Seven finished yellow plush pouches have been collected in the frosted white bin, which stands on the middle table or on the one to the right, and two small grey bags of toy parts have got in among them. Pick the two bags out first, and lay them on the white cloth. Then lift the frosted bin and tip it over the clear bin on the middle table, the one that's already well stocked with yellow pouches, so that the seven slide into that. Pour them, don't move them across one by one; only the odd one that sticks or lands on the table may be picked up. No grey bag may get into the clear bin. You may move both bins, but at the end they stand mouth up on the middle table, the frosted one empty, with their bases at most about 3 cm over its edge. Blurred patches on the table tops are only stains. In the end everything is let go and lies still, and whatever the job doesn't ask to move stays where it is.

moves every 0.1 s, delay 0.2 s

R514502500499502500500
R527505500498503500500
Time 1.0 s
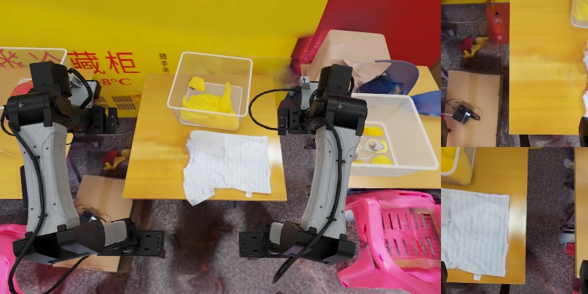C562 R552647347498588548600501502098 L414647346500588548600500500098

R538507500498503500500
R539507500498502501500
R538504501499500501500
R524500502
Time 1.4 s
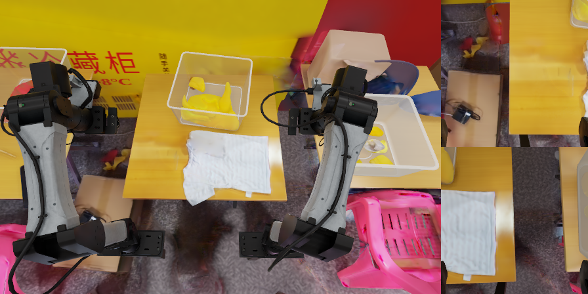C562 R563650346502590544600500494098 L414647346500588548600500500098

R524497503502498500494
R529494502503499500494
R538496502502501500500
R527496503
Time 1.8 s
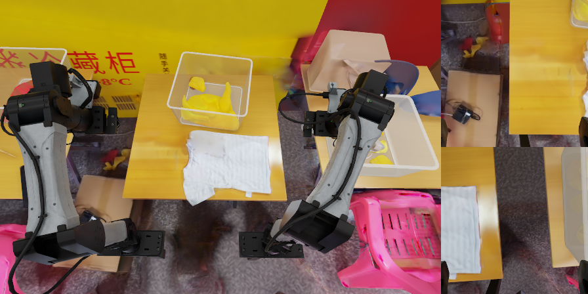C562 R574653346503591540600501490092 L414647346500588548600500500098

R526497503503499500495
R530496502503499499495
R539497501503501499500
R528496503503499499500
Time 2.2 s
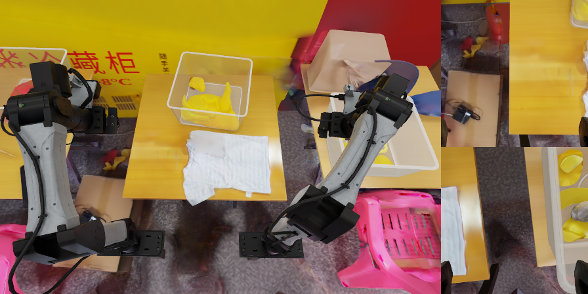C562 R585656345504592538599502487088 L414647346500588548600500500098

R528497503503499499495
R532497503503499499495
R541500502503501499500
R529499503
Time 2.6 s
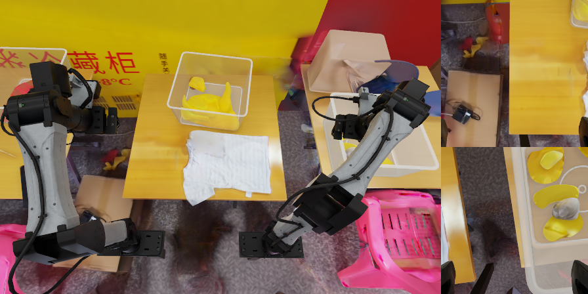C562 R596658345505593537599501484084 L414647346500588548600500500098

R528501503502499499500
R532501503503500499500
R540506501502501499500
R529504502
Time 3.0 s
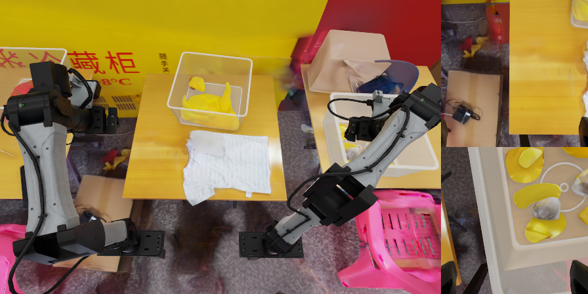C562 R606662345505594535598502481084 L414647346500588548600500500098

R522510504501500499500
R519512505501500498500
R520517503500500499500
R517522499498501501500
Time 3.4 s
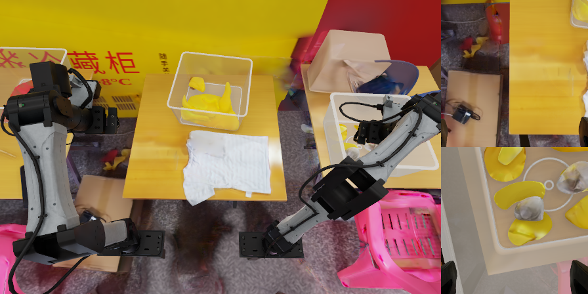C562 R614667345506594534598501479084 L414647346500588548600500500098

R512519498
R507517498
R504515499498500500500
R502514498
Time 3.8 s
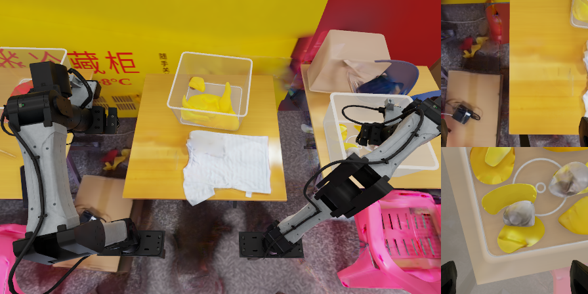C562 R618673346505595532598502478084 L414647346500588548600500500098

R502511499
R501509500498500500500
R501508500
R501508501
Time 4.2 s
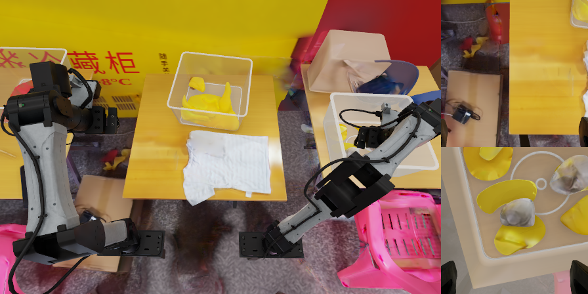C562 R618677345505595530597502478084 L414647346500588548600500500098

R501509501
R501505501
R501502501
hold
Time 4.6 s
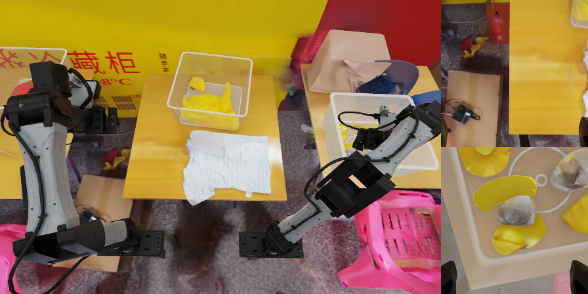C562 R618679345505596529597502477084 L414647346500588548600500500098

hold
hold
hold
hold
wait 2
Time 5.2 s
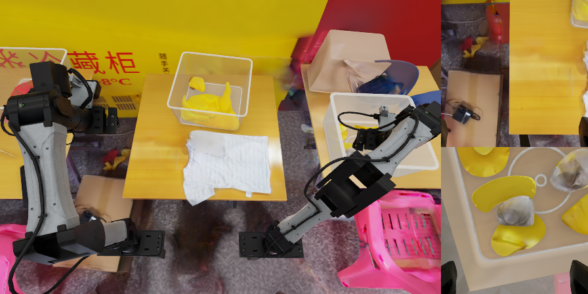C562 R619679345505596529597501477084 L414647346500588548600500500098

R501513504497501500495
R503527507495501501495
R502540509493501502494
R501547510492501504495
R500542509492501504500
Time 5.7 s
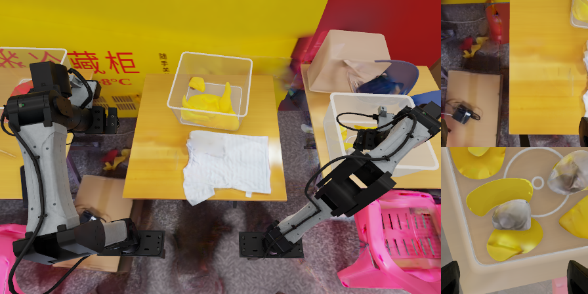C562 R620685347507596527597500477077 L414647346500588548600500500098

R501538508494501502500
R501536508495501501500
R499534506496501502500
R498532506497501502500
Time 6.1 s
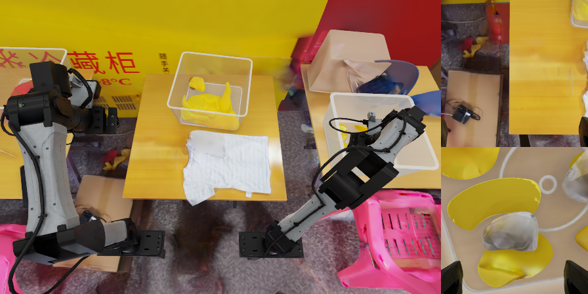C562 R621698350505598521597500477075 L414647346500588548600500500098

R498525504
R498519504
R497512503499501501495
R497508502499501501495
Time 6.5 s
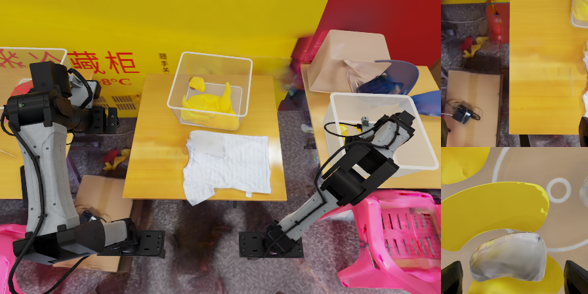C562 R621706351504598520597500477075 L414647346500588548600500500098

R497506501498501501490
R498504502499500501490
R498504502499500501490
R498504502499500501490
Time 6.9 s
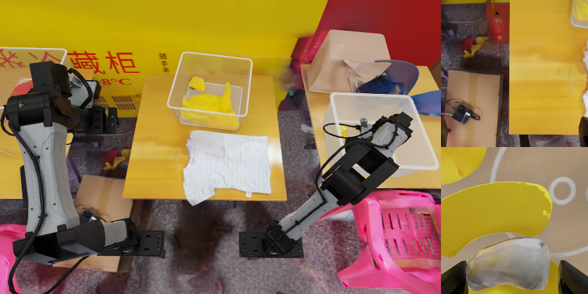C562 R621707351504598520597500476062 L414647346500588548600500500098

R498503502499500501490
R499502501499500500490
R499501501500500500490
R500501501500500500490
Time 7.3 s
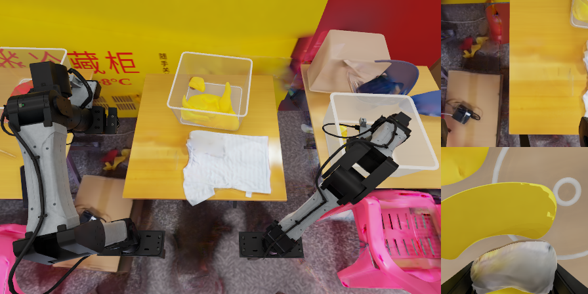C562 R621708351504598519597501476048 L414647346500588547600500500098

R500501501500500501490
R500500501500500500495
R500500501500500500495
R501488500501500500495
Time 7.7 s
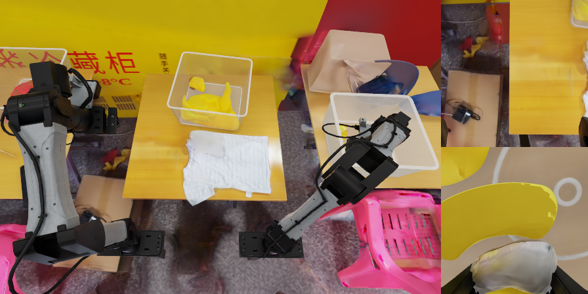C562 R621708351504598519597501476047 L414647346500588547600500500098

R502475500502501500505
R504455501504501498500
R509438503508502496500
R510428503510502495500
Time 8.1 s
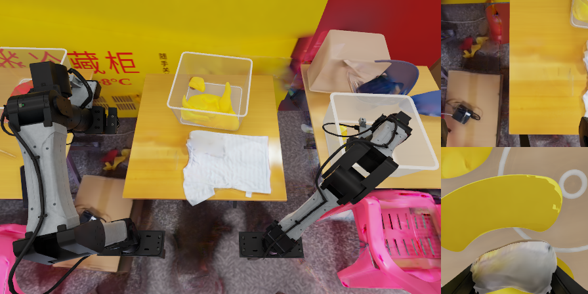C562 R620705350501599516597503476047 L414647346500588547600500500098

R509423503512502494500
R508439503511502493500
R507456501509502494500
R504469498507502496500
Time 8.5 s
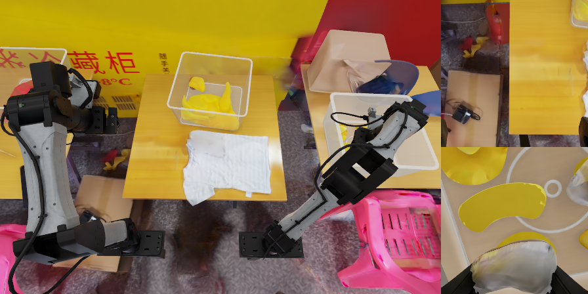C562 R621689352503598521597502476047 L414647346500588547600500500098

R504473498507501496500
R505474498507501496500
R504474497506501496500
R503476498505501496500
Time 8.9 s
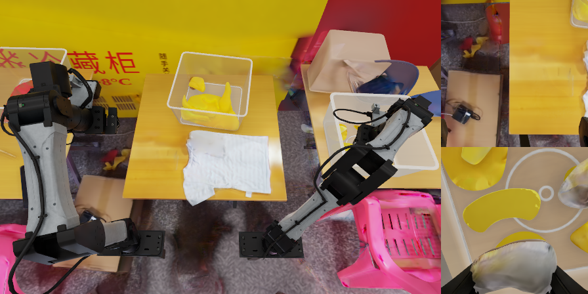C562 R621688352503598521597503475047 L414647346500588547600500500098

R502481500504500496500
R500491500
hold
R500503499
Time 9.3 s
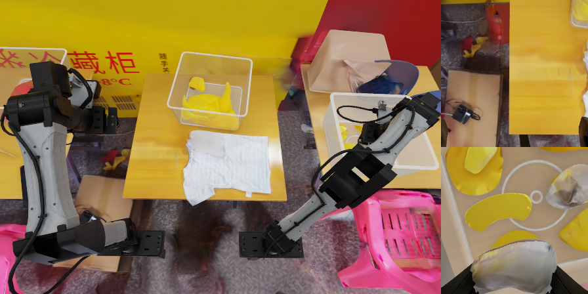C562 R622681352507596527597500475047 L414647346500588547600500500098

R500504499
R500504499
R500503499
R500504499
R500503500
R500503499
R500503500
R500503500
R500503500
R500503500
R500503500
R500503500
R500503500
R500503500
R498486499501500500500
R496469498502501500500
R487448499505501497500
R482436502508502495500
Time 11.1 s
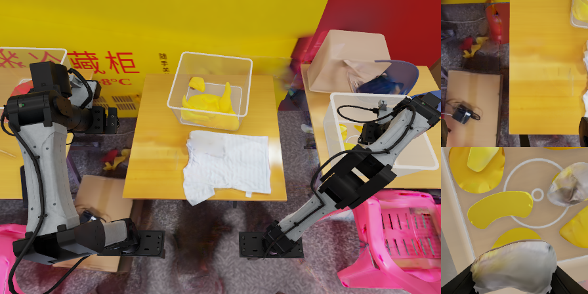C562 R619679350504597524597502474047 L414647346500588547600500500098

R469445501507501496500
R464449503508501494500
R457456504508501495500
R464472501505501498500
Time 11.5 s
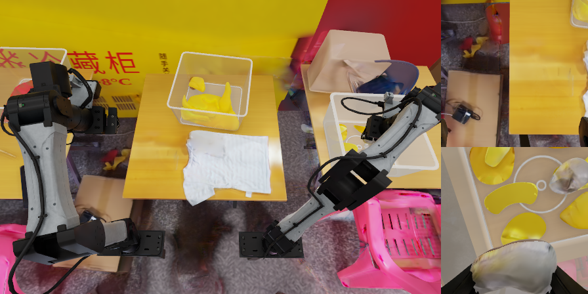C562 R614665349508596528597500474047 L414647346500588547600500500098

R463487499
R459497499499502502500
R453498499
R465494499
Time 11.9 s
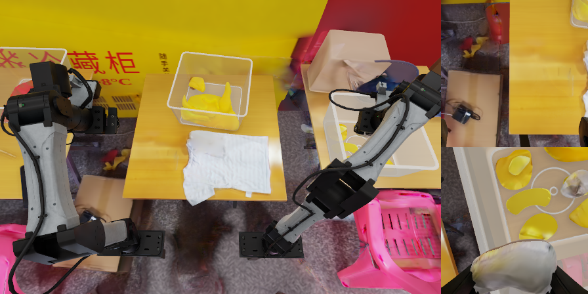C562 R602659348508595531597500475047 L414647346500588547600500500098

R467496498501502498500
R465502498
R457507498499501499500
R467503497
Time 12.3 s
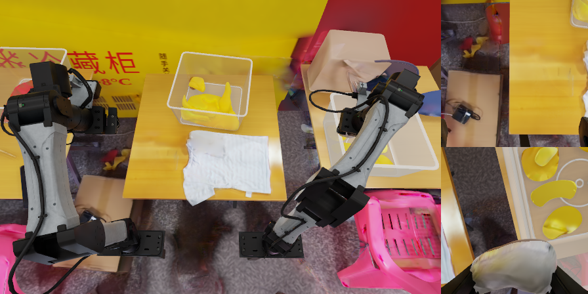C562 R589660348507595531597500477047 L414647346500588547600500500098

R469504497500503499500
R467509497500503499500
R460513497499502499500
R470508497
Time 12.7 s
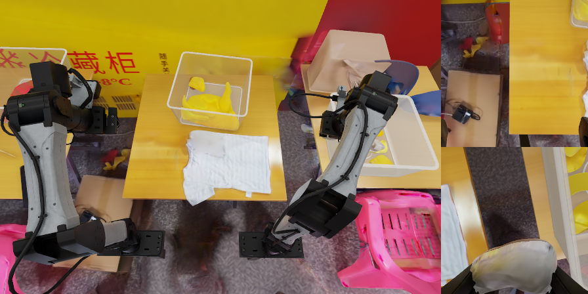C562 R577663347506596529598500479047 L414647346500588547600500500098

R472509497500503499500
R470512497499503499500
R462516496
R472511497500503499500
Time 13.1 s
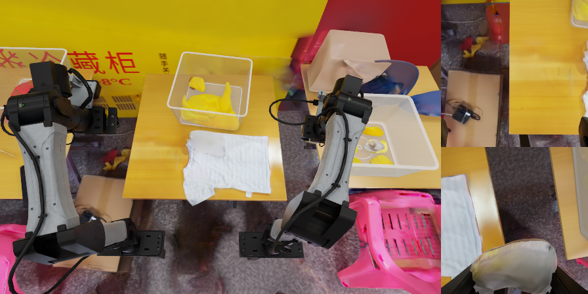C562 R565668346504596527598501481047 L414647346500588547600500500098

R473511496500504499500
R471514496500504498500
R465518495500503499500
R474513496500503499500
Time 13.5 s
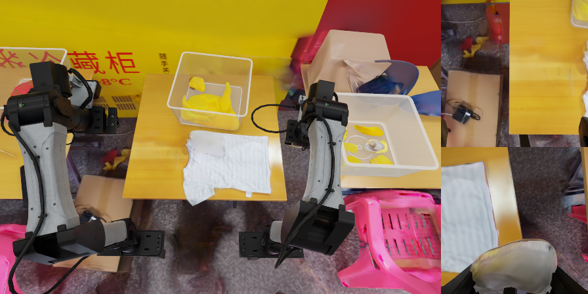C562 R554673345503597525599501483047 L414647346500588547600500500098

R476513496500504499500
R473516497501503498500
R467520495500503499500
R475515495500504499500
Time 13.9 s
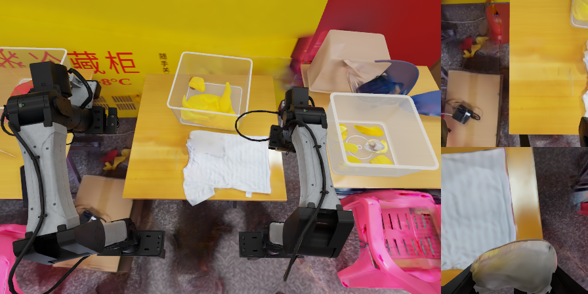C562 R544679344502597524599501485047 L414647346500588547600500500098

R477516495500504499500
R475520496501504498500
R470525495500503499500
R478519495500503499500
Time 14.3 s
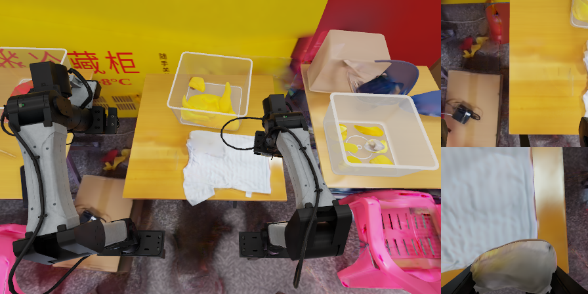C562 R534686343502598522599501487047 L414647346500588547600500500098

R480521496500504499500
R479527497500503498500
R475533495499502498500
R482528494498503498500
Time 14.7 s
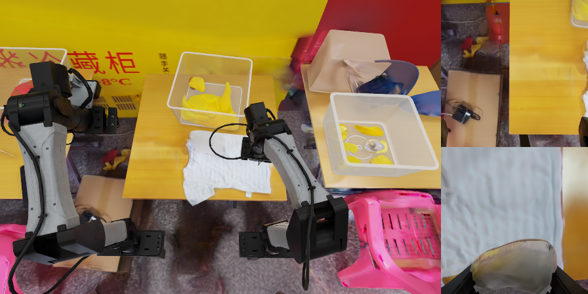C562 R525692342500597523599503488047 L414647346500588547600500500098

R485530494498503498500
R486534496499503498500
R485539495498502497500
R489541493497502497500
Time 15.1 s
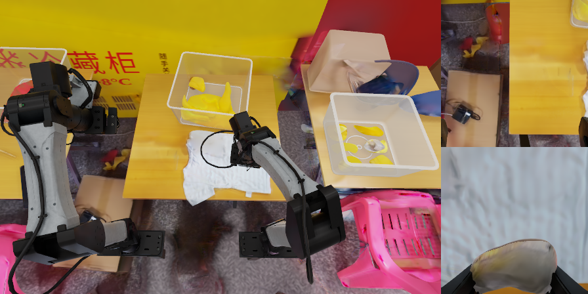C562 R518702341499598522599503489047 L414647346500588547600500500098

R492541494498502497500
R497534495498502497500
R501527495498502497500
R502515497500502497527
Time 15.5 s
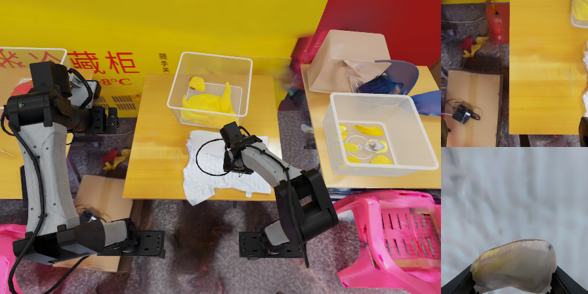C562 R514715339500598519599502489047 L414647346500588547600500500098

R502508497500502497527
R502505497500501497514
R501504498
R501504498
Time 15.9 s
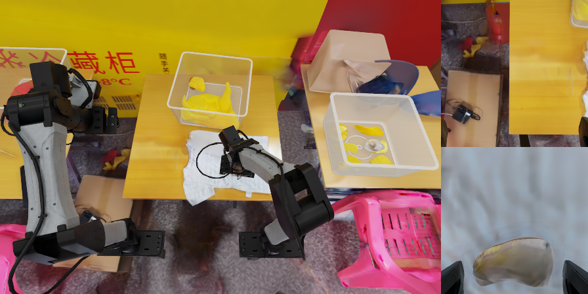C562 R514717339500598519599502488073 L414647346500588547600500500098

R501504498
R503489499501504498500
R505473500502507498500
R512451505504512499500
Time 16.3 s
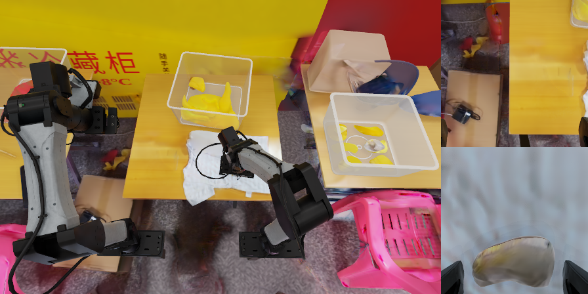C562 R514718339502598518599500488073 L414647346500588547600500500098

R515429518510515501500
R526423526513518502500
R538428526512521501500
R549437523511522500500
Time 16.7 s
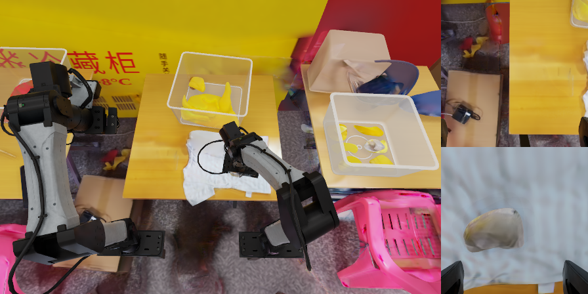C562 R520703338508598516597496476073 L414647346500588547600500500098

R553442522510521499500
R558445520510520498500
R560447519510519498500
R554455515509515498500
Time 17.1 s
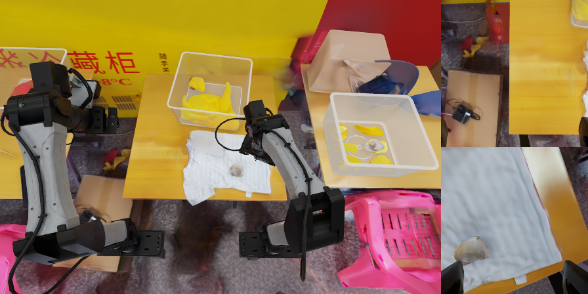C562 R537687344513597519587498451073 L414647346500588547600500500098

R547462512507511497500
R541469510504509497500
R531476508503506498500
R532476508504506498500
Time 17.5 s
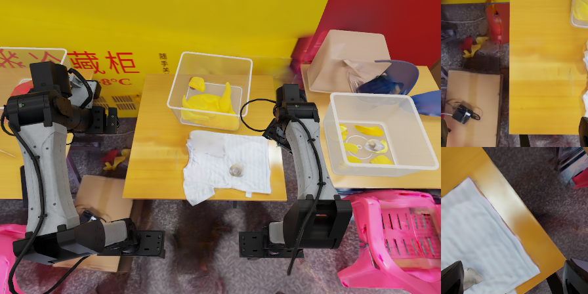C562 R553676348519596522577500436073 L414647346500588547600500500098

R535474506504507498500
R541471507504509498500
R531476506503507498500
R532478506504507498500
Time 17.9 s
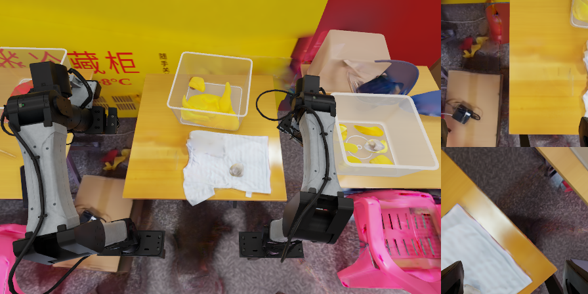C562 R565670350523595522568501427073 L414647346500588547600500500098

R536477505504508498500
R543475505504509497500
R533479504503506498500
R534482503503506498500
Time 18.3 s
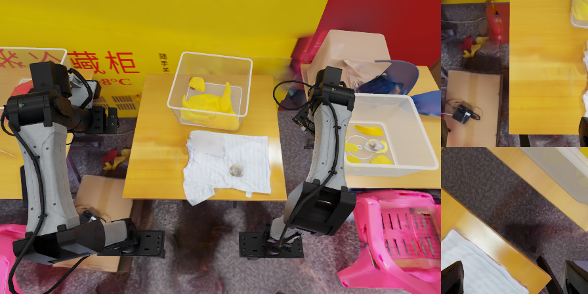C562 R575666352526594522561502421073 L414647346500588547600500500098

R538482503503508498500
R545481504503510498500
R535485503503507498500
R535489502503507498500
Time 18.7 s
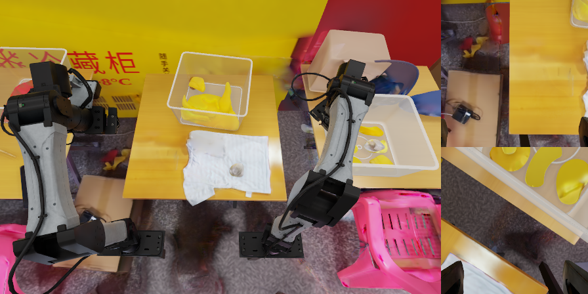C562 R586662354529594520552502415073 L414647346500588547600500500098

R538490502503508498500
R546491503503510497500
R536493502502507498500
R535498501501508498500
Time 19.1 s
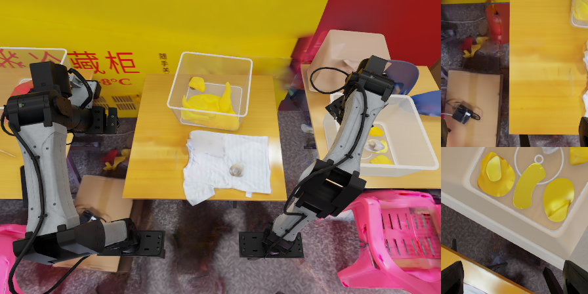C562 R598662356532593519543504410073 L414647346500588547600500500098

R537502502501509498500
R543506501501511498500
R535504500501510498500
R533507502502510497500
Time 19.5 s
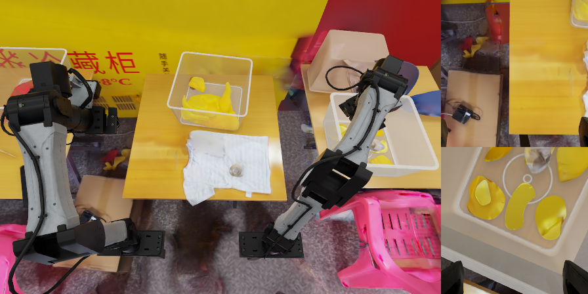C562 R609665357533593515536502407073 L414647346500588547600500500098

R534510504503511496500
R538517503502512496500
R531514501501510498500
R529516500500510498500
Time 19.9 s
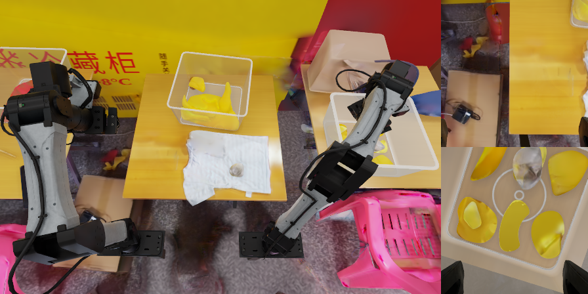C562 R618672359535593511527502404073 L414647346500588547600500500098

R529515502502510497500
R530515502502510496500
R527515500501510497500
R521510498500508498500
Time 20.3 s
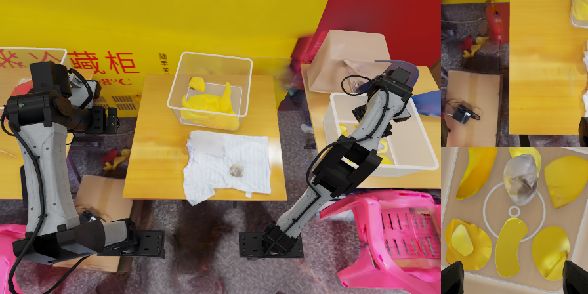C562 R626681360537593507517500402073 L414647346500588547600500500098

R519506499501507498500
R519501500502506497500
R519499500502505496500
R518499500502505497500
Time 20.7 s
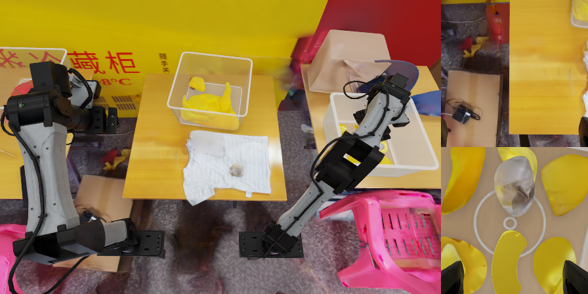C562 R628686360536593503513499401073 L414647346500588547600500500098

R517499500502505497500
R516499500502504497500
R516499500502504497500
R516498499502504497500
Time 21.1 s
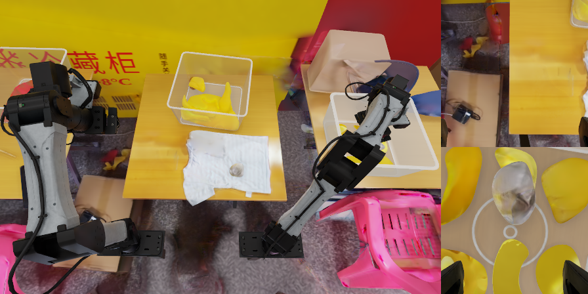C562 R630689361537593502510498401073 L414647346500588547600500500098

R515496499502504497500
R513494499502503497500
R512492499502503497500
R511492499502502497500
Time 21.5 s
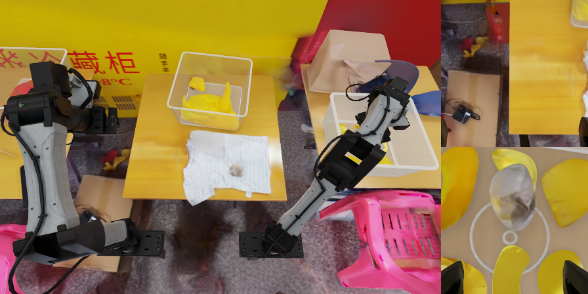C562 R632691361537593501509498400073 L414647346500588547600500500098

R511492499502502497500
R510492499502502497500
R509493499502502498500
R505496499
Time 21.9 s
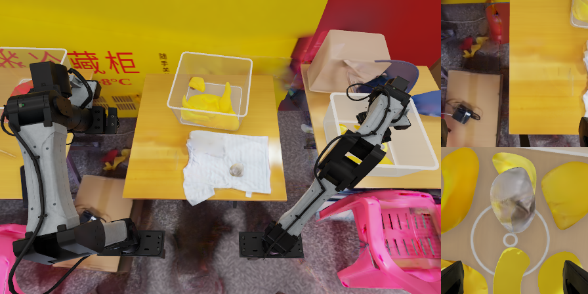C562 R633690361538592502508499400073 L414647346500588547600500500098

R502499500
hold
hold
hold
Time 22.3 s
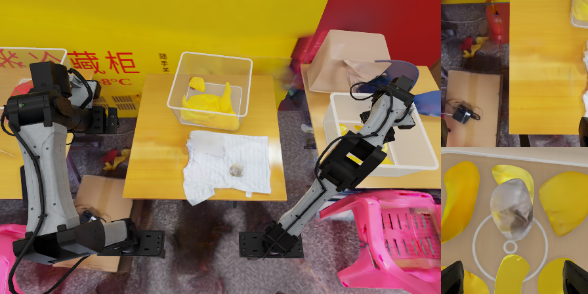C562 R634689361539592502506500400073 L414647346500588547600500500098

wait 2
R507511499500499501500
R515522498500497501500
R521534497499496502500
R519543494497495504500
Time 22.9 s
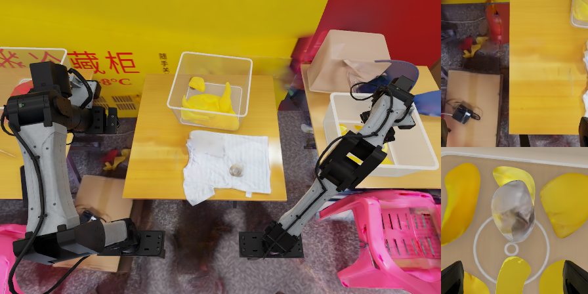C562 R637690362541591504505502400073 L414647346500588547600500500098

R508539495496494506500
R502536497497494506500
R501533499498494505500
R501532498498495505500
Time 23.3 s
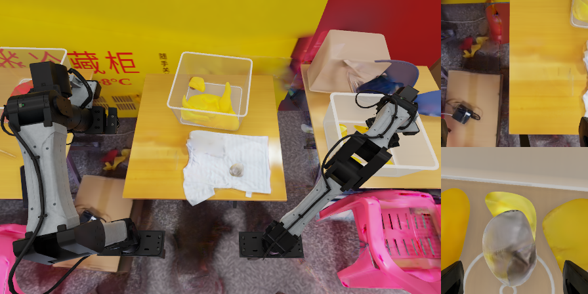C562 R645699361541591504506501400073 L414647346500588547600500500098

R499535496497496506500
R498532496497496506500
R496527497498496505500
R494520498498496504495
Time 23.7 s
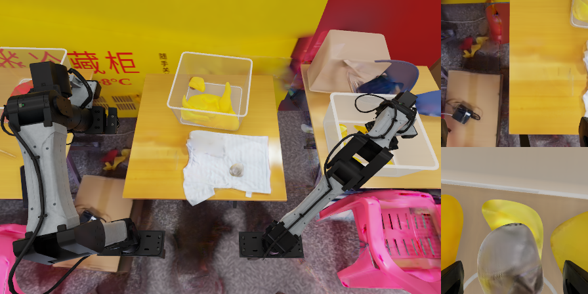C562 R648705361541591504508501400073 L414647346500588547600500500098

R493516497498497505495
R492514497498497505490
R492514498498497504490
R493511498499497504490
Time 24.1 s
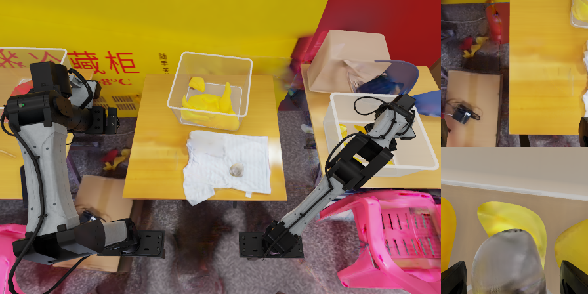C562 R648707361541591504508501400065 L414647346500588547600500500098

R492511498499497504490
R494509498499497504490
R496505499499498502490
R498502499500499501490
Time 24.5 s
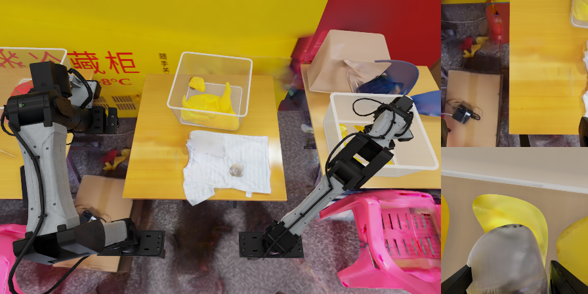C562 R647710361538592504510500400049 L414647346500588547600500500098

R498502498499500501490
R498502498499500501490
R499502498499500501495
R498502498499500501495
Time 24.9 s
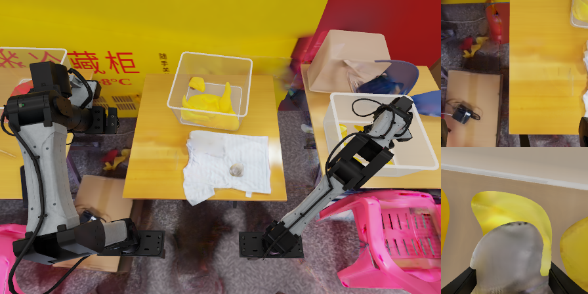C562 R647710361538592505511501401045 L414647346500588547600500500098

R497489498500498500495
R496476498500496500505
R491456498502494498500
R487435501504492496500
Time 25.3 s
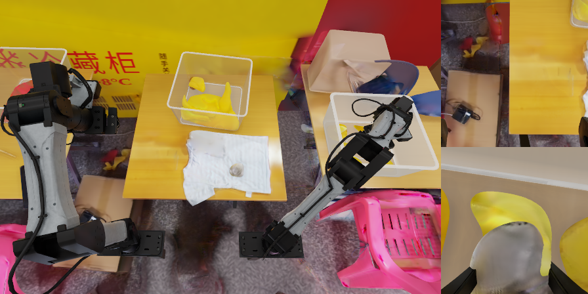C562 R646709361537593504512499401045 L414647346500588547600500500098

R485420505507490493500
R491428508509492491500
R489427510509492491500
R490448508507494494500
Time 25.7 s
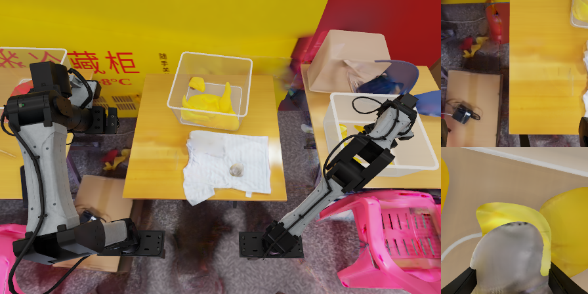C562 R642698358535594506519499402045 L414647346500588547600500500098

R495461508506496494500
R499467511506498494500
R499468510506498494500
R500468510506499493500
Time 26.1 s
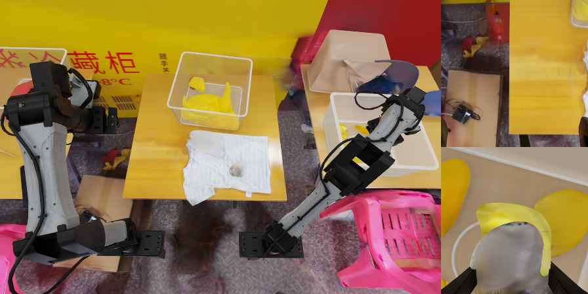C562 R640693357534594508522500403045 L414647346500588547600500500098

R500468510506499493500
R500470510506499494500
R501476508505499495500
R502487505503500497500
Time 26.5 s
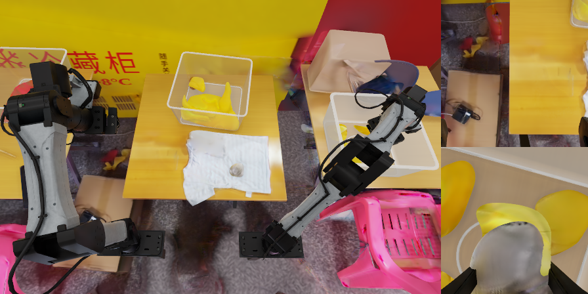C562 R639688358537592511524502403045 L414647346500588547600500500098

R501497502
R501502501
R501502501
R501502501
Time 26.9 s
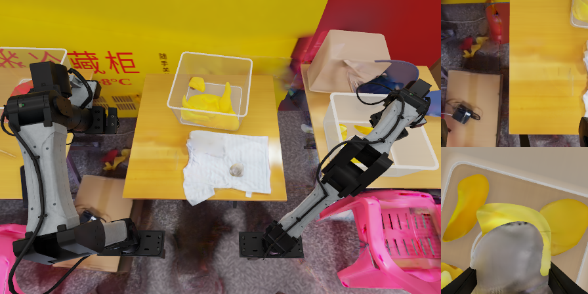C562 R639684359539591513524504403045 L414647346500588547600500500098

R500502501
R500503501
R500503500
R500503500
R500503500
R500503500
R500503500
R500503500
R500503500
R500503500
R500503500
R500503500
R503516500498502501500
R505528499497504502500
R506540498495505504500
R505547495493505505500
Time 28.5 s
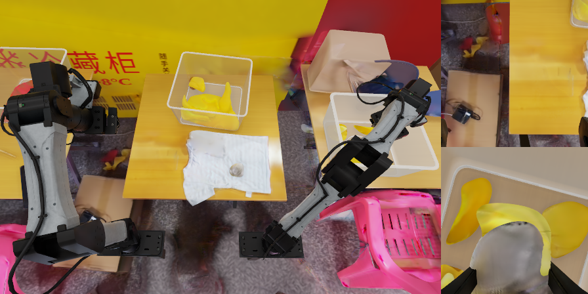C562 R641684361541590515523506403045 L414647346500588547600500500098

R504545493493505505500
R502535492494504504500
R502529491495503503500
R503527491495502502500
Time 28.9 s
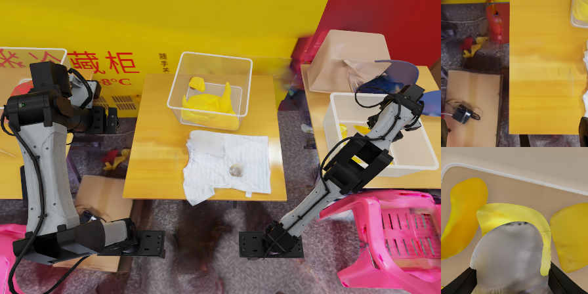C562 R642694362538592511519504402045 L414647346500588547600500500098

R503528490494502502500
R502529488494502503500
R502528488494502503500
R502527488494502503500
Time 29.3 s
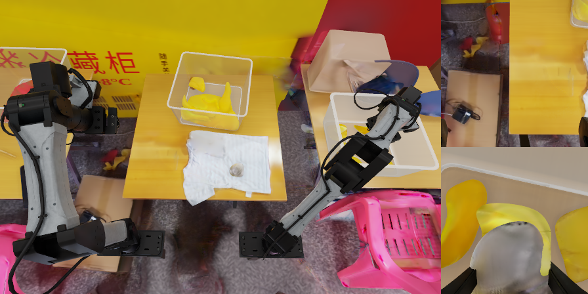C562 R644697363539591511519504402045 L414647346500588547600500500098

R502526489495502503500
R502525489495502503500
R500523488495501503500
R499520488495501503500
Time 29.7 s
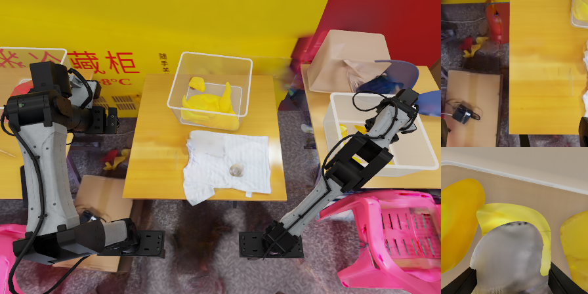C562 R644700364539592511519504402045 L414647346500588547600500500098

R499519488495501503500
R499517488495501503500
R499517488495501503500
R499517488495501503500
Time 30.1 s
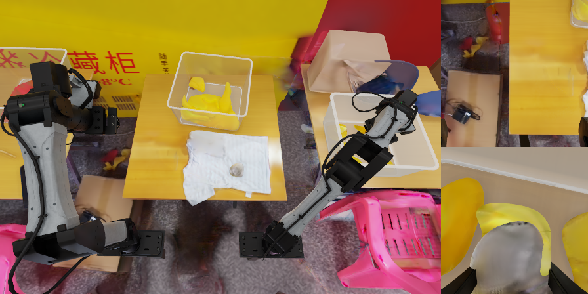C562 R644701364539592511519504402045 L414647346500588547600500500098

R500515489495501502500
R501510491497501501500
R502504493
R502500497
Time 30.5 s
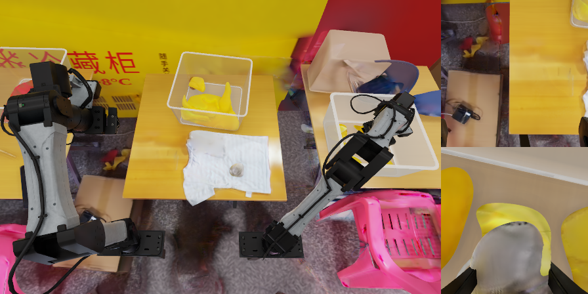C562 R644705361536593507518501402045 L414647346500588547600500500098

R501497500
R500497501
R500497501
R500497501
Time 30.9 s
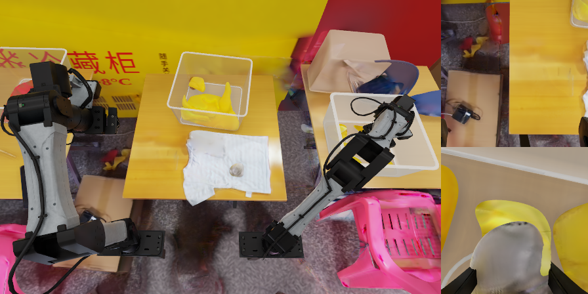C562 R644706360537593506517500401045 L414647346500588547600500500098

R500497501
R500497501
R500497501
R500497501
R500497501
R500497501
R500497501
R500497501
R500497501
R500497501
R500497501
R500497501500500500509
R500497501
R500497501
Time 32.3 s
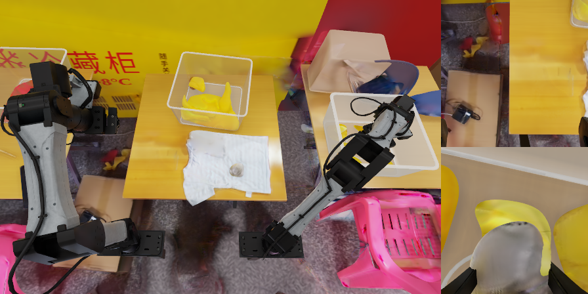C562 R644706360537593506518500402045 L414647346500588547600500500098

R500497501
R501497501
R501497502
R501497502
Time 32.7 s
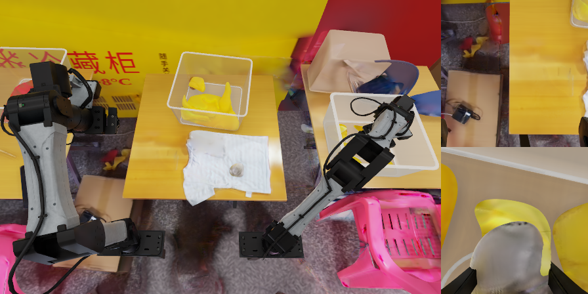C562 R644706360536593506518499402045 L414647346500588547600500500098

R501498502
hold
hold
hold
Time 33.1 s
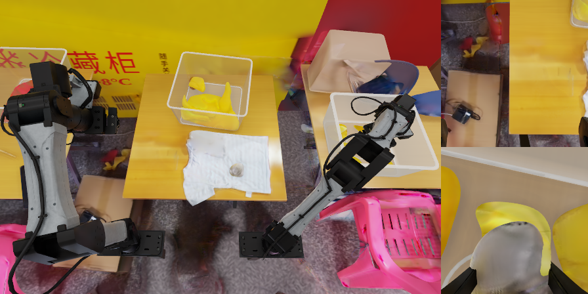C562 R644705360537593507518500402045 L414647346500588547600500500098

R499502500
R500502500
R500502499
R500502499
R500502500
R499502500
R500502500
R500502499
R500502499
R500502500
R499502500
R500502500
R500502499
hold
R499502500
hold
R499502499
R500502499
R500502499
R499502500
R499502500
R500502499
R500502499
R500502500500500500514
R499502500
R499502500500500500496
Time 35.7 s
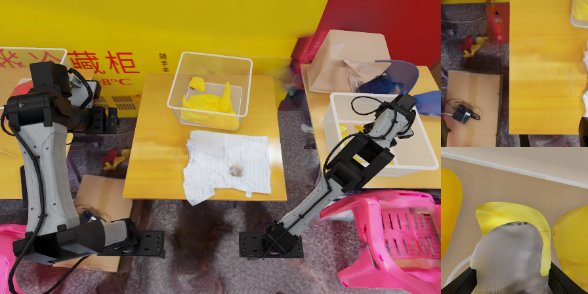C562 R644704361537593507518500402051 L414647346500588547600500500098

R499502499500500500495
R499501499500500500495
hold
hold
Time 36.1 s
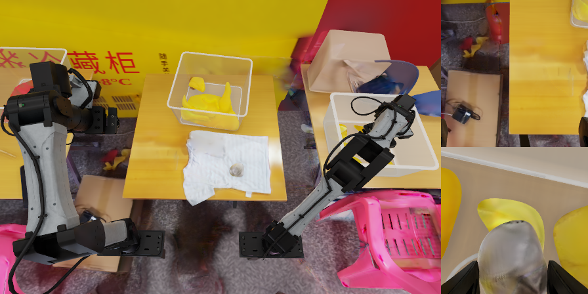C562 R644705360537593506518500402051 L414647346500588547600500500098

R500498500
R500498500
R500497500
R500496500
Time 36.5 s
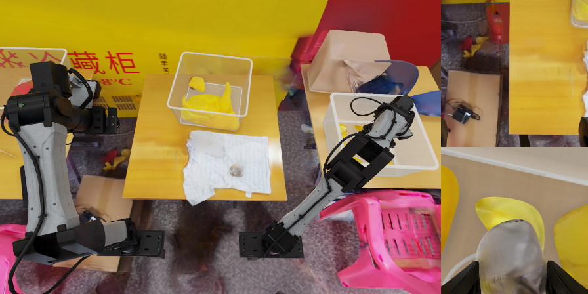C562 R644706360537593506518500402049 L414647346500588547600500500098

R501496500
R500496500
R500496501
R500496501
R501496500
R501497500
R501497500
R500496501
R500497501
R501497500
R501497500
R500497500
R500497501
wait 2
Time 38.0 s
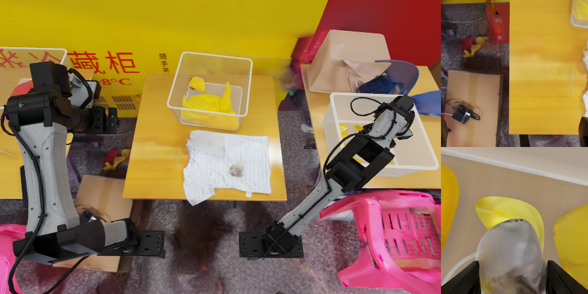C562 R644705360537593507518500402049 L414647346500588547600500500098

hold
hold
R500501500499500501526
R500501500499500501526
R501500500500500500512
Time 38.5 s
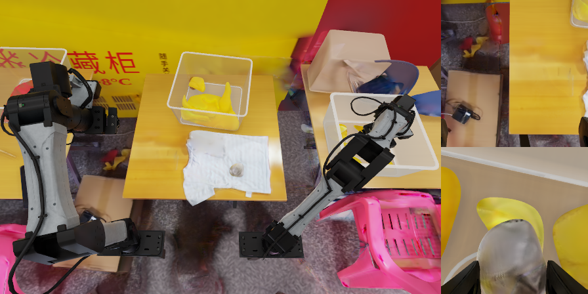C562 R644705360537593507518500402062 L414647346500588547600500500098

R502500502
R502500502
R502500502
R502500501500505501500
R502501501500509502500
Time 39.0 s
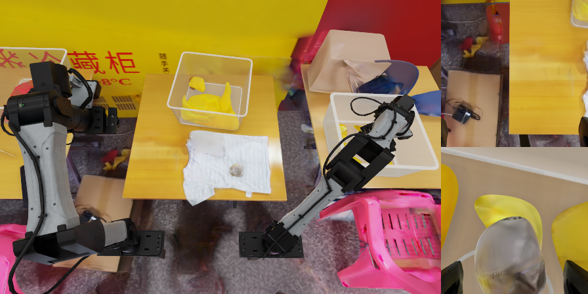C562 R644704360537593507517500402074 L414647346500588547600500500098

R502506501500515504500
R500517500499519507500
R499525499498519508500
R500526500499518506500
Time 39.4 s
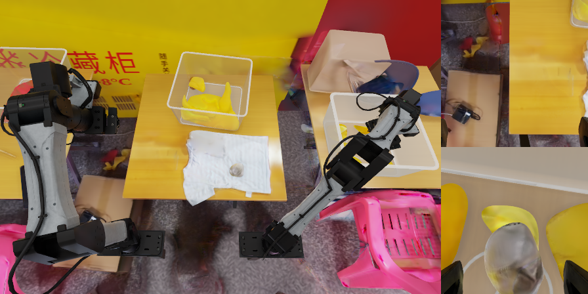C562 R645700360535594502505501400074 L414647346500588547600500500098

R499524501499513504500
R498522500499508503500
R497519500498504503500
R496519500498502503500
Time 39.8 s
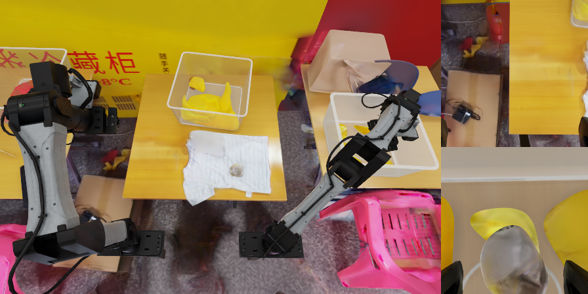C562 R646703360533594499493502400074 L414647346500588547600500500098

R496518500497502503500
R496519500497501503500
R496519500497501503500
R496519500497501503500
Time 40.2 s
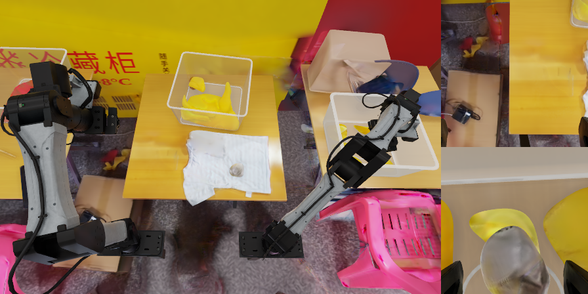C562 R646703360533594499491502400074 L414647346500588547600500500098

R496517500497500503500
R497511500
R498504500
hold
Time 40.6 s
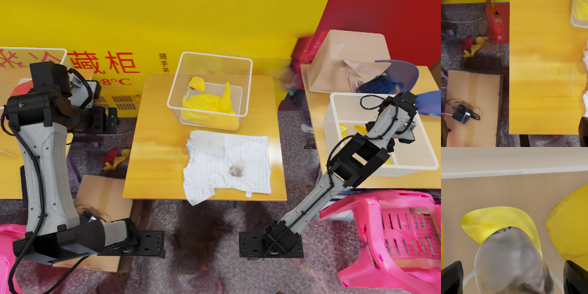C562 R645707360531595497491500400074 L414647346500588547600500500098

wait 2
R500499500500500500495
R500499500501500500495
R500499500501500500490
R500499500500500500490
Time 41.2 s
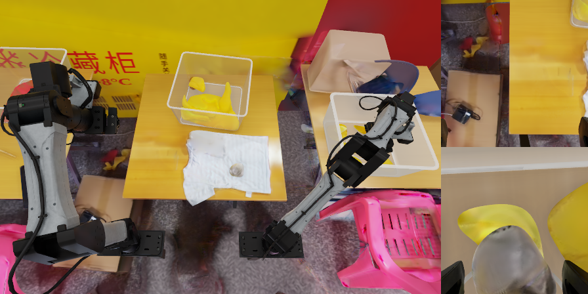C562 R645708360531595497491499400070 L414647346500588547600500500098

R500499500500500500490
R500499500500500500490
R500499500501500500490
R500499500501500500490
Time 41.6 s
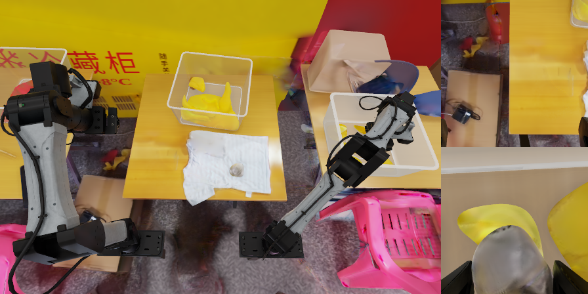C562 R645708360531595497491499400054 L414647346500588547600500500098

R500499499500500500490
R499499500500500500490
R499499500500500500490
R499500500500500501490
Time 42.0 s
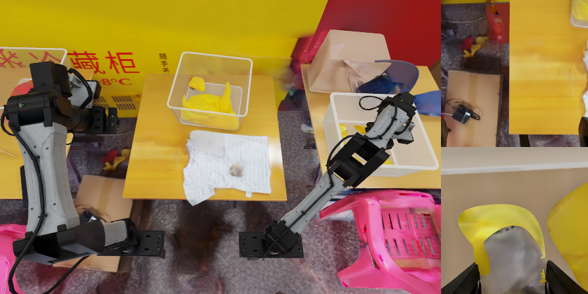C562 R645707360531595496491499400046 L414647346500588547600500500098

R499501500500500501495
R498505500500500502490
R498505501500500502490
R498505500500500502490
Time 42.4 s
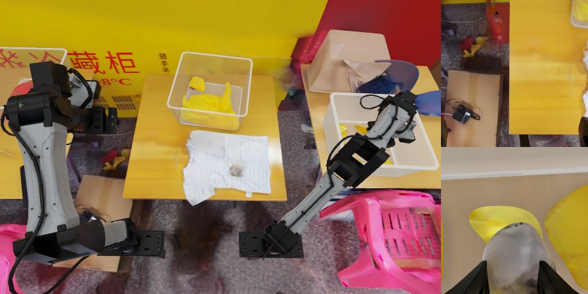C562 R645706360532595497491500400032 L414647346500588547600500500098

R499505501500500501490
R499504500500500501490
R499505499500500501490
R499505499500500501490
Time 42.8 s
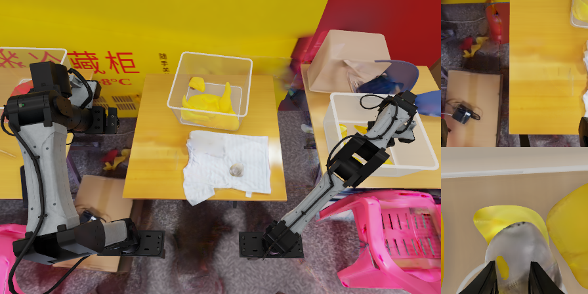C562 R645706360532595497491500400024 L414647346500588547600500500098

R498505498499500501490
R498505499500500502492
R498505499500500502493
R498505499500500502495
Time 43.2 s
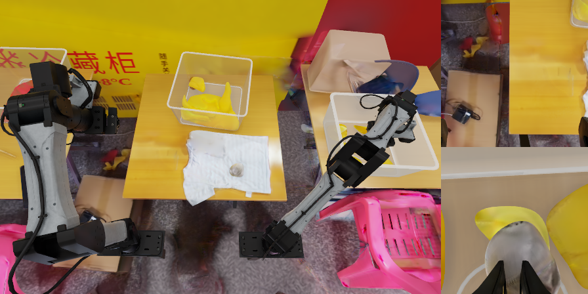C562 R646706360533594497491500400010 L414647346500588547600500500098

R498505499500500502495
R498505500
R498506500
R498506500
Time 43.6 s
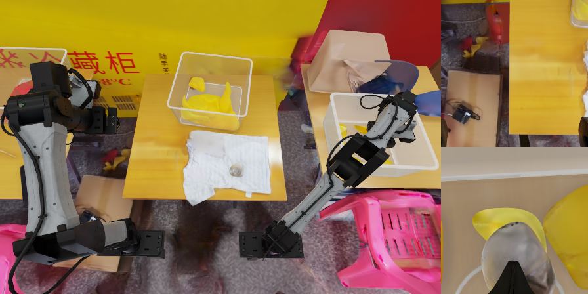C562 R646706360533594496491499400000 L414647346500588547600500500098

R498506500
R496493500501497501500
R495479500502495500500
R489460499503492499500
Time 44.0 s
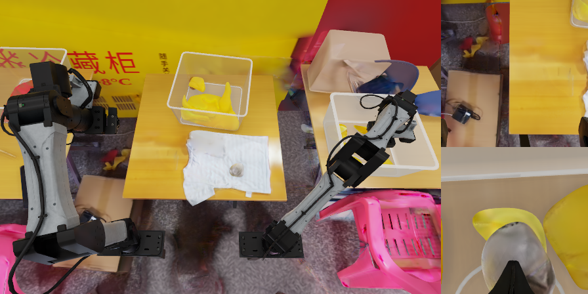C562 R646706360533594496491499400000 L414647346500588547600500500098

R485440500505488498500
R489443502505490496500
R496452504506492494500
R500465505505495494500
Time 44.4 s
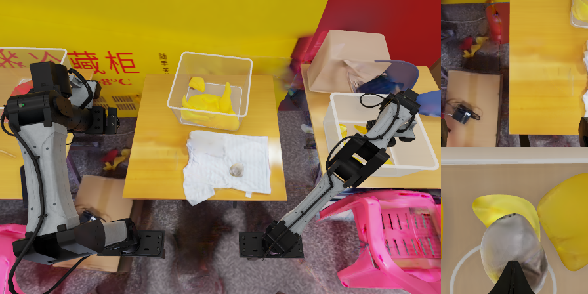C562 R641699359530596498497499400000 L414647346500588547600500500098

R501473503504496495500
R501474503504497495500
R501474502504497495500
R501476502503498495500
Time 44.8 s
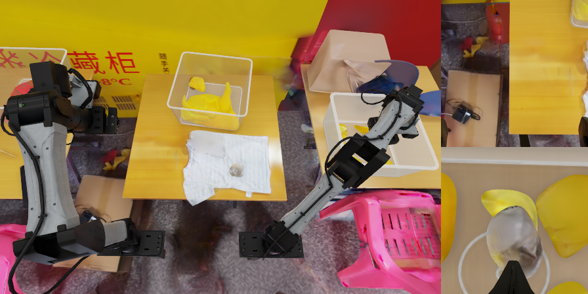C562 R641697359530595500499500400000 L414647346500588547600500500098

R501484501502499497500
R500495500
hold
R501502500
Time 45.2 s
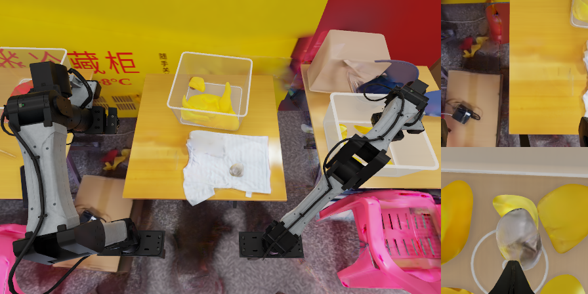C562 R641690360534594504501504400000 L414647346500588547600500500098

R501502500
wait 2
R501502500
R500503500
R500504500
R500505499
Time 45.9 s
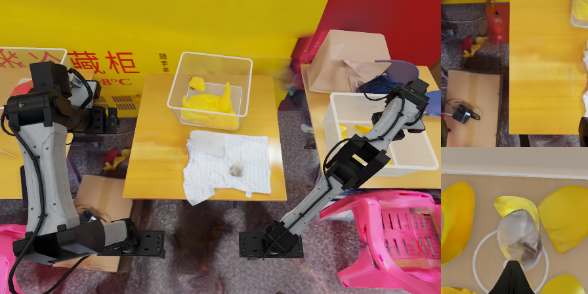C562 R642689360534594504501504400000 L414647346500588547600500500098

R500505499
R500505499
R500506500
R500505500
R500505499
R500504499
hold
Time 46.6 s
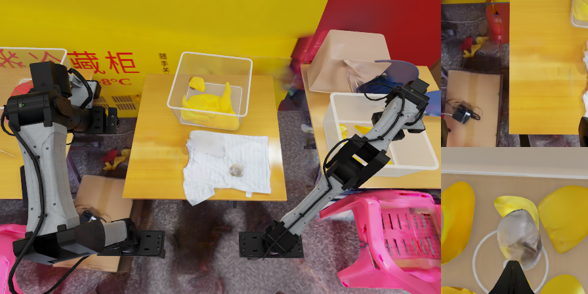C562 R642690360534594504501504400000 L414647346500588547600500500098

hold
R500502499499500500540
R500502499499500500540
R500502500499500500540
R500502500500500500539
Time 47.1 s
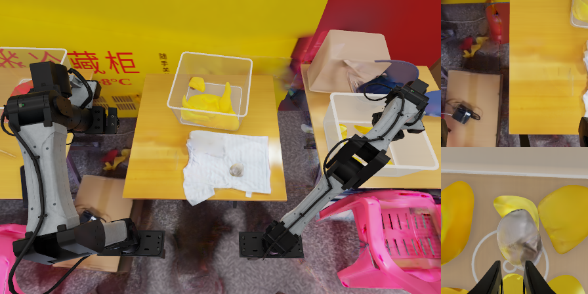C562 R642690360534594504501504400038 L414647346500588547600500500098

R500502500500500500529
R500501500500500500510
hold
hold
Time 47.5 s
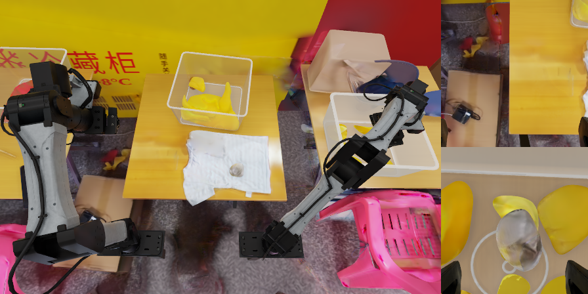C562 R642691360534594503501503400077 L414647346500588547600500500098

hold
R500505499499505500500
R501510498499510500500
R501518498498517499500
R502523497497521499500
R503523496498520499500
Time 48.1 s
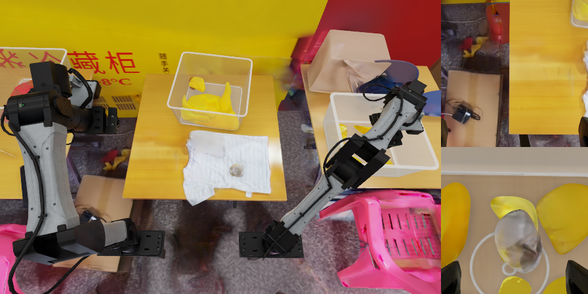C562 R642693360534594500495502400077 L414647346500588547600500500098

R505518497499517498500
R506510497501513497500
R506507498501509497495
R505507499501506497495
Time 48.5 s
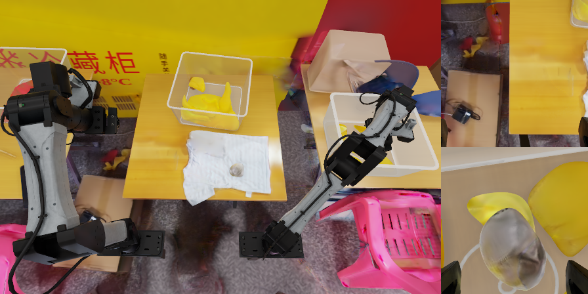C562 R642702359533594491479498402077 L414647346500588547600500500098

R503511497500504499500
R502510497
R502505497
R502504497
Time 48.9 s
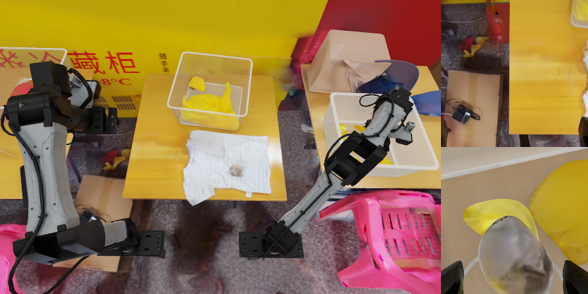C562 R643705359534593490475499403073 L414647346500588547600500500098

R503505497
R502504497
R503501497
R502499496
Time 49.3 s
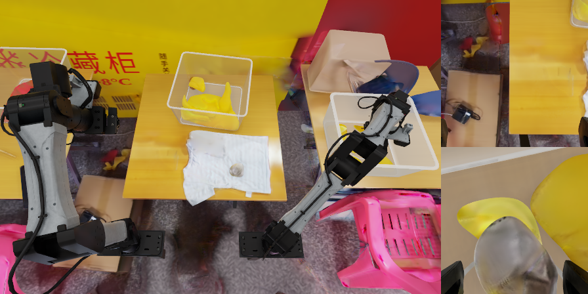C562 R643708359534593491475499403073 L414647346500588547600500500098

R502498497
R502498497
R503497497
R503496497
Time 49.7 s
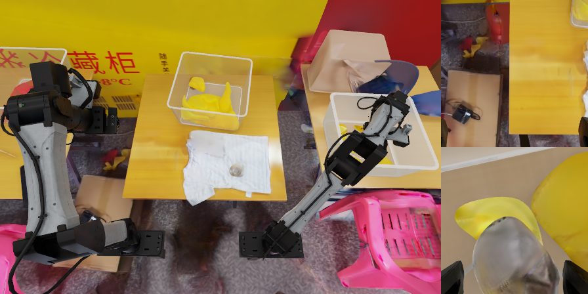C562 R643708359534593490475499403073 L414647346500588547600500500098

R502496498
R501496499
R501497500
R501497500
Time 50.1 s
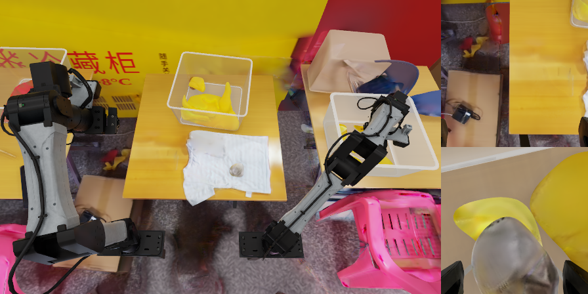C562 R643708359534593490474499403073 L414647346500588547600500500098

R501497500
R500497500
R500497501
R500497500
R500497500
R500497500
R500497500
R500497500
R500497500
R500497500
R500497500
R500498500
R500498500
R500498500
R500498501
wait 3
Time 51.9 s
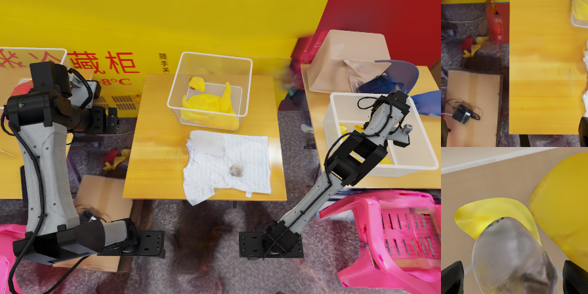C562 R643708359535593490474499403073 L414647346500588547600500500098

R503499500499500499500
R505499499499500497500
R505502499
R503505499
R500508498
R500509499
R500506499499499500495
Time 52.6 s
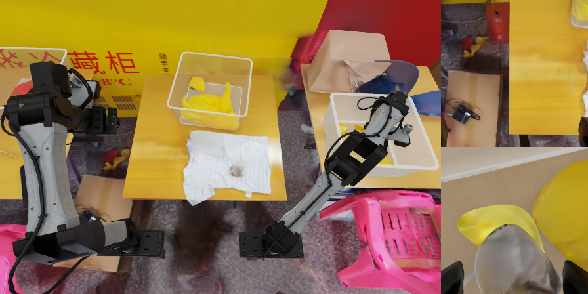C562 R644709359537592490474500403073 L414647346500588547600500500098

R499504499499499500495
R499503498499499501490
R499503498499499501490
R499503499499499501490
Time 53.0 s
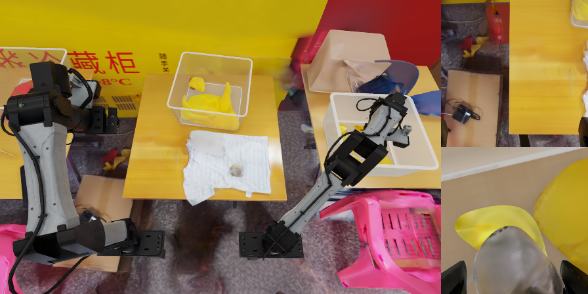C562 R644710359538592490474501403065 L414647346500588547600500500098

R499503499499499501490
R499503499499499501490
R499503499499499501490
R499503499499499501490
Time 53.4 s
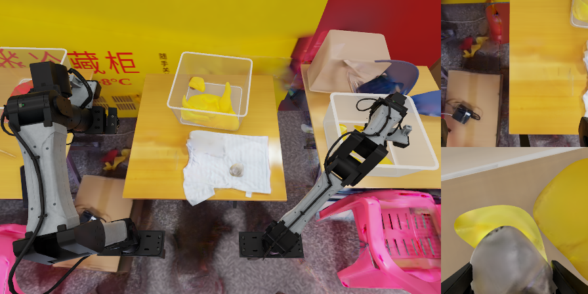C562 R644710359538592490474500403053 L414647346500588547600500500098

R499503499499500501495
R499503499499500501495
R499499499499500501495
R499495499499500501505
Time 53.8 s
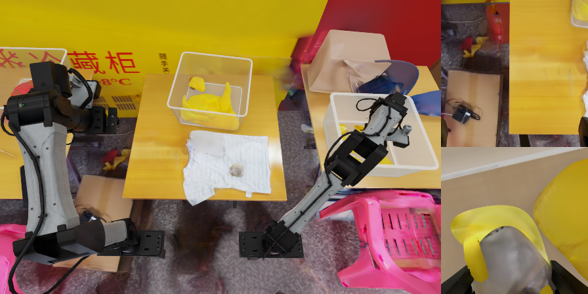C562 R644710359538592490474500403052 L414647346500588547600500500098

R500488500
R502482502
R506477506503500497500
R506480506503500497500
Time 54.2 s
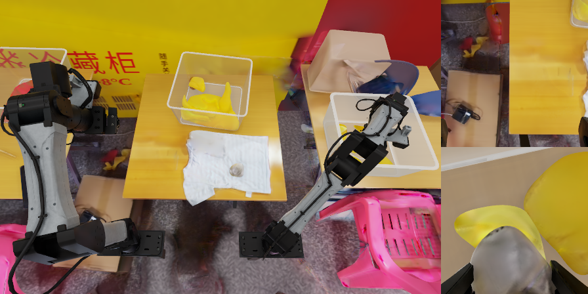C562 R643707357535593488474497403052 L414647346500588547600500500098

R504488504
R505491505
R505494505
R505496504
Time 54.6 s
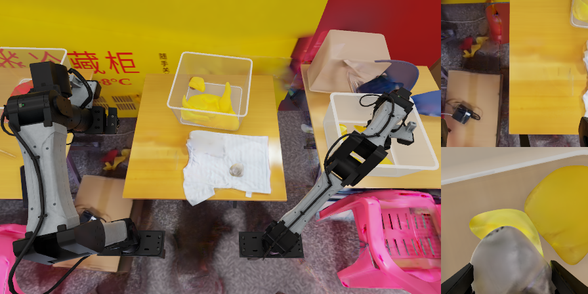C562 R643703358537592489475499403052 L414647346500588547600500500098

R505497505
R504498504
R503501503
R501505501
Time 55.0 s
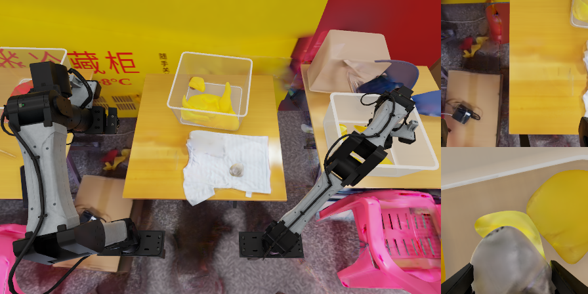C562 R644700359538592491475501403052 L414647346500588547600500500098

R500507500
R500507500
R500504500
hold
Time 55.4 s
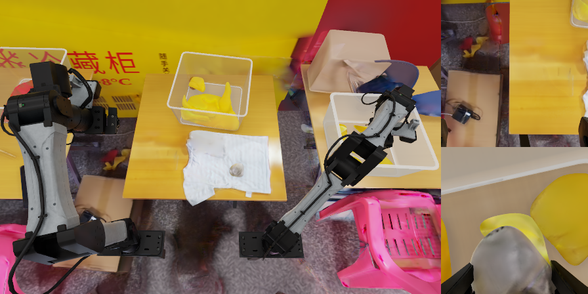C562 R644702359538592490475500403052 L414647346500588547600500500098

hold
hold
R498483500501497499500
R496467500502493498500
R489446501503488496500
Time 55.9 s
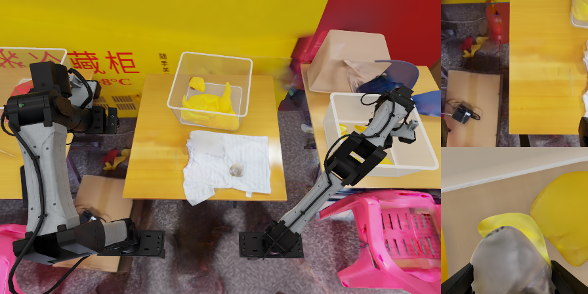C562 R644702359537592490475500403052 L414647346500588547600500500098

R483426503505484494500
R486431503506487494500
R477430504506486494500
R467435507505483496500
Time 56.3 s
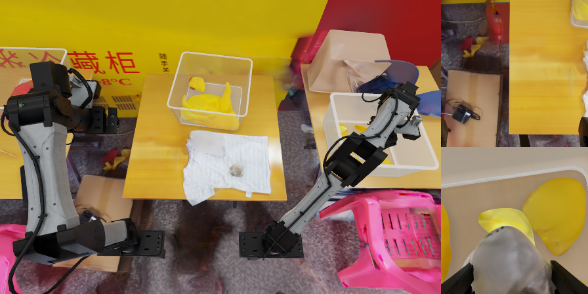C562 R642689357540592493484500401052 L414647346500588547600500500098

R453435508504479497500
R446433507505478496500
R438441503504477497500
R434452501502477498500
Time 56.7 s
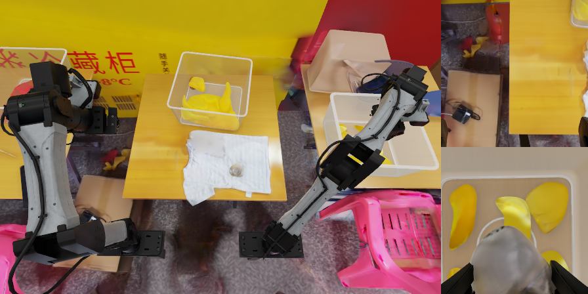C562 R632671359544590504500504400052 L414647346500588547600500500098

R438468501500479500500
R443479501500481500500
R448486499500483501500
R462490499500488501500
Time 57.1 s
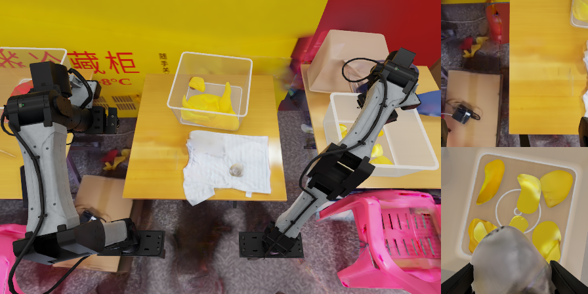C562 R613658359544589514521505402052 L414647346500588547600500500098

R462492500501488500500
R457497498500487500500
R450498499501485500500
R462495499502489500500
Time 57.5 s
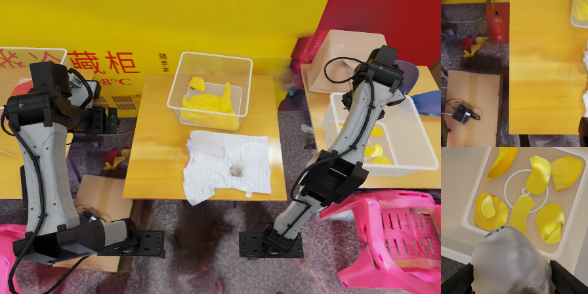C562 R602658359541589517533503406052 L414647346500588547600500500098

R463499498502489500500
R461506498501489501500
R453510498500486501500
R464505498501489501500
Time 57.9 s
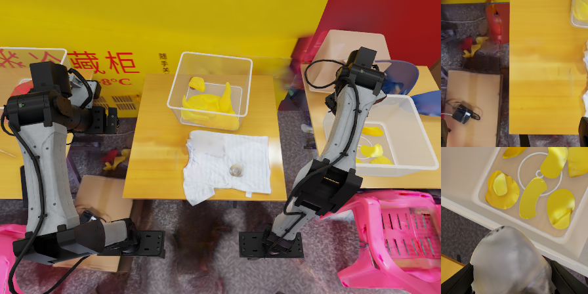C562 R590659359539589521543503410052 L414647346500588547600500500098

R465508497501490501500
R463513497501489500500
R456518496500487501500
R467512495501491501500
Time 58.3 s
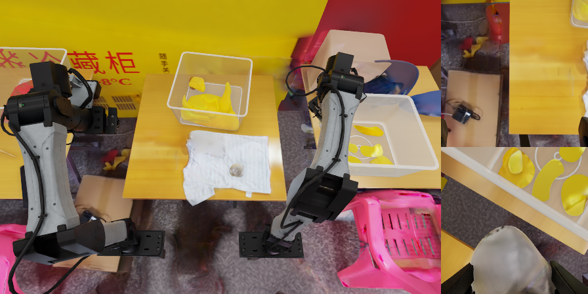C562 R577664360536590525555502416052 L414647346500588547600500500098

R470513495501492501500
R468518496501491501500
R461524495500489501500
R471518494501492501500
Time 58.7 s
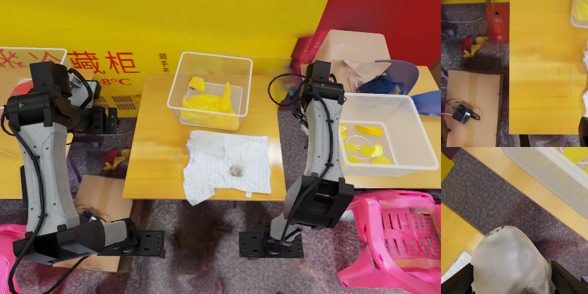C562 R569668360533590528562501422052 L414647346500588547600500500098

R473519493501493501500
R472521494501492501500
R465527493500490501500
R474521493500493501500
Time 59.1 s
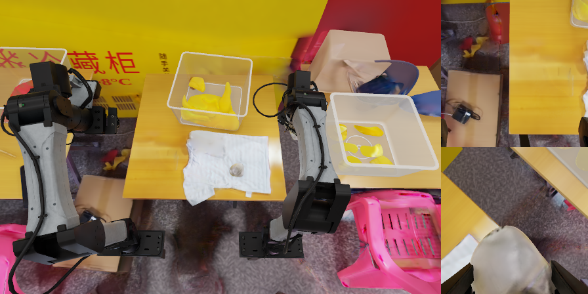C562 R559676360530590530570500429052 L414647346500588547600500500098

R476522492500494501500
R475525493502493502500
R469531492501491502500
R477523491500494502500
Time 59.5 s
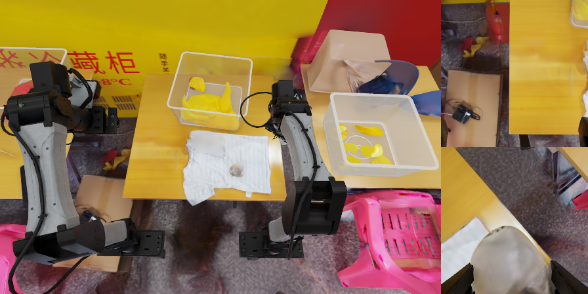C562 R550686359527591532577500436052 L414647346500588547600500500098

R478524491500494502500
R477529493500493502500
R473537491499491502500
R479528491498493502500
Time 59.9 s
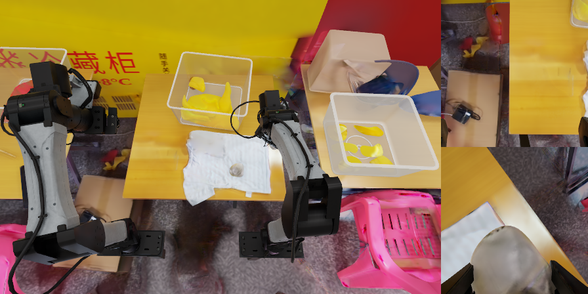C562 R544693359524591534581500442052 L414647346500588547600500500098

R482533490497493502500
R482539492497492501500
R482544489496491501500
R484545487495490501500
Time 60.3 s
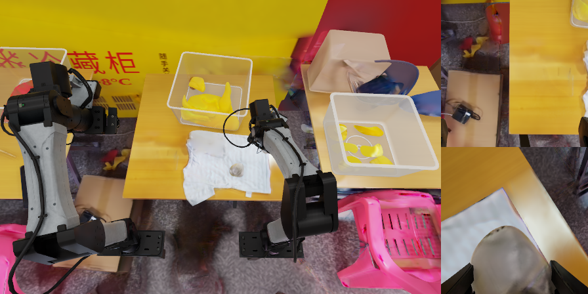C562 R539701360522590537585502447052 L414647346500588547600500500098

R487543488496490501500
R490538488495491501500
R492532487495492501500
R493520489496494501526
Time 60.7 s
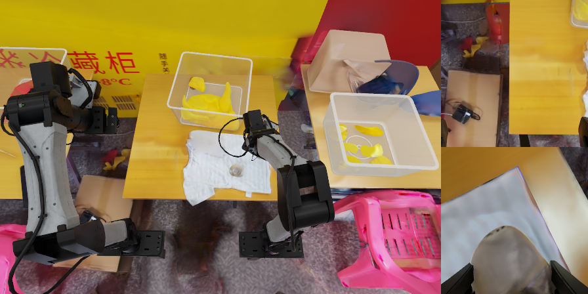C562 R536713359519591537588500453052 L414647346500588547600500500098

R494513489497495501526
R495509490498496501514
R495509490498497501500
R495508490498497501500
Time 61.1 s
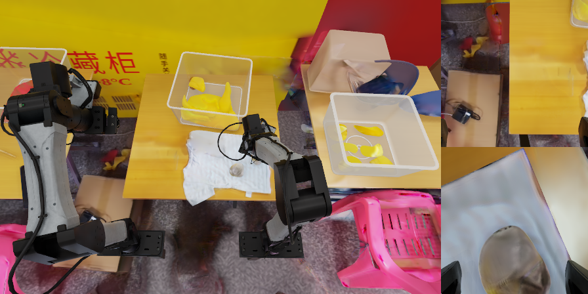C562 R536716359519591536589500455077 L414647346500588547600500500098

R495508490498497502500
R497492492498497501500
R499475496500497501500
R507452503503495500500
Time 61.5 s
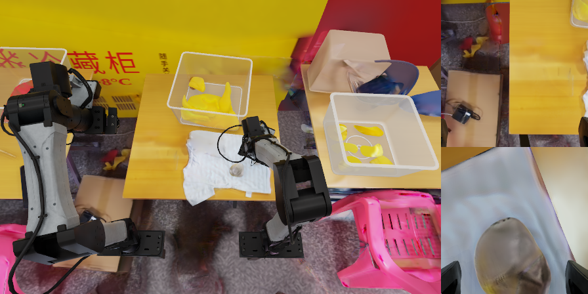C562 R535718356517593534590499457077 L414647346500588547600500500098

R513433514507494499500
R525426520509493498495
R536430519509492497495
R544437515508491496490
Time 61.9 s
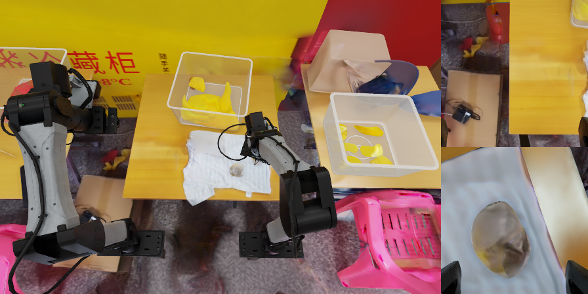C562 R538705354517593532592496462075 L414647346500588547600500500098

R546440513507489496491
R547441511506487495490
R548441510507486495492
R548441509507486494490
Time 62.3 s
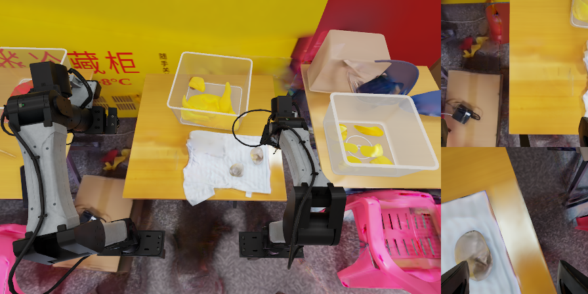C562 R556687358518591537595494468060 L414647346500588547600500500098

R548442508507486494491
R549446508507485494490
R551453508505485494492
R547469506503485495500
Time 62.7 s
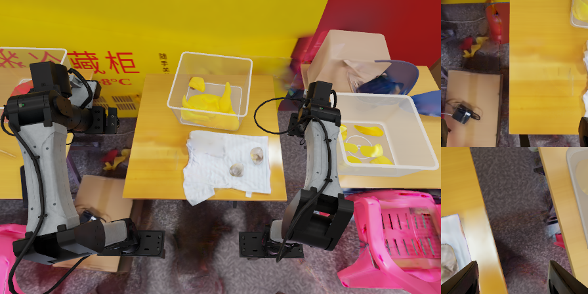C562 R571672360520588543596491475048 L414647346500588547600500500098

R540480506503486496500
R531487504503488498500
R525488504503490498500
R517488503503492499500
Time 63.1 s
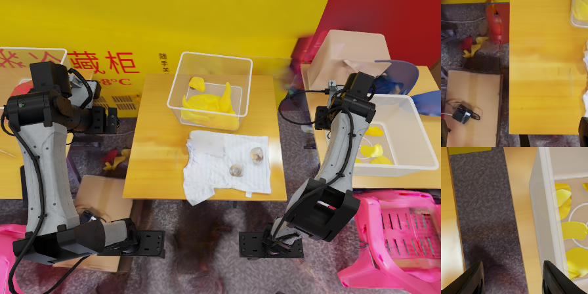C562 R586666362518587546598487486044 L414647346500588547600500500098

R514490503503494499500
R513492502503495499500
R514493502503496500500
R514492503504497500500
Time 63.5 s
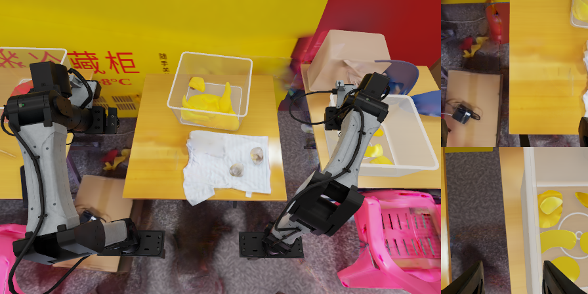C562 R591666362516587547599486492044 L414647346500588547600500500098

R513491503504498499500
R513491503504498499500
R514490504504498499500
R513491504504499499500
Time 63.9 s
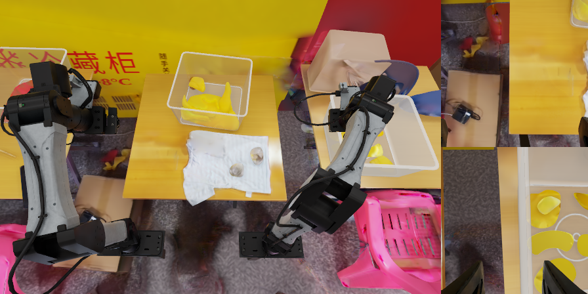C562 R594667362514587548599487495044 L414647346500588547600500500098

R510490504504499499500
R508489504504500499500
R507489504504500499500
R507489504504500499500
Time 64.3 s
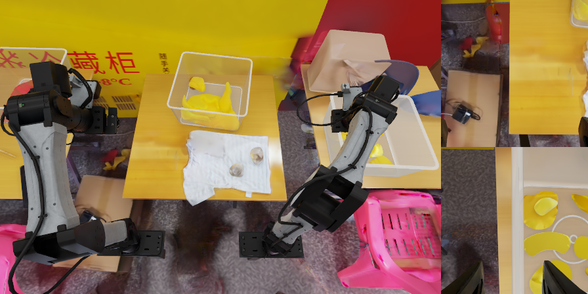C562 R595668362514587548599486496044 L414647346500588547600500500098

R507489504504501499500
R507489503504501499500
R505491502503501500500
R503494501
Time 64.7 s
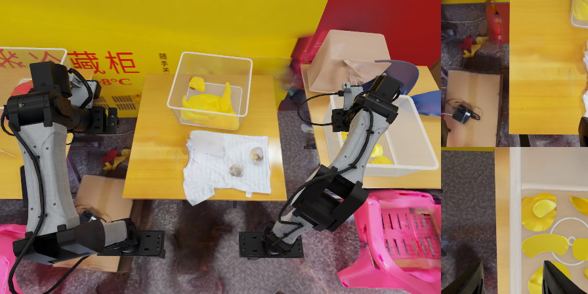C562 R596666363514586549599486496044 L414647346500588547600500500098

R501497501
hold
hold
hold
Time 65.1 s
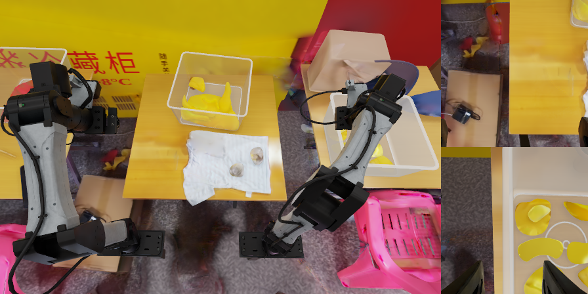C562 R597665363514585551599486496044 L414647346500588547600500500098

hold
R499513499
R499525499
R499535499499500501491
R498538497497500502491
R499533498498500501488
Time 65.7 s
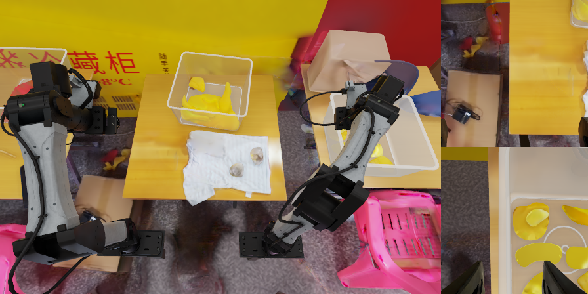C562 R598670365515584552599485496039 L414647346500588547600500500098

R500534498498500501492
R499532497498500502494
R498528496497500502500
R497521496497500502482
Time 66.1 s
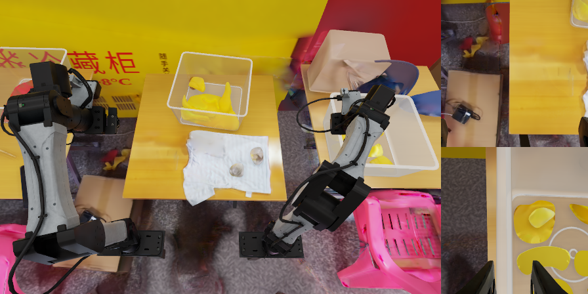C562 R599677366516583553599484495027 L414647346500588547600500500098

R496517495497500502483
R496514495498500502487
R497514495497500501491
R498513495497501501500
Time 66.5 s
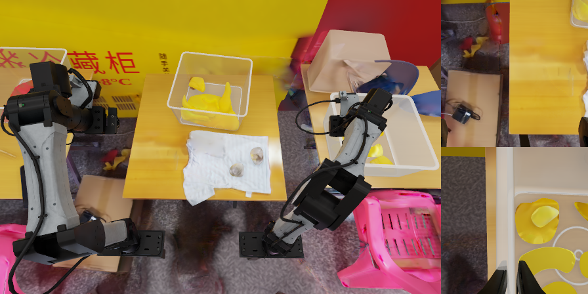C562 R599679366515584553599485496003 L414647346500588547600500500098

R498513495497501500500
R499512495497500500500
R500512494496501499497
R500504494496500500497
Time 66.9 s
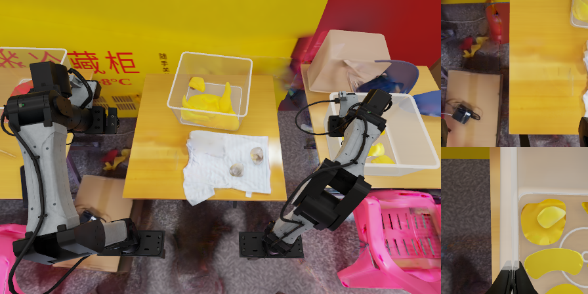C562 R598679366513583554599487496003 L414647346500588547600500500098

R500496494496501500497
R493478495498500500497
R488461497
R479446502503499499497
R472433506508499497497
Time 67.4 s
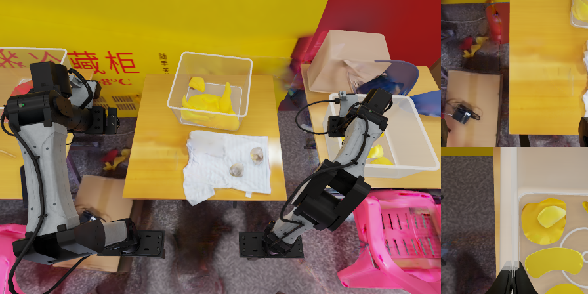C562 R596677364510586550600491496003 L414647346500588547600500500098

R467428510512499496497
R466423509514499495497
R478434506513500494497
R490449504512500494497
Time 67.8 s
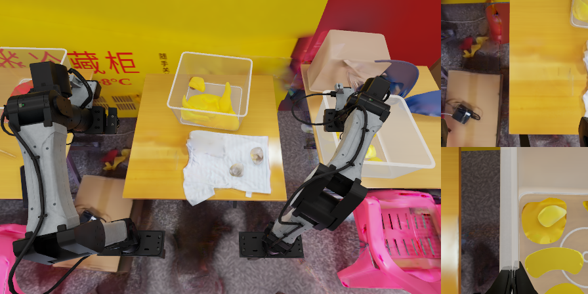C562 R585665364505587550600496497003 L414647346500588547600500500098

R497463501509500494497
R497470500507500494497
R498469500507500494497
R498469500507500494497
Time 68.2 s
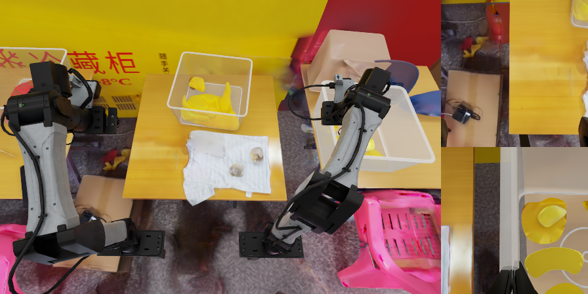C562 R583662365505585552600496497003 L414647346500588547600500500098

R498471500507499494497
R498478500505499495497
R499489500503499497497
hold
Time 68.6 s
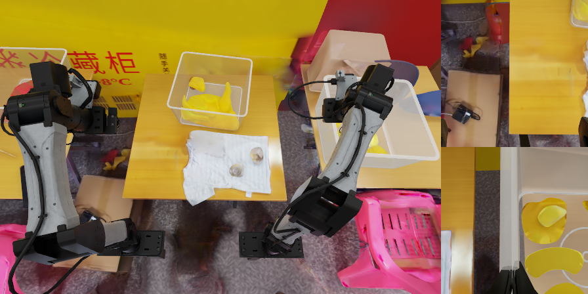C562 R583654365508581558600493496003 L414647346500588547600500500098

R502505501
R502505501
R502505501
R502505501
R501505501
R501505500
R501505500
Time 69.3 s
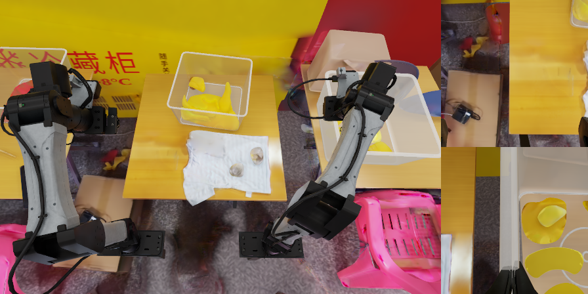C562 R583653365509580559600492497003 L414647346500588547600500500098

R500505500
R500505500
R500505500
R500505500
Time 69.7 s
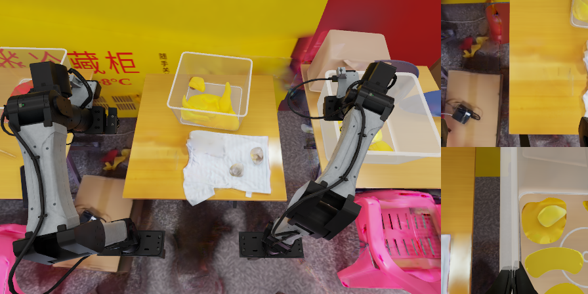C562 R583653365509580559600491497003 L414647346500588547600500500098

R500505500
R500504500
R500503500
hold
hold
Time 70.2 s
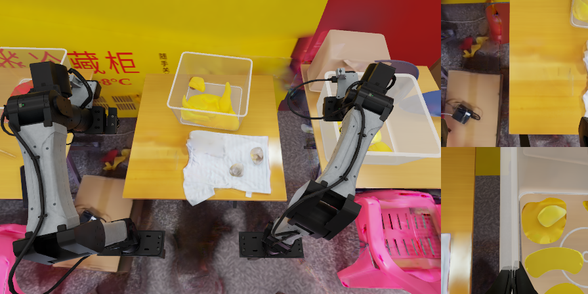C562 R583654365509581558600492497003 L414647346500588547600500500098

hold
R493489501
R486476501501500502497
R472458502504498503497
R463440505510498503497
R453435505513498505497
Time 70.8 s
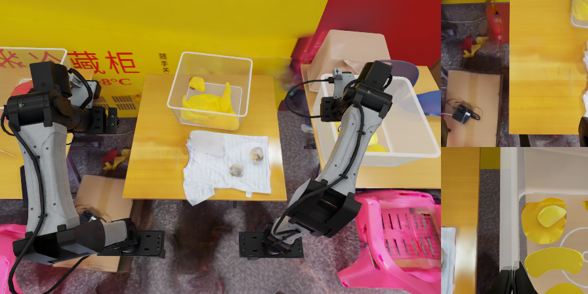C562 R578652364505583555600494499003 L414647346500588547600500500098

R448438504514498508497
R444442502514497511497
R442442501514497512497
R439442501515495514497
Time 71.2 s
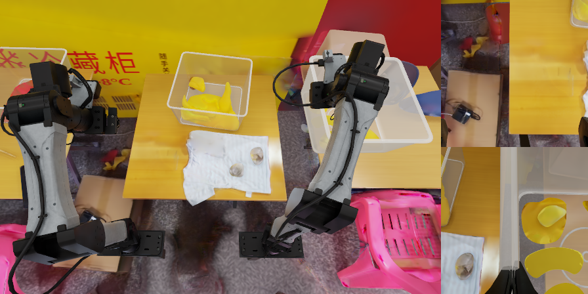C562 R563636367499578562600498505003 L414647346500588547600500500098

R438444502515494516497
R444455503512494516497
R450464503509494516497
R455470504507495515497
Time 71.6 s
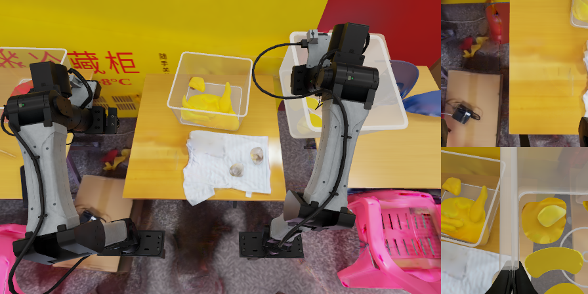C562 R544621368486567572599507513003 L414647346500588547600500500098

R469477503505497512497
R468475503507496512497
R465471505508495512497
R458468506509493513497
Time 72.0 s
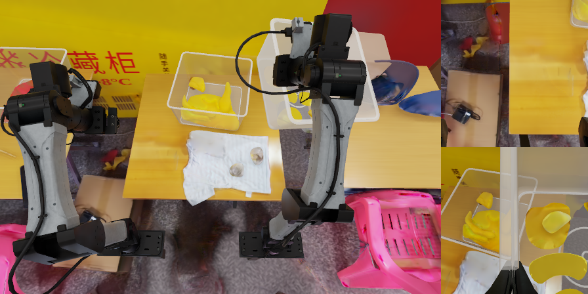C562 R532616371475563573597517518003 L414647346500588547600500500098

R468474503507494511497
R467475503507494512497
R464474503507494512497
R457471505508492513497
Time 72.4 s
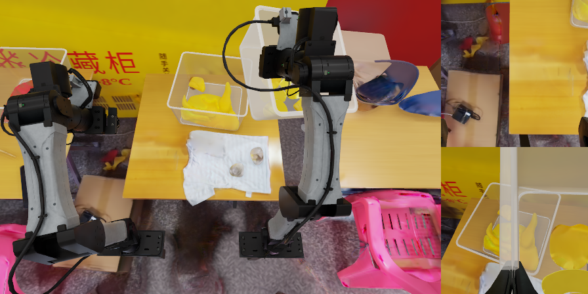C562 R522612374466556575594523525003 L414647346500588547600500500098

R467476501506494511497
R467477502506494512497
R464476502506493514497
R457476504506491515497
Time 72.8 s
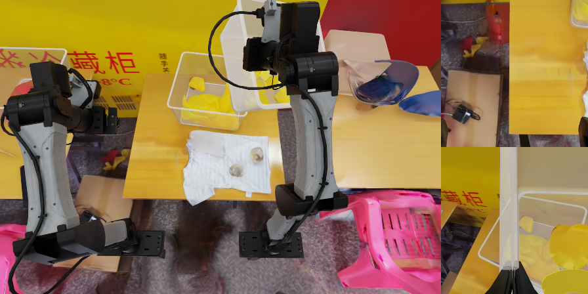C562 R510607377457549576590529532003 L414647346500588547600500500098

R467486501502492512497
R466491502500492512497
R462489504501492514497
R455486505502490515497
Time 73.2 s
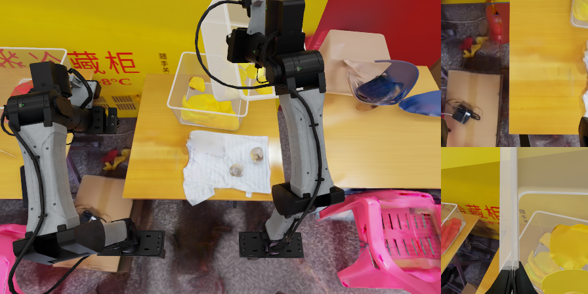C562 R500602379447539576584536540003 L414647346500588547600500500098

R465493500499492512497
R465496501498492513497
R463492503500492516497
R459490503502490517497
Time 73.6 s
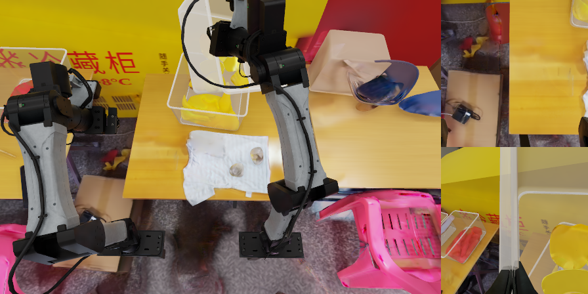C562 R488600382439530573577544547003 L414647346500588547600500500098

R456494502500489519497
R456496503499488522497
R463497502500489524497
R471499500499489524497
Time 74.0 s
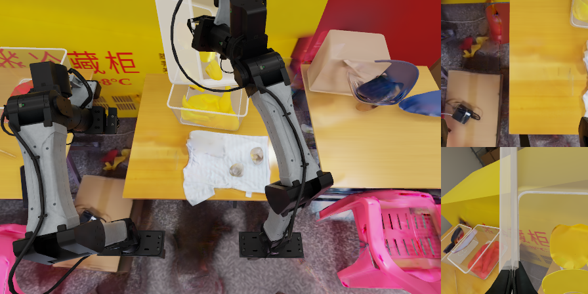C562 R474596386430511570564552556003 L414647346500588547600500500098

R484500496498491523497
R494493491499493523497
R504487486501494523497
R512481482503495523497
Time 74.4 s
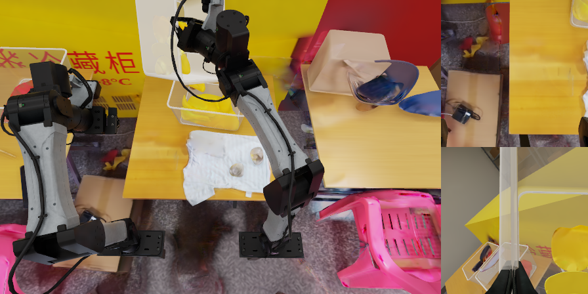C562 R466600392426492567548563561003 L414647346500588547600500500098

R521475478505496523497
R528472476506497524497
R534473477506498524497
R539477480505500524497
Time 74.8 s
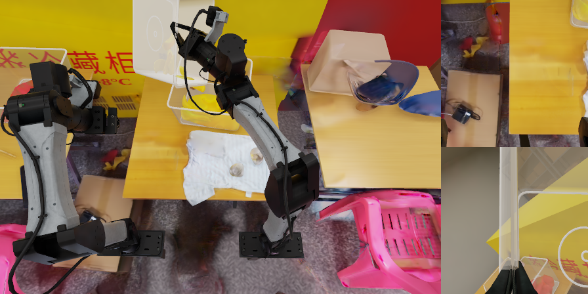C562 R467602390428473563532569565003 L414647346500588547600500500098

R542482484504501523497
R544485485504502524497
R546487486504502524497
R547487486504502524497
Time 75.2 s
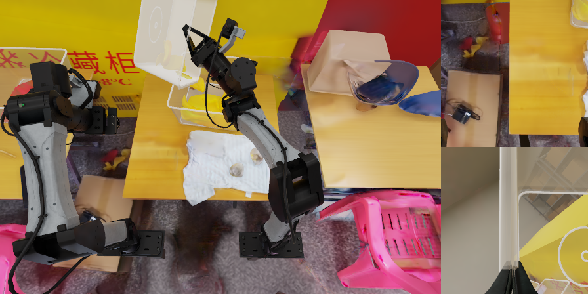C562 R477603388437454562518570570003 L414647346500588547600500500098

R536484488503501518497
R532486489502500517497
R530489489503500516497
R530491490503500515497
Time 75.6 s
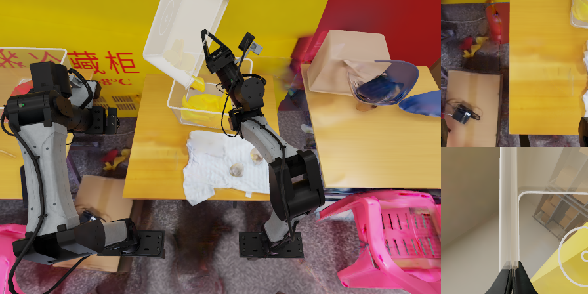C562 R487604387448442562508569572003 L414647346500588547600500500098

R527493494501500513497
R523496496500500512497
R519497497500499510497
R517498498500499509497
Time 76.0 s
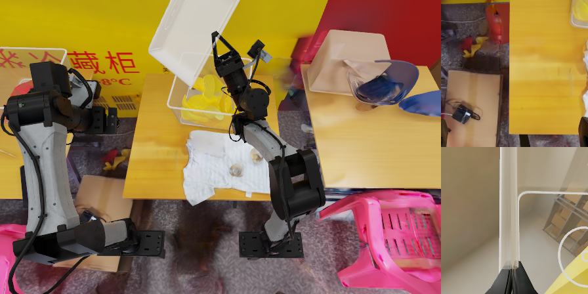C562 R494603385456434561502567574003 L414647346500588547600500500098

R517499499500499508497
R516501500500499508497
R515503501499498508497
R513503502499498507497
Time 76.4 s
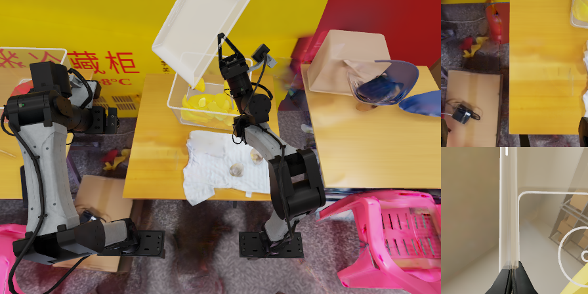C562 R497603383461430560499565576003 L414647346500588547600500500098

R510501503499498505497
R508498502499498504497
R507497501499498503497
R507496500499498503497
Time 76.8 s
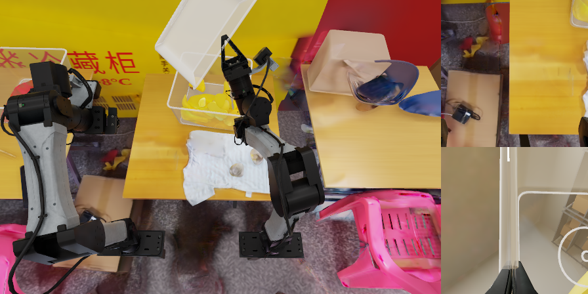C562 R499604384463429560497566575003 L414647346500588547600500500098

R507496500499498503497
R506496499500498503497
R503496499
R501496498
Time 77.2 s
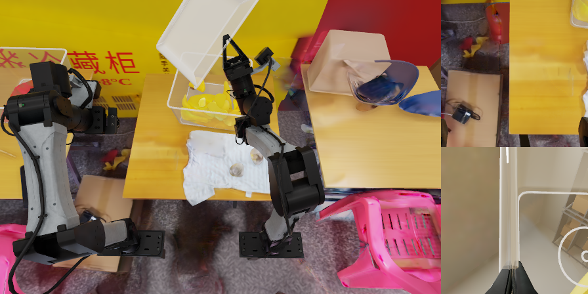C562 R500604384464429561495566575003 L414647346500588547600500500098

R501496498
R501496498
R501497498
R500497498
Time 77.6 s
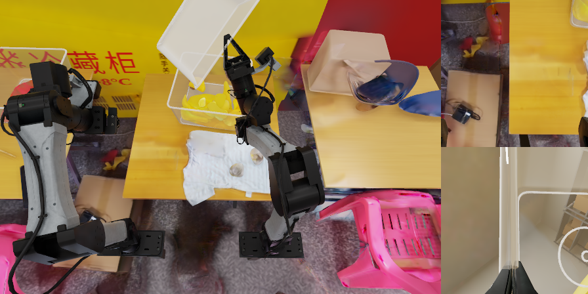C562 R501604385464429561493567574003 L414647346500588547600500500098

R500497498
R500498499
R500498499
R500498499
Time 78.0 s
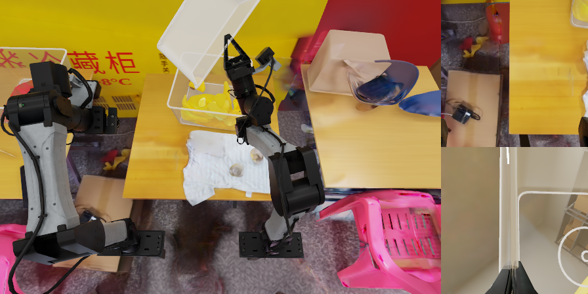C562 R501604384464429560493566574003 L414647346500588547600500500098

R500498499
R500498499
R500498499
R500498499
R500498499
R500498499
R500498499
R500498499
R500498499
R495492495499500495497
R491487490498499490497
R485476480497498483497
R481465468500497479497
R479459458503496476497
R478458454506495475497
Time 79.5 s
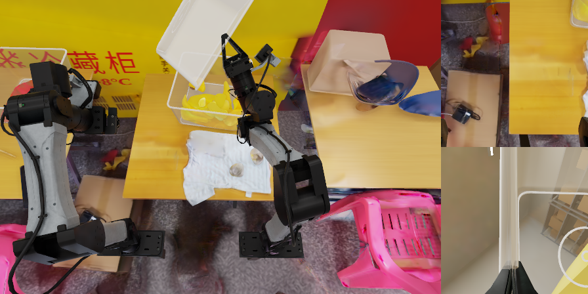C562 R497602382452444568503576565003 L414647346500588547600500500098

R478463452507494474497
R478469453506494473497
R478478452506493472497
R478483450507492472497
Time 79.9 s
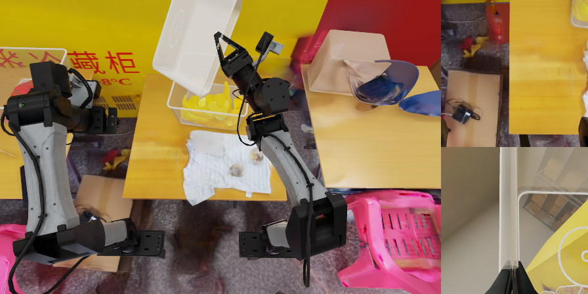C562 R493595372438459567517576563003 L414647346500588547600500500098

R478490447509491473497
R478494446509490473497
R481500447510490474497
R483505449510490474497
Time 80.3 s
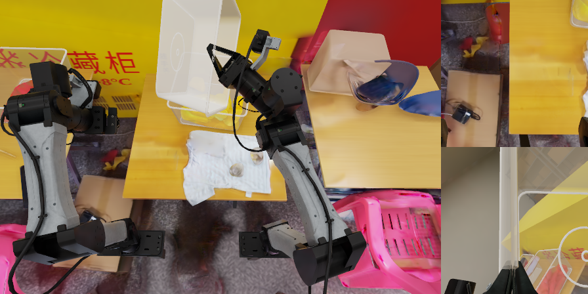C562 R489595359425481563533572561003 L414647346500588547600500500098

R486502461511492481497
R488505463511491482497
R488511463509490481497
R489513465507491482497
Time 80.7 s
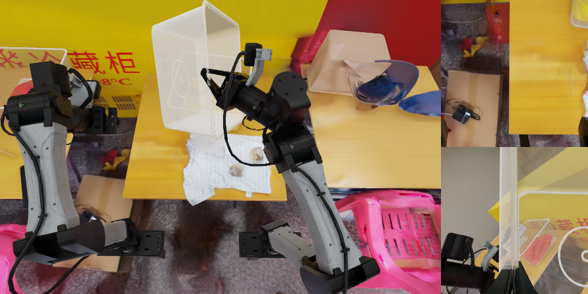C562 R487599346418495558543563565003 L414647346500588547600500500098

R489513464509489483497
R491515463509489482497
R492517464509489483497
R492519466509488484497
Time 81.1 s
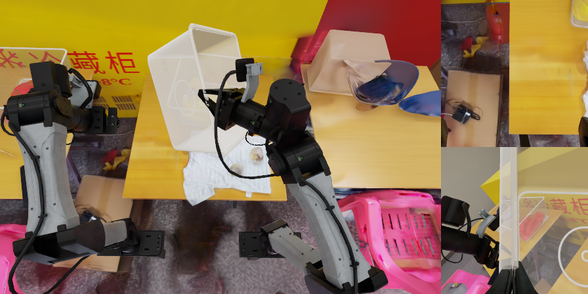C562 R485607336415512552549555568003 L414647346500588547600500500098

R492522467509488483497
R493526469507488483497
R492530472507488483497
R493533473507488482497
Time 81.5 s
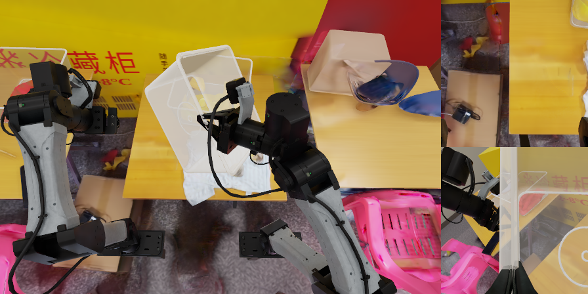C562 R484614325413524543549546574003 L414647346500588547600500500098

R493534477506489483497
R492540479505489481497
R490546480505488479497
R492545484503489481497
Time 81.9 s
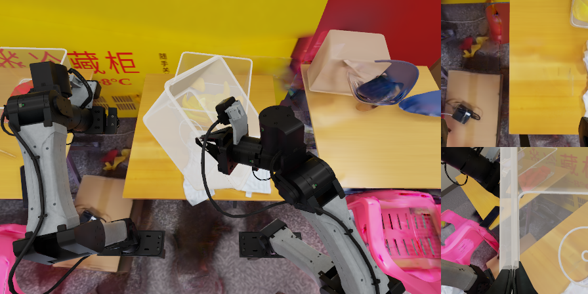C562 R484620316413534535547535581003 L414647346500588547600500500098

R491547486504489479497
R489549485505488478497
R490543489504490481497
R488547492505490479497
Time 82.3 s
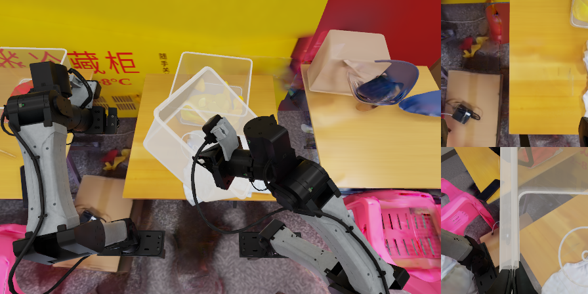C562 R481631308417549526542524588003 L414647346500588547600500500098

R486551492505489476497
R488546494504491479497
R487549497505491478497
R484550496507490477497
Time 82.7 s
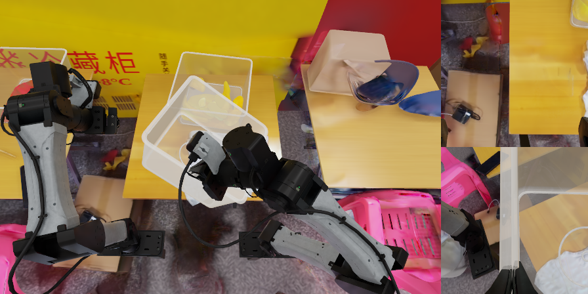C562 R477639305422559521537516592003 L414647346500588547600500500098

R487546496505490480497
R484549498505490479497
R481549500507490480497
R478550499507489480497
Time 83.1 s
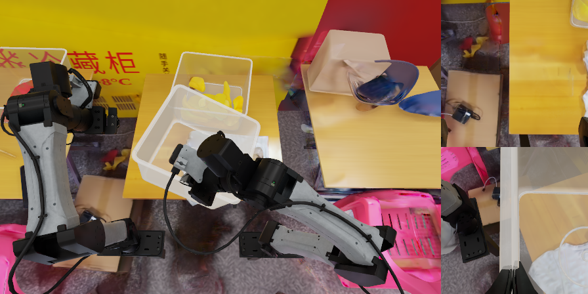C562 R472648304430568519531506595003 L414647346500588547600500500098

R475549500507489481497
R474548501507490482497
R471547502507490483497
R481539501506492486497
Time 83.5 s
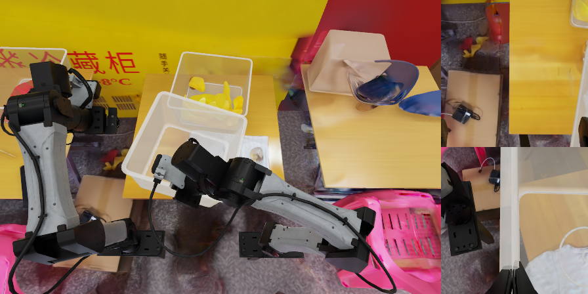C562 R461660303438577516522497598003 L414647346500588547600500500098

R480535503506492487497
R475532504506492489497
R469534505506491489497
R466532505505491491497
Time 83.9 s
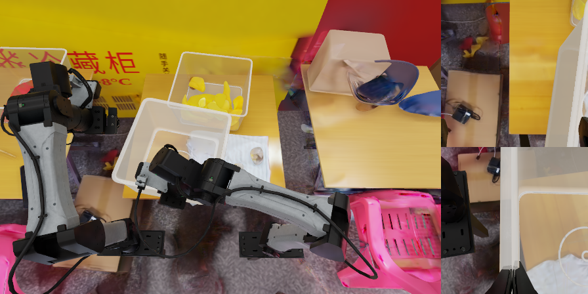C562 R454668304443581515517493598003 L414647346500588547600500500098

R465526506506491493497
R473519504505492495497
R475521504505492495497
R475523505505492495497
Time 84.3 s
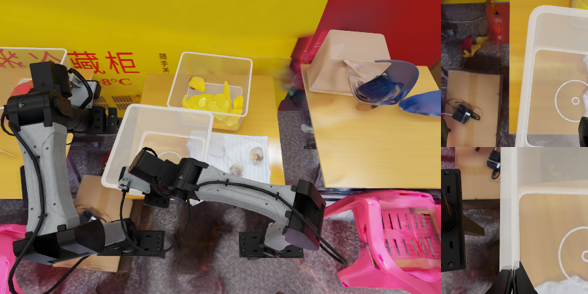C562 R443676307446583514511491599003 L414647346500588547600500500098

R476527505504492495497
R483530502503492494497
R491527499503494495497
R496524498502495496497
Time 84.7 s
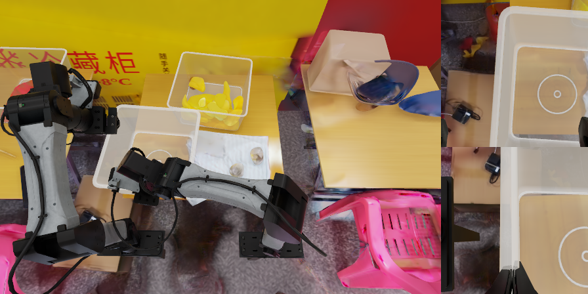C562 R436682309447584513507488599003 L414647346500588547600500500098

R500522496502495495497
R505527494501495493497
R507530493500496492497
R508530493500496491497
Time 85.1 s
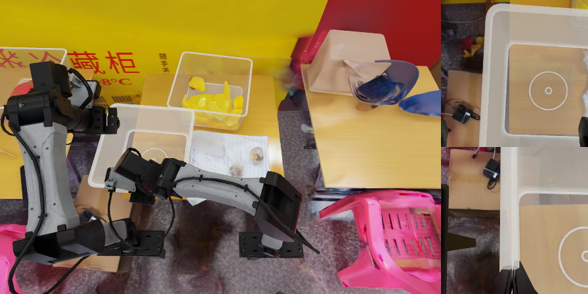C562 R433682310443581515506487599003 L414647346500588547600500500098

R508529493500496491537
R508527493500496492537
R509528492499496491521
R510529491498497490500
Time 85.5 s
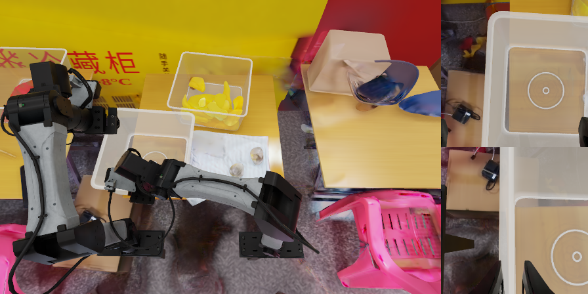C562 R432682311442580516506485599038 L414647346500588547600500500098

R510530490497497490500
R510529491497498491500
R513514490497498493500
R515495491498499496500
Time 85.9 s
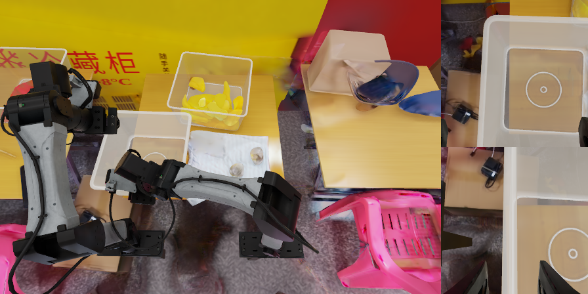C562 R434686310446583515503485599038 L414647346500588547600500500098

R518472492
R521454492501500503500
R524440491502500506500
R523435492503500508500
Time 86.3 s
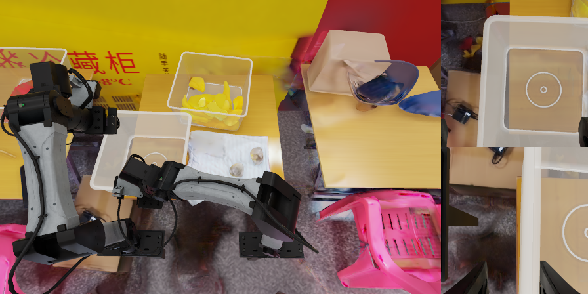C562 R442687307455589511501488599038 L414647346500588547600500500098

R519439493503500509500
R517446494503500509500
R509460497502500508500
R502471500502500507500
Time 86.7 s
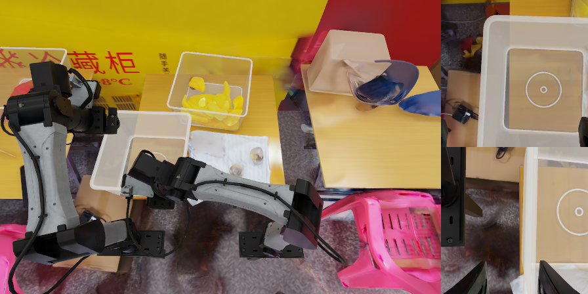C562 R451674304454588512501487599038 L414647346500588547600500500098

R498478501502500506500
R498480501501500505500
R498480502501500505500
R497480502501500506500
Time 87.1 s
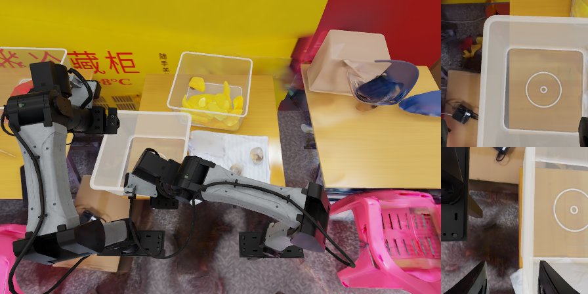C562 R453672303453588512501487599038 L414647346500588547600500500098

R497483502501500505500
R499488500501500504500
R499493500
R500498500
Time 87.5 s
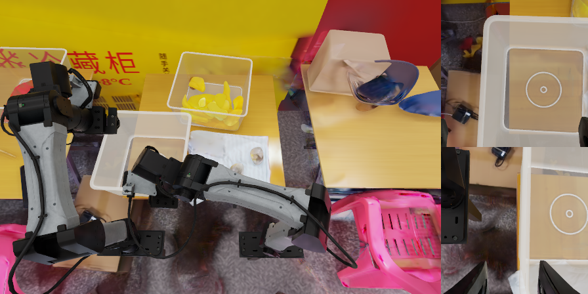C562 R452667303450585513501486599038 L414647346500588547600500500098

R499500500
hold
hold
hold
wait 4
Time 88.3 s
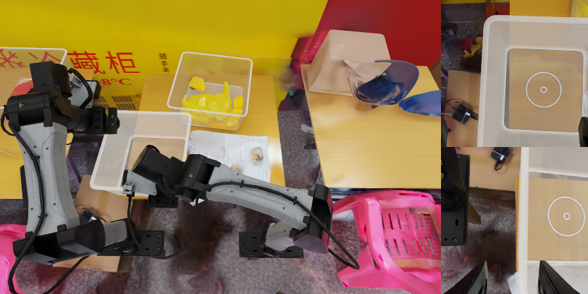C562 R452666303449585513501485599038 L414647346500588547600500500098

hold
hold
hold
hold
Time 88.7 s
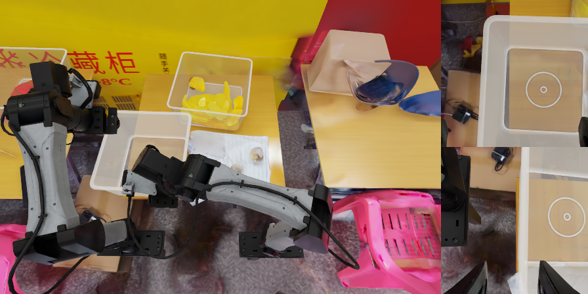C562 R452666303448585513501485599038 L414647346500588547600500500098

hold
hold
hold
hold
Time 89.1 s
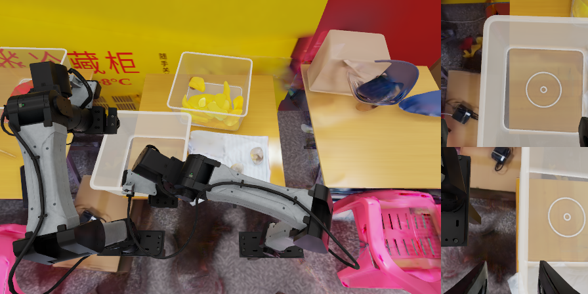C562 R452666303448585513501485599038 L414647346500588547600500500098

done
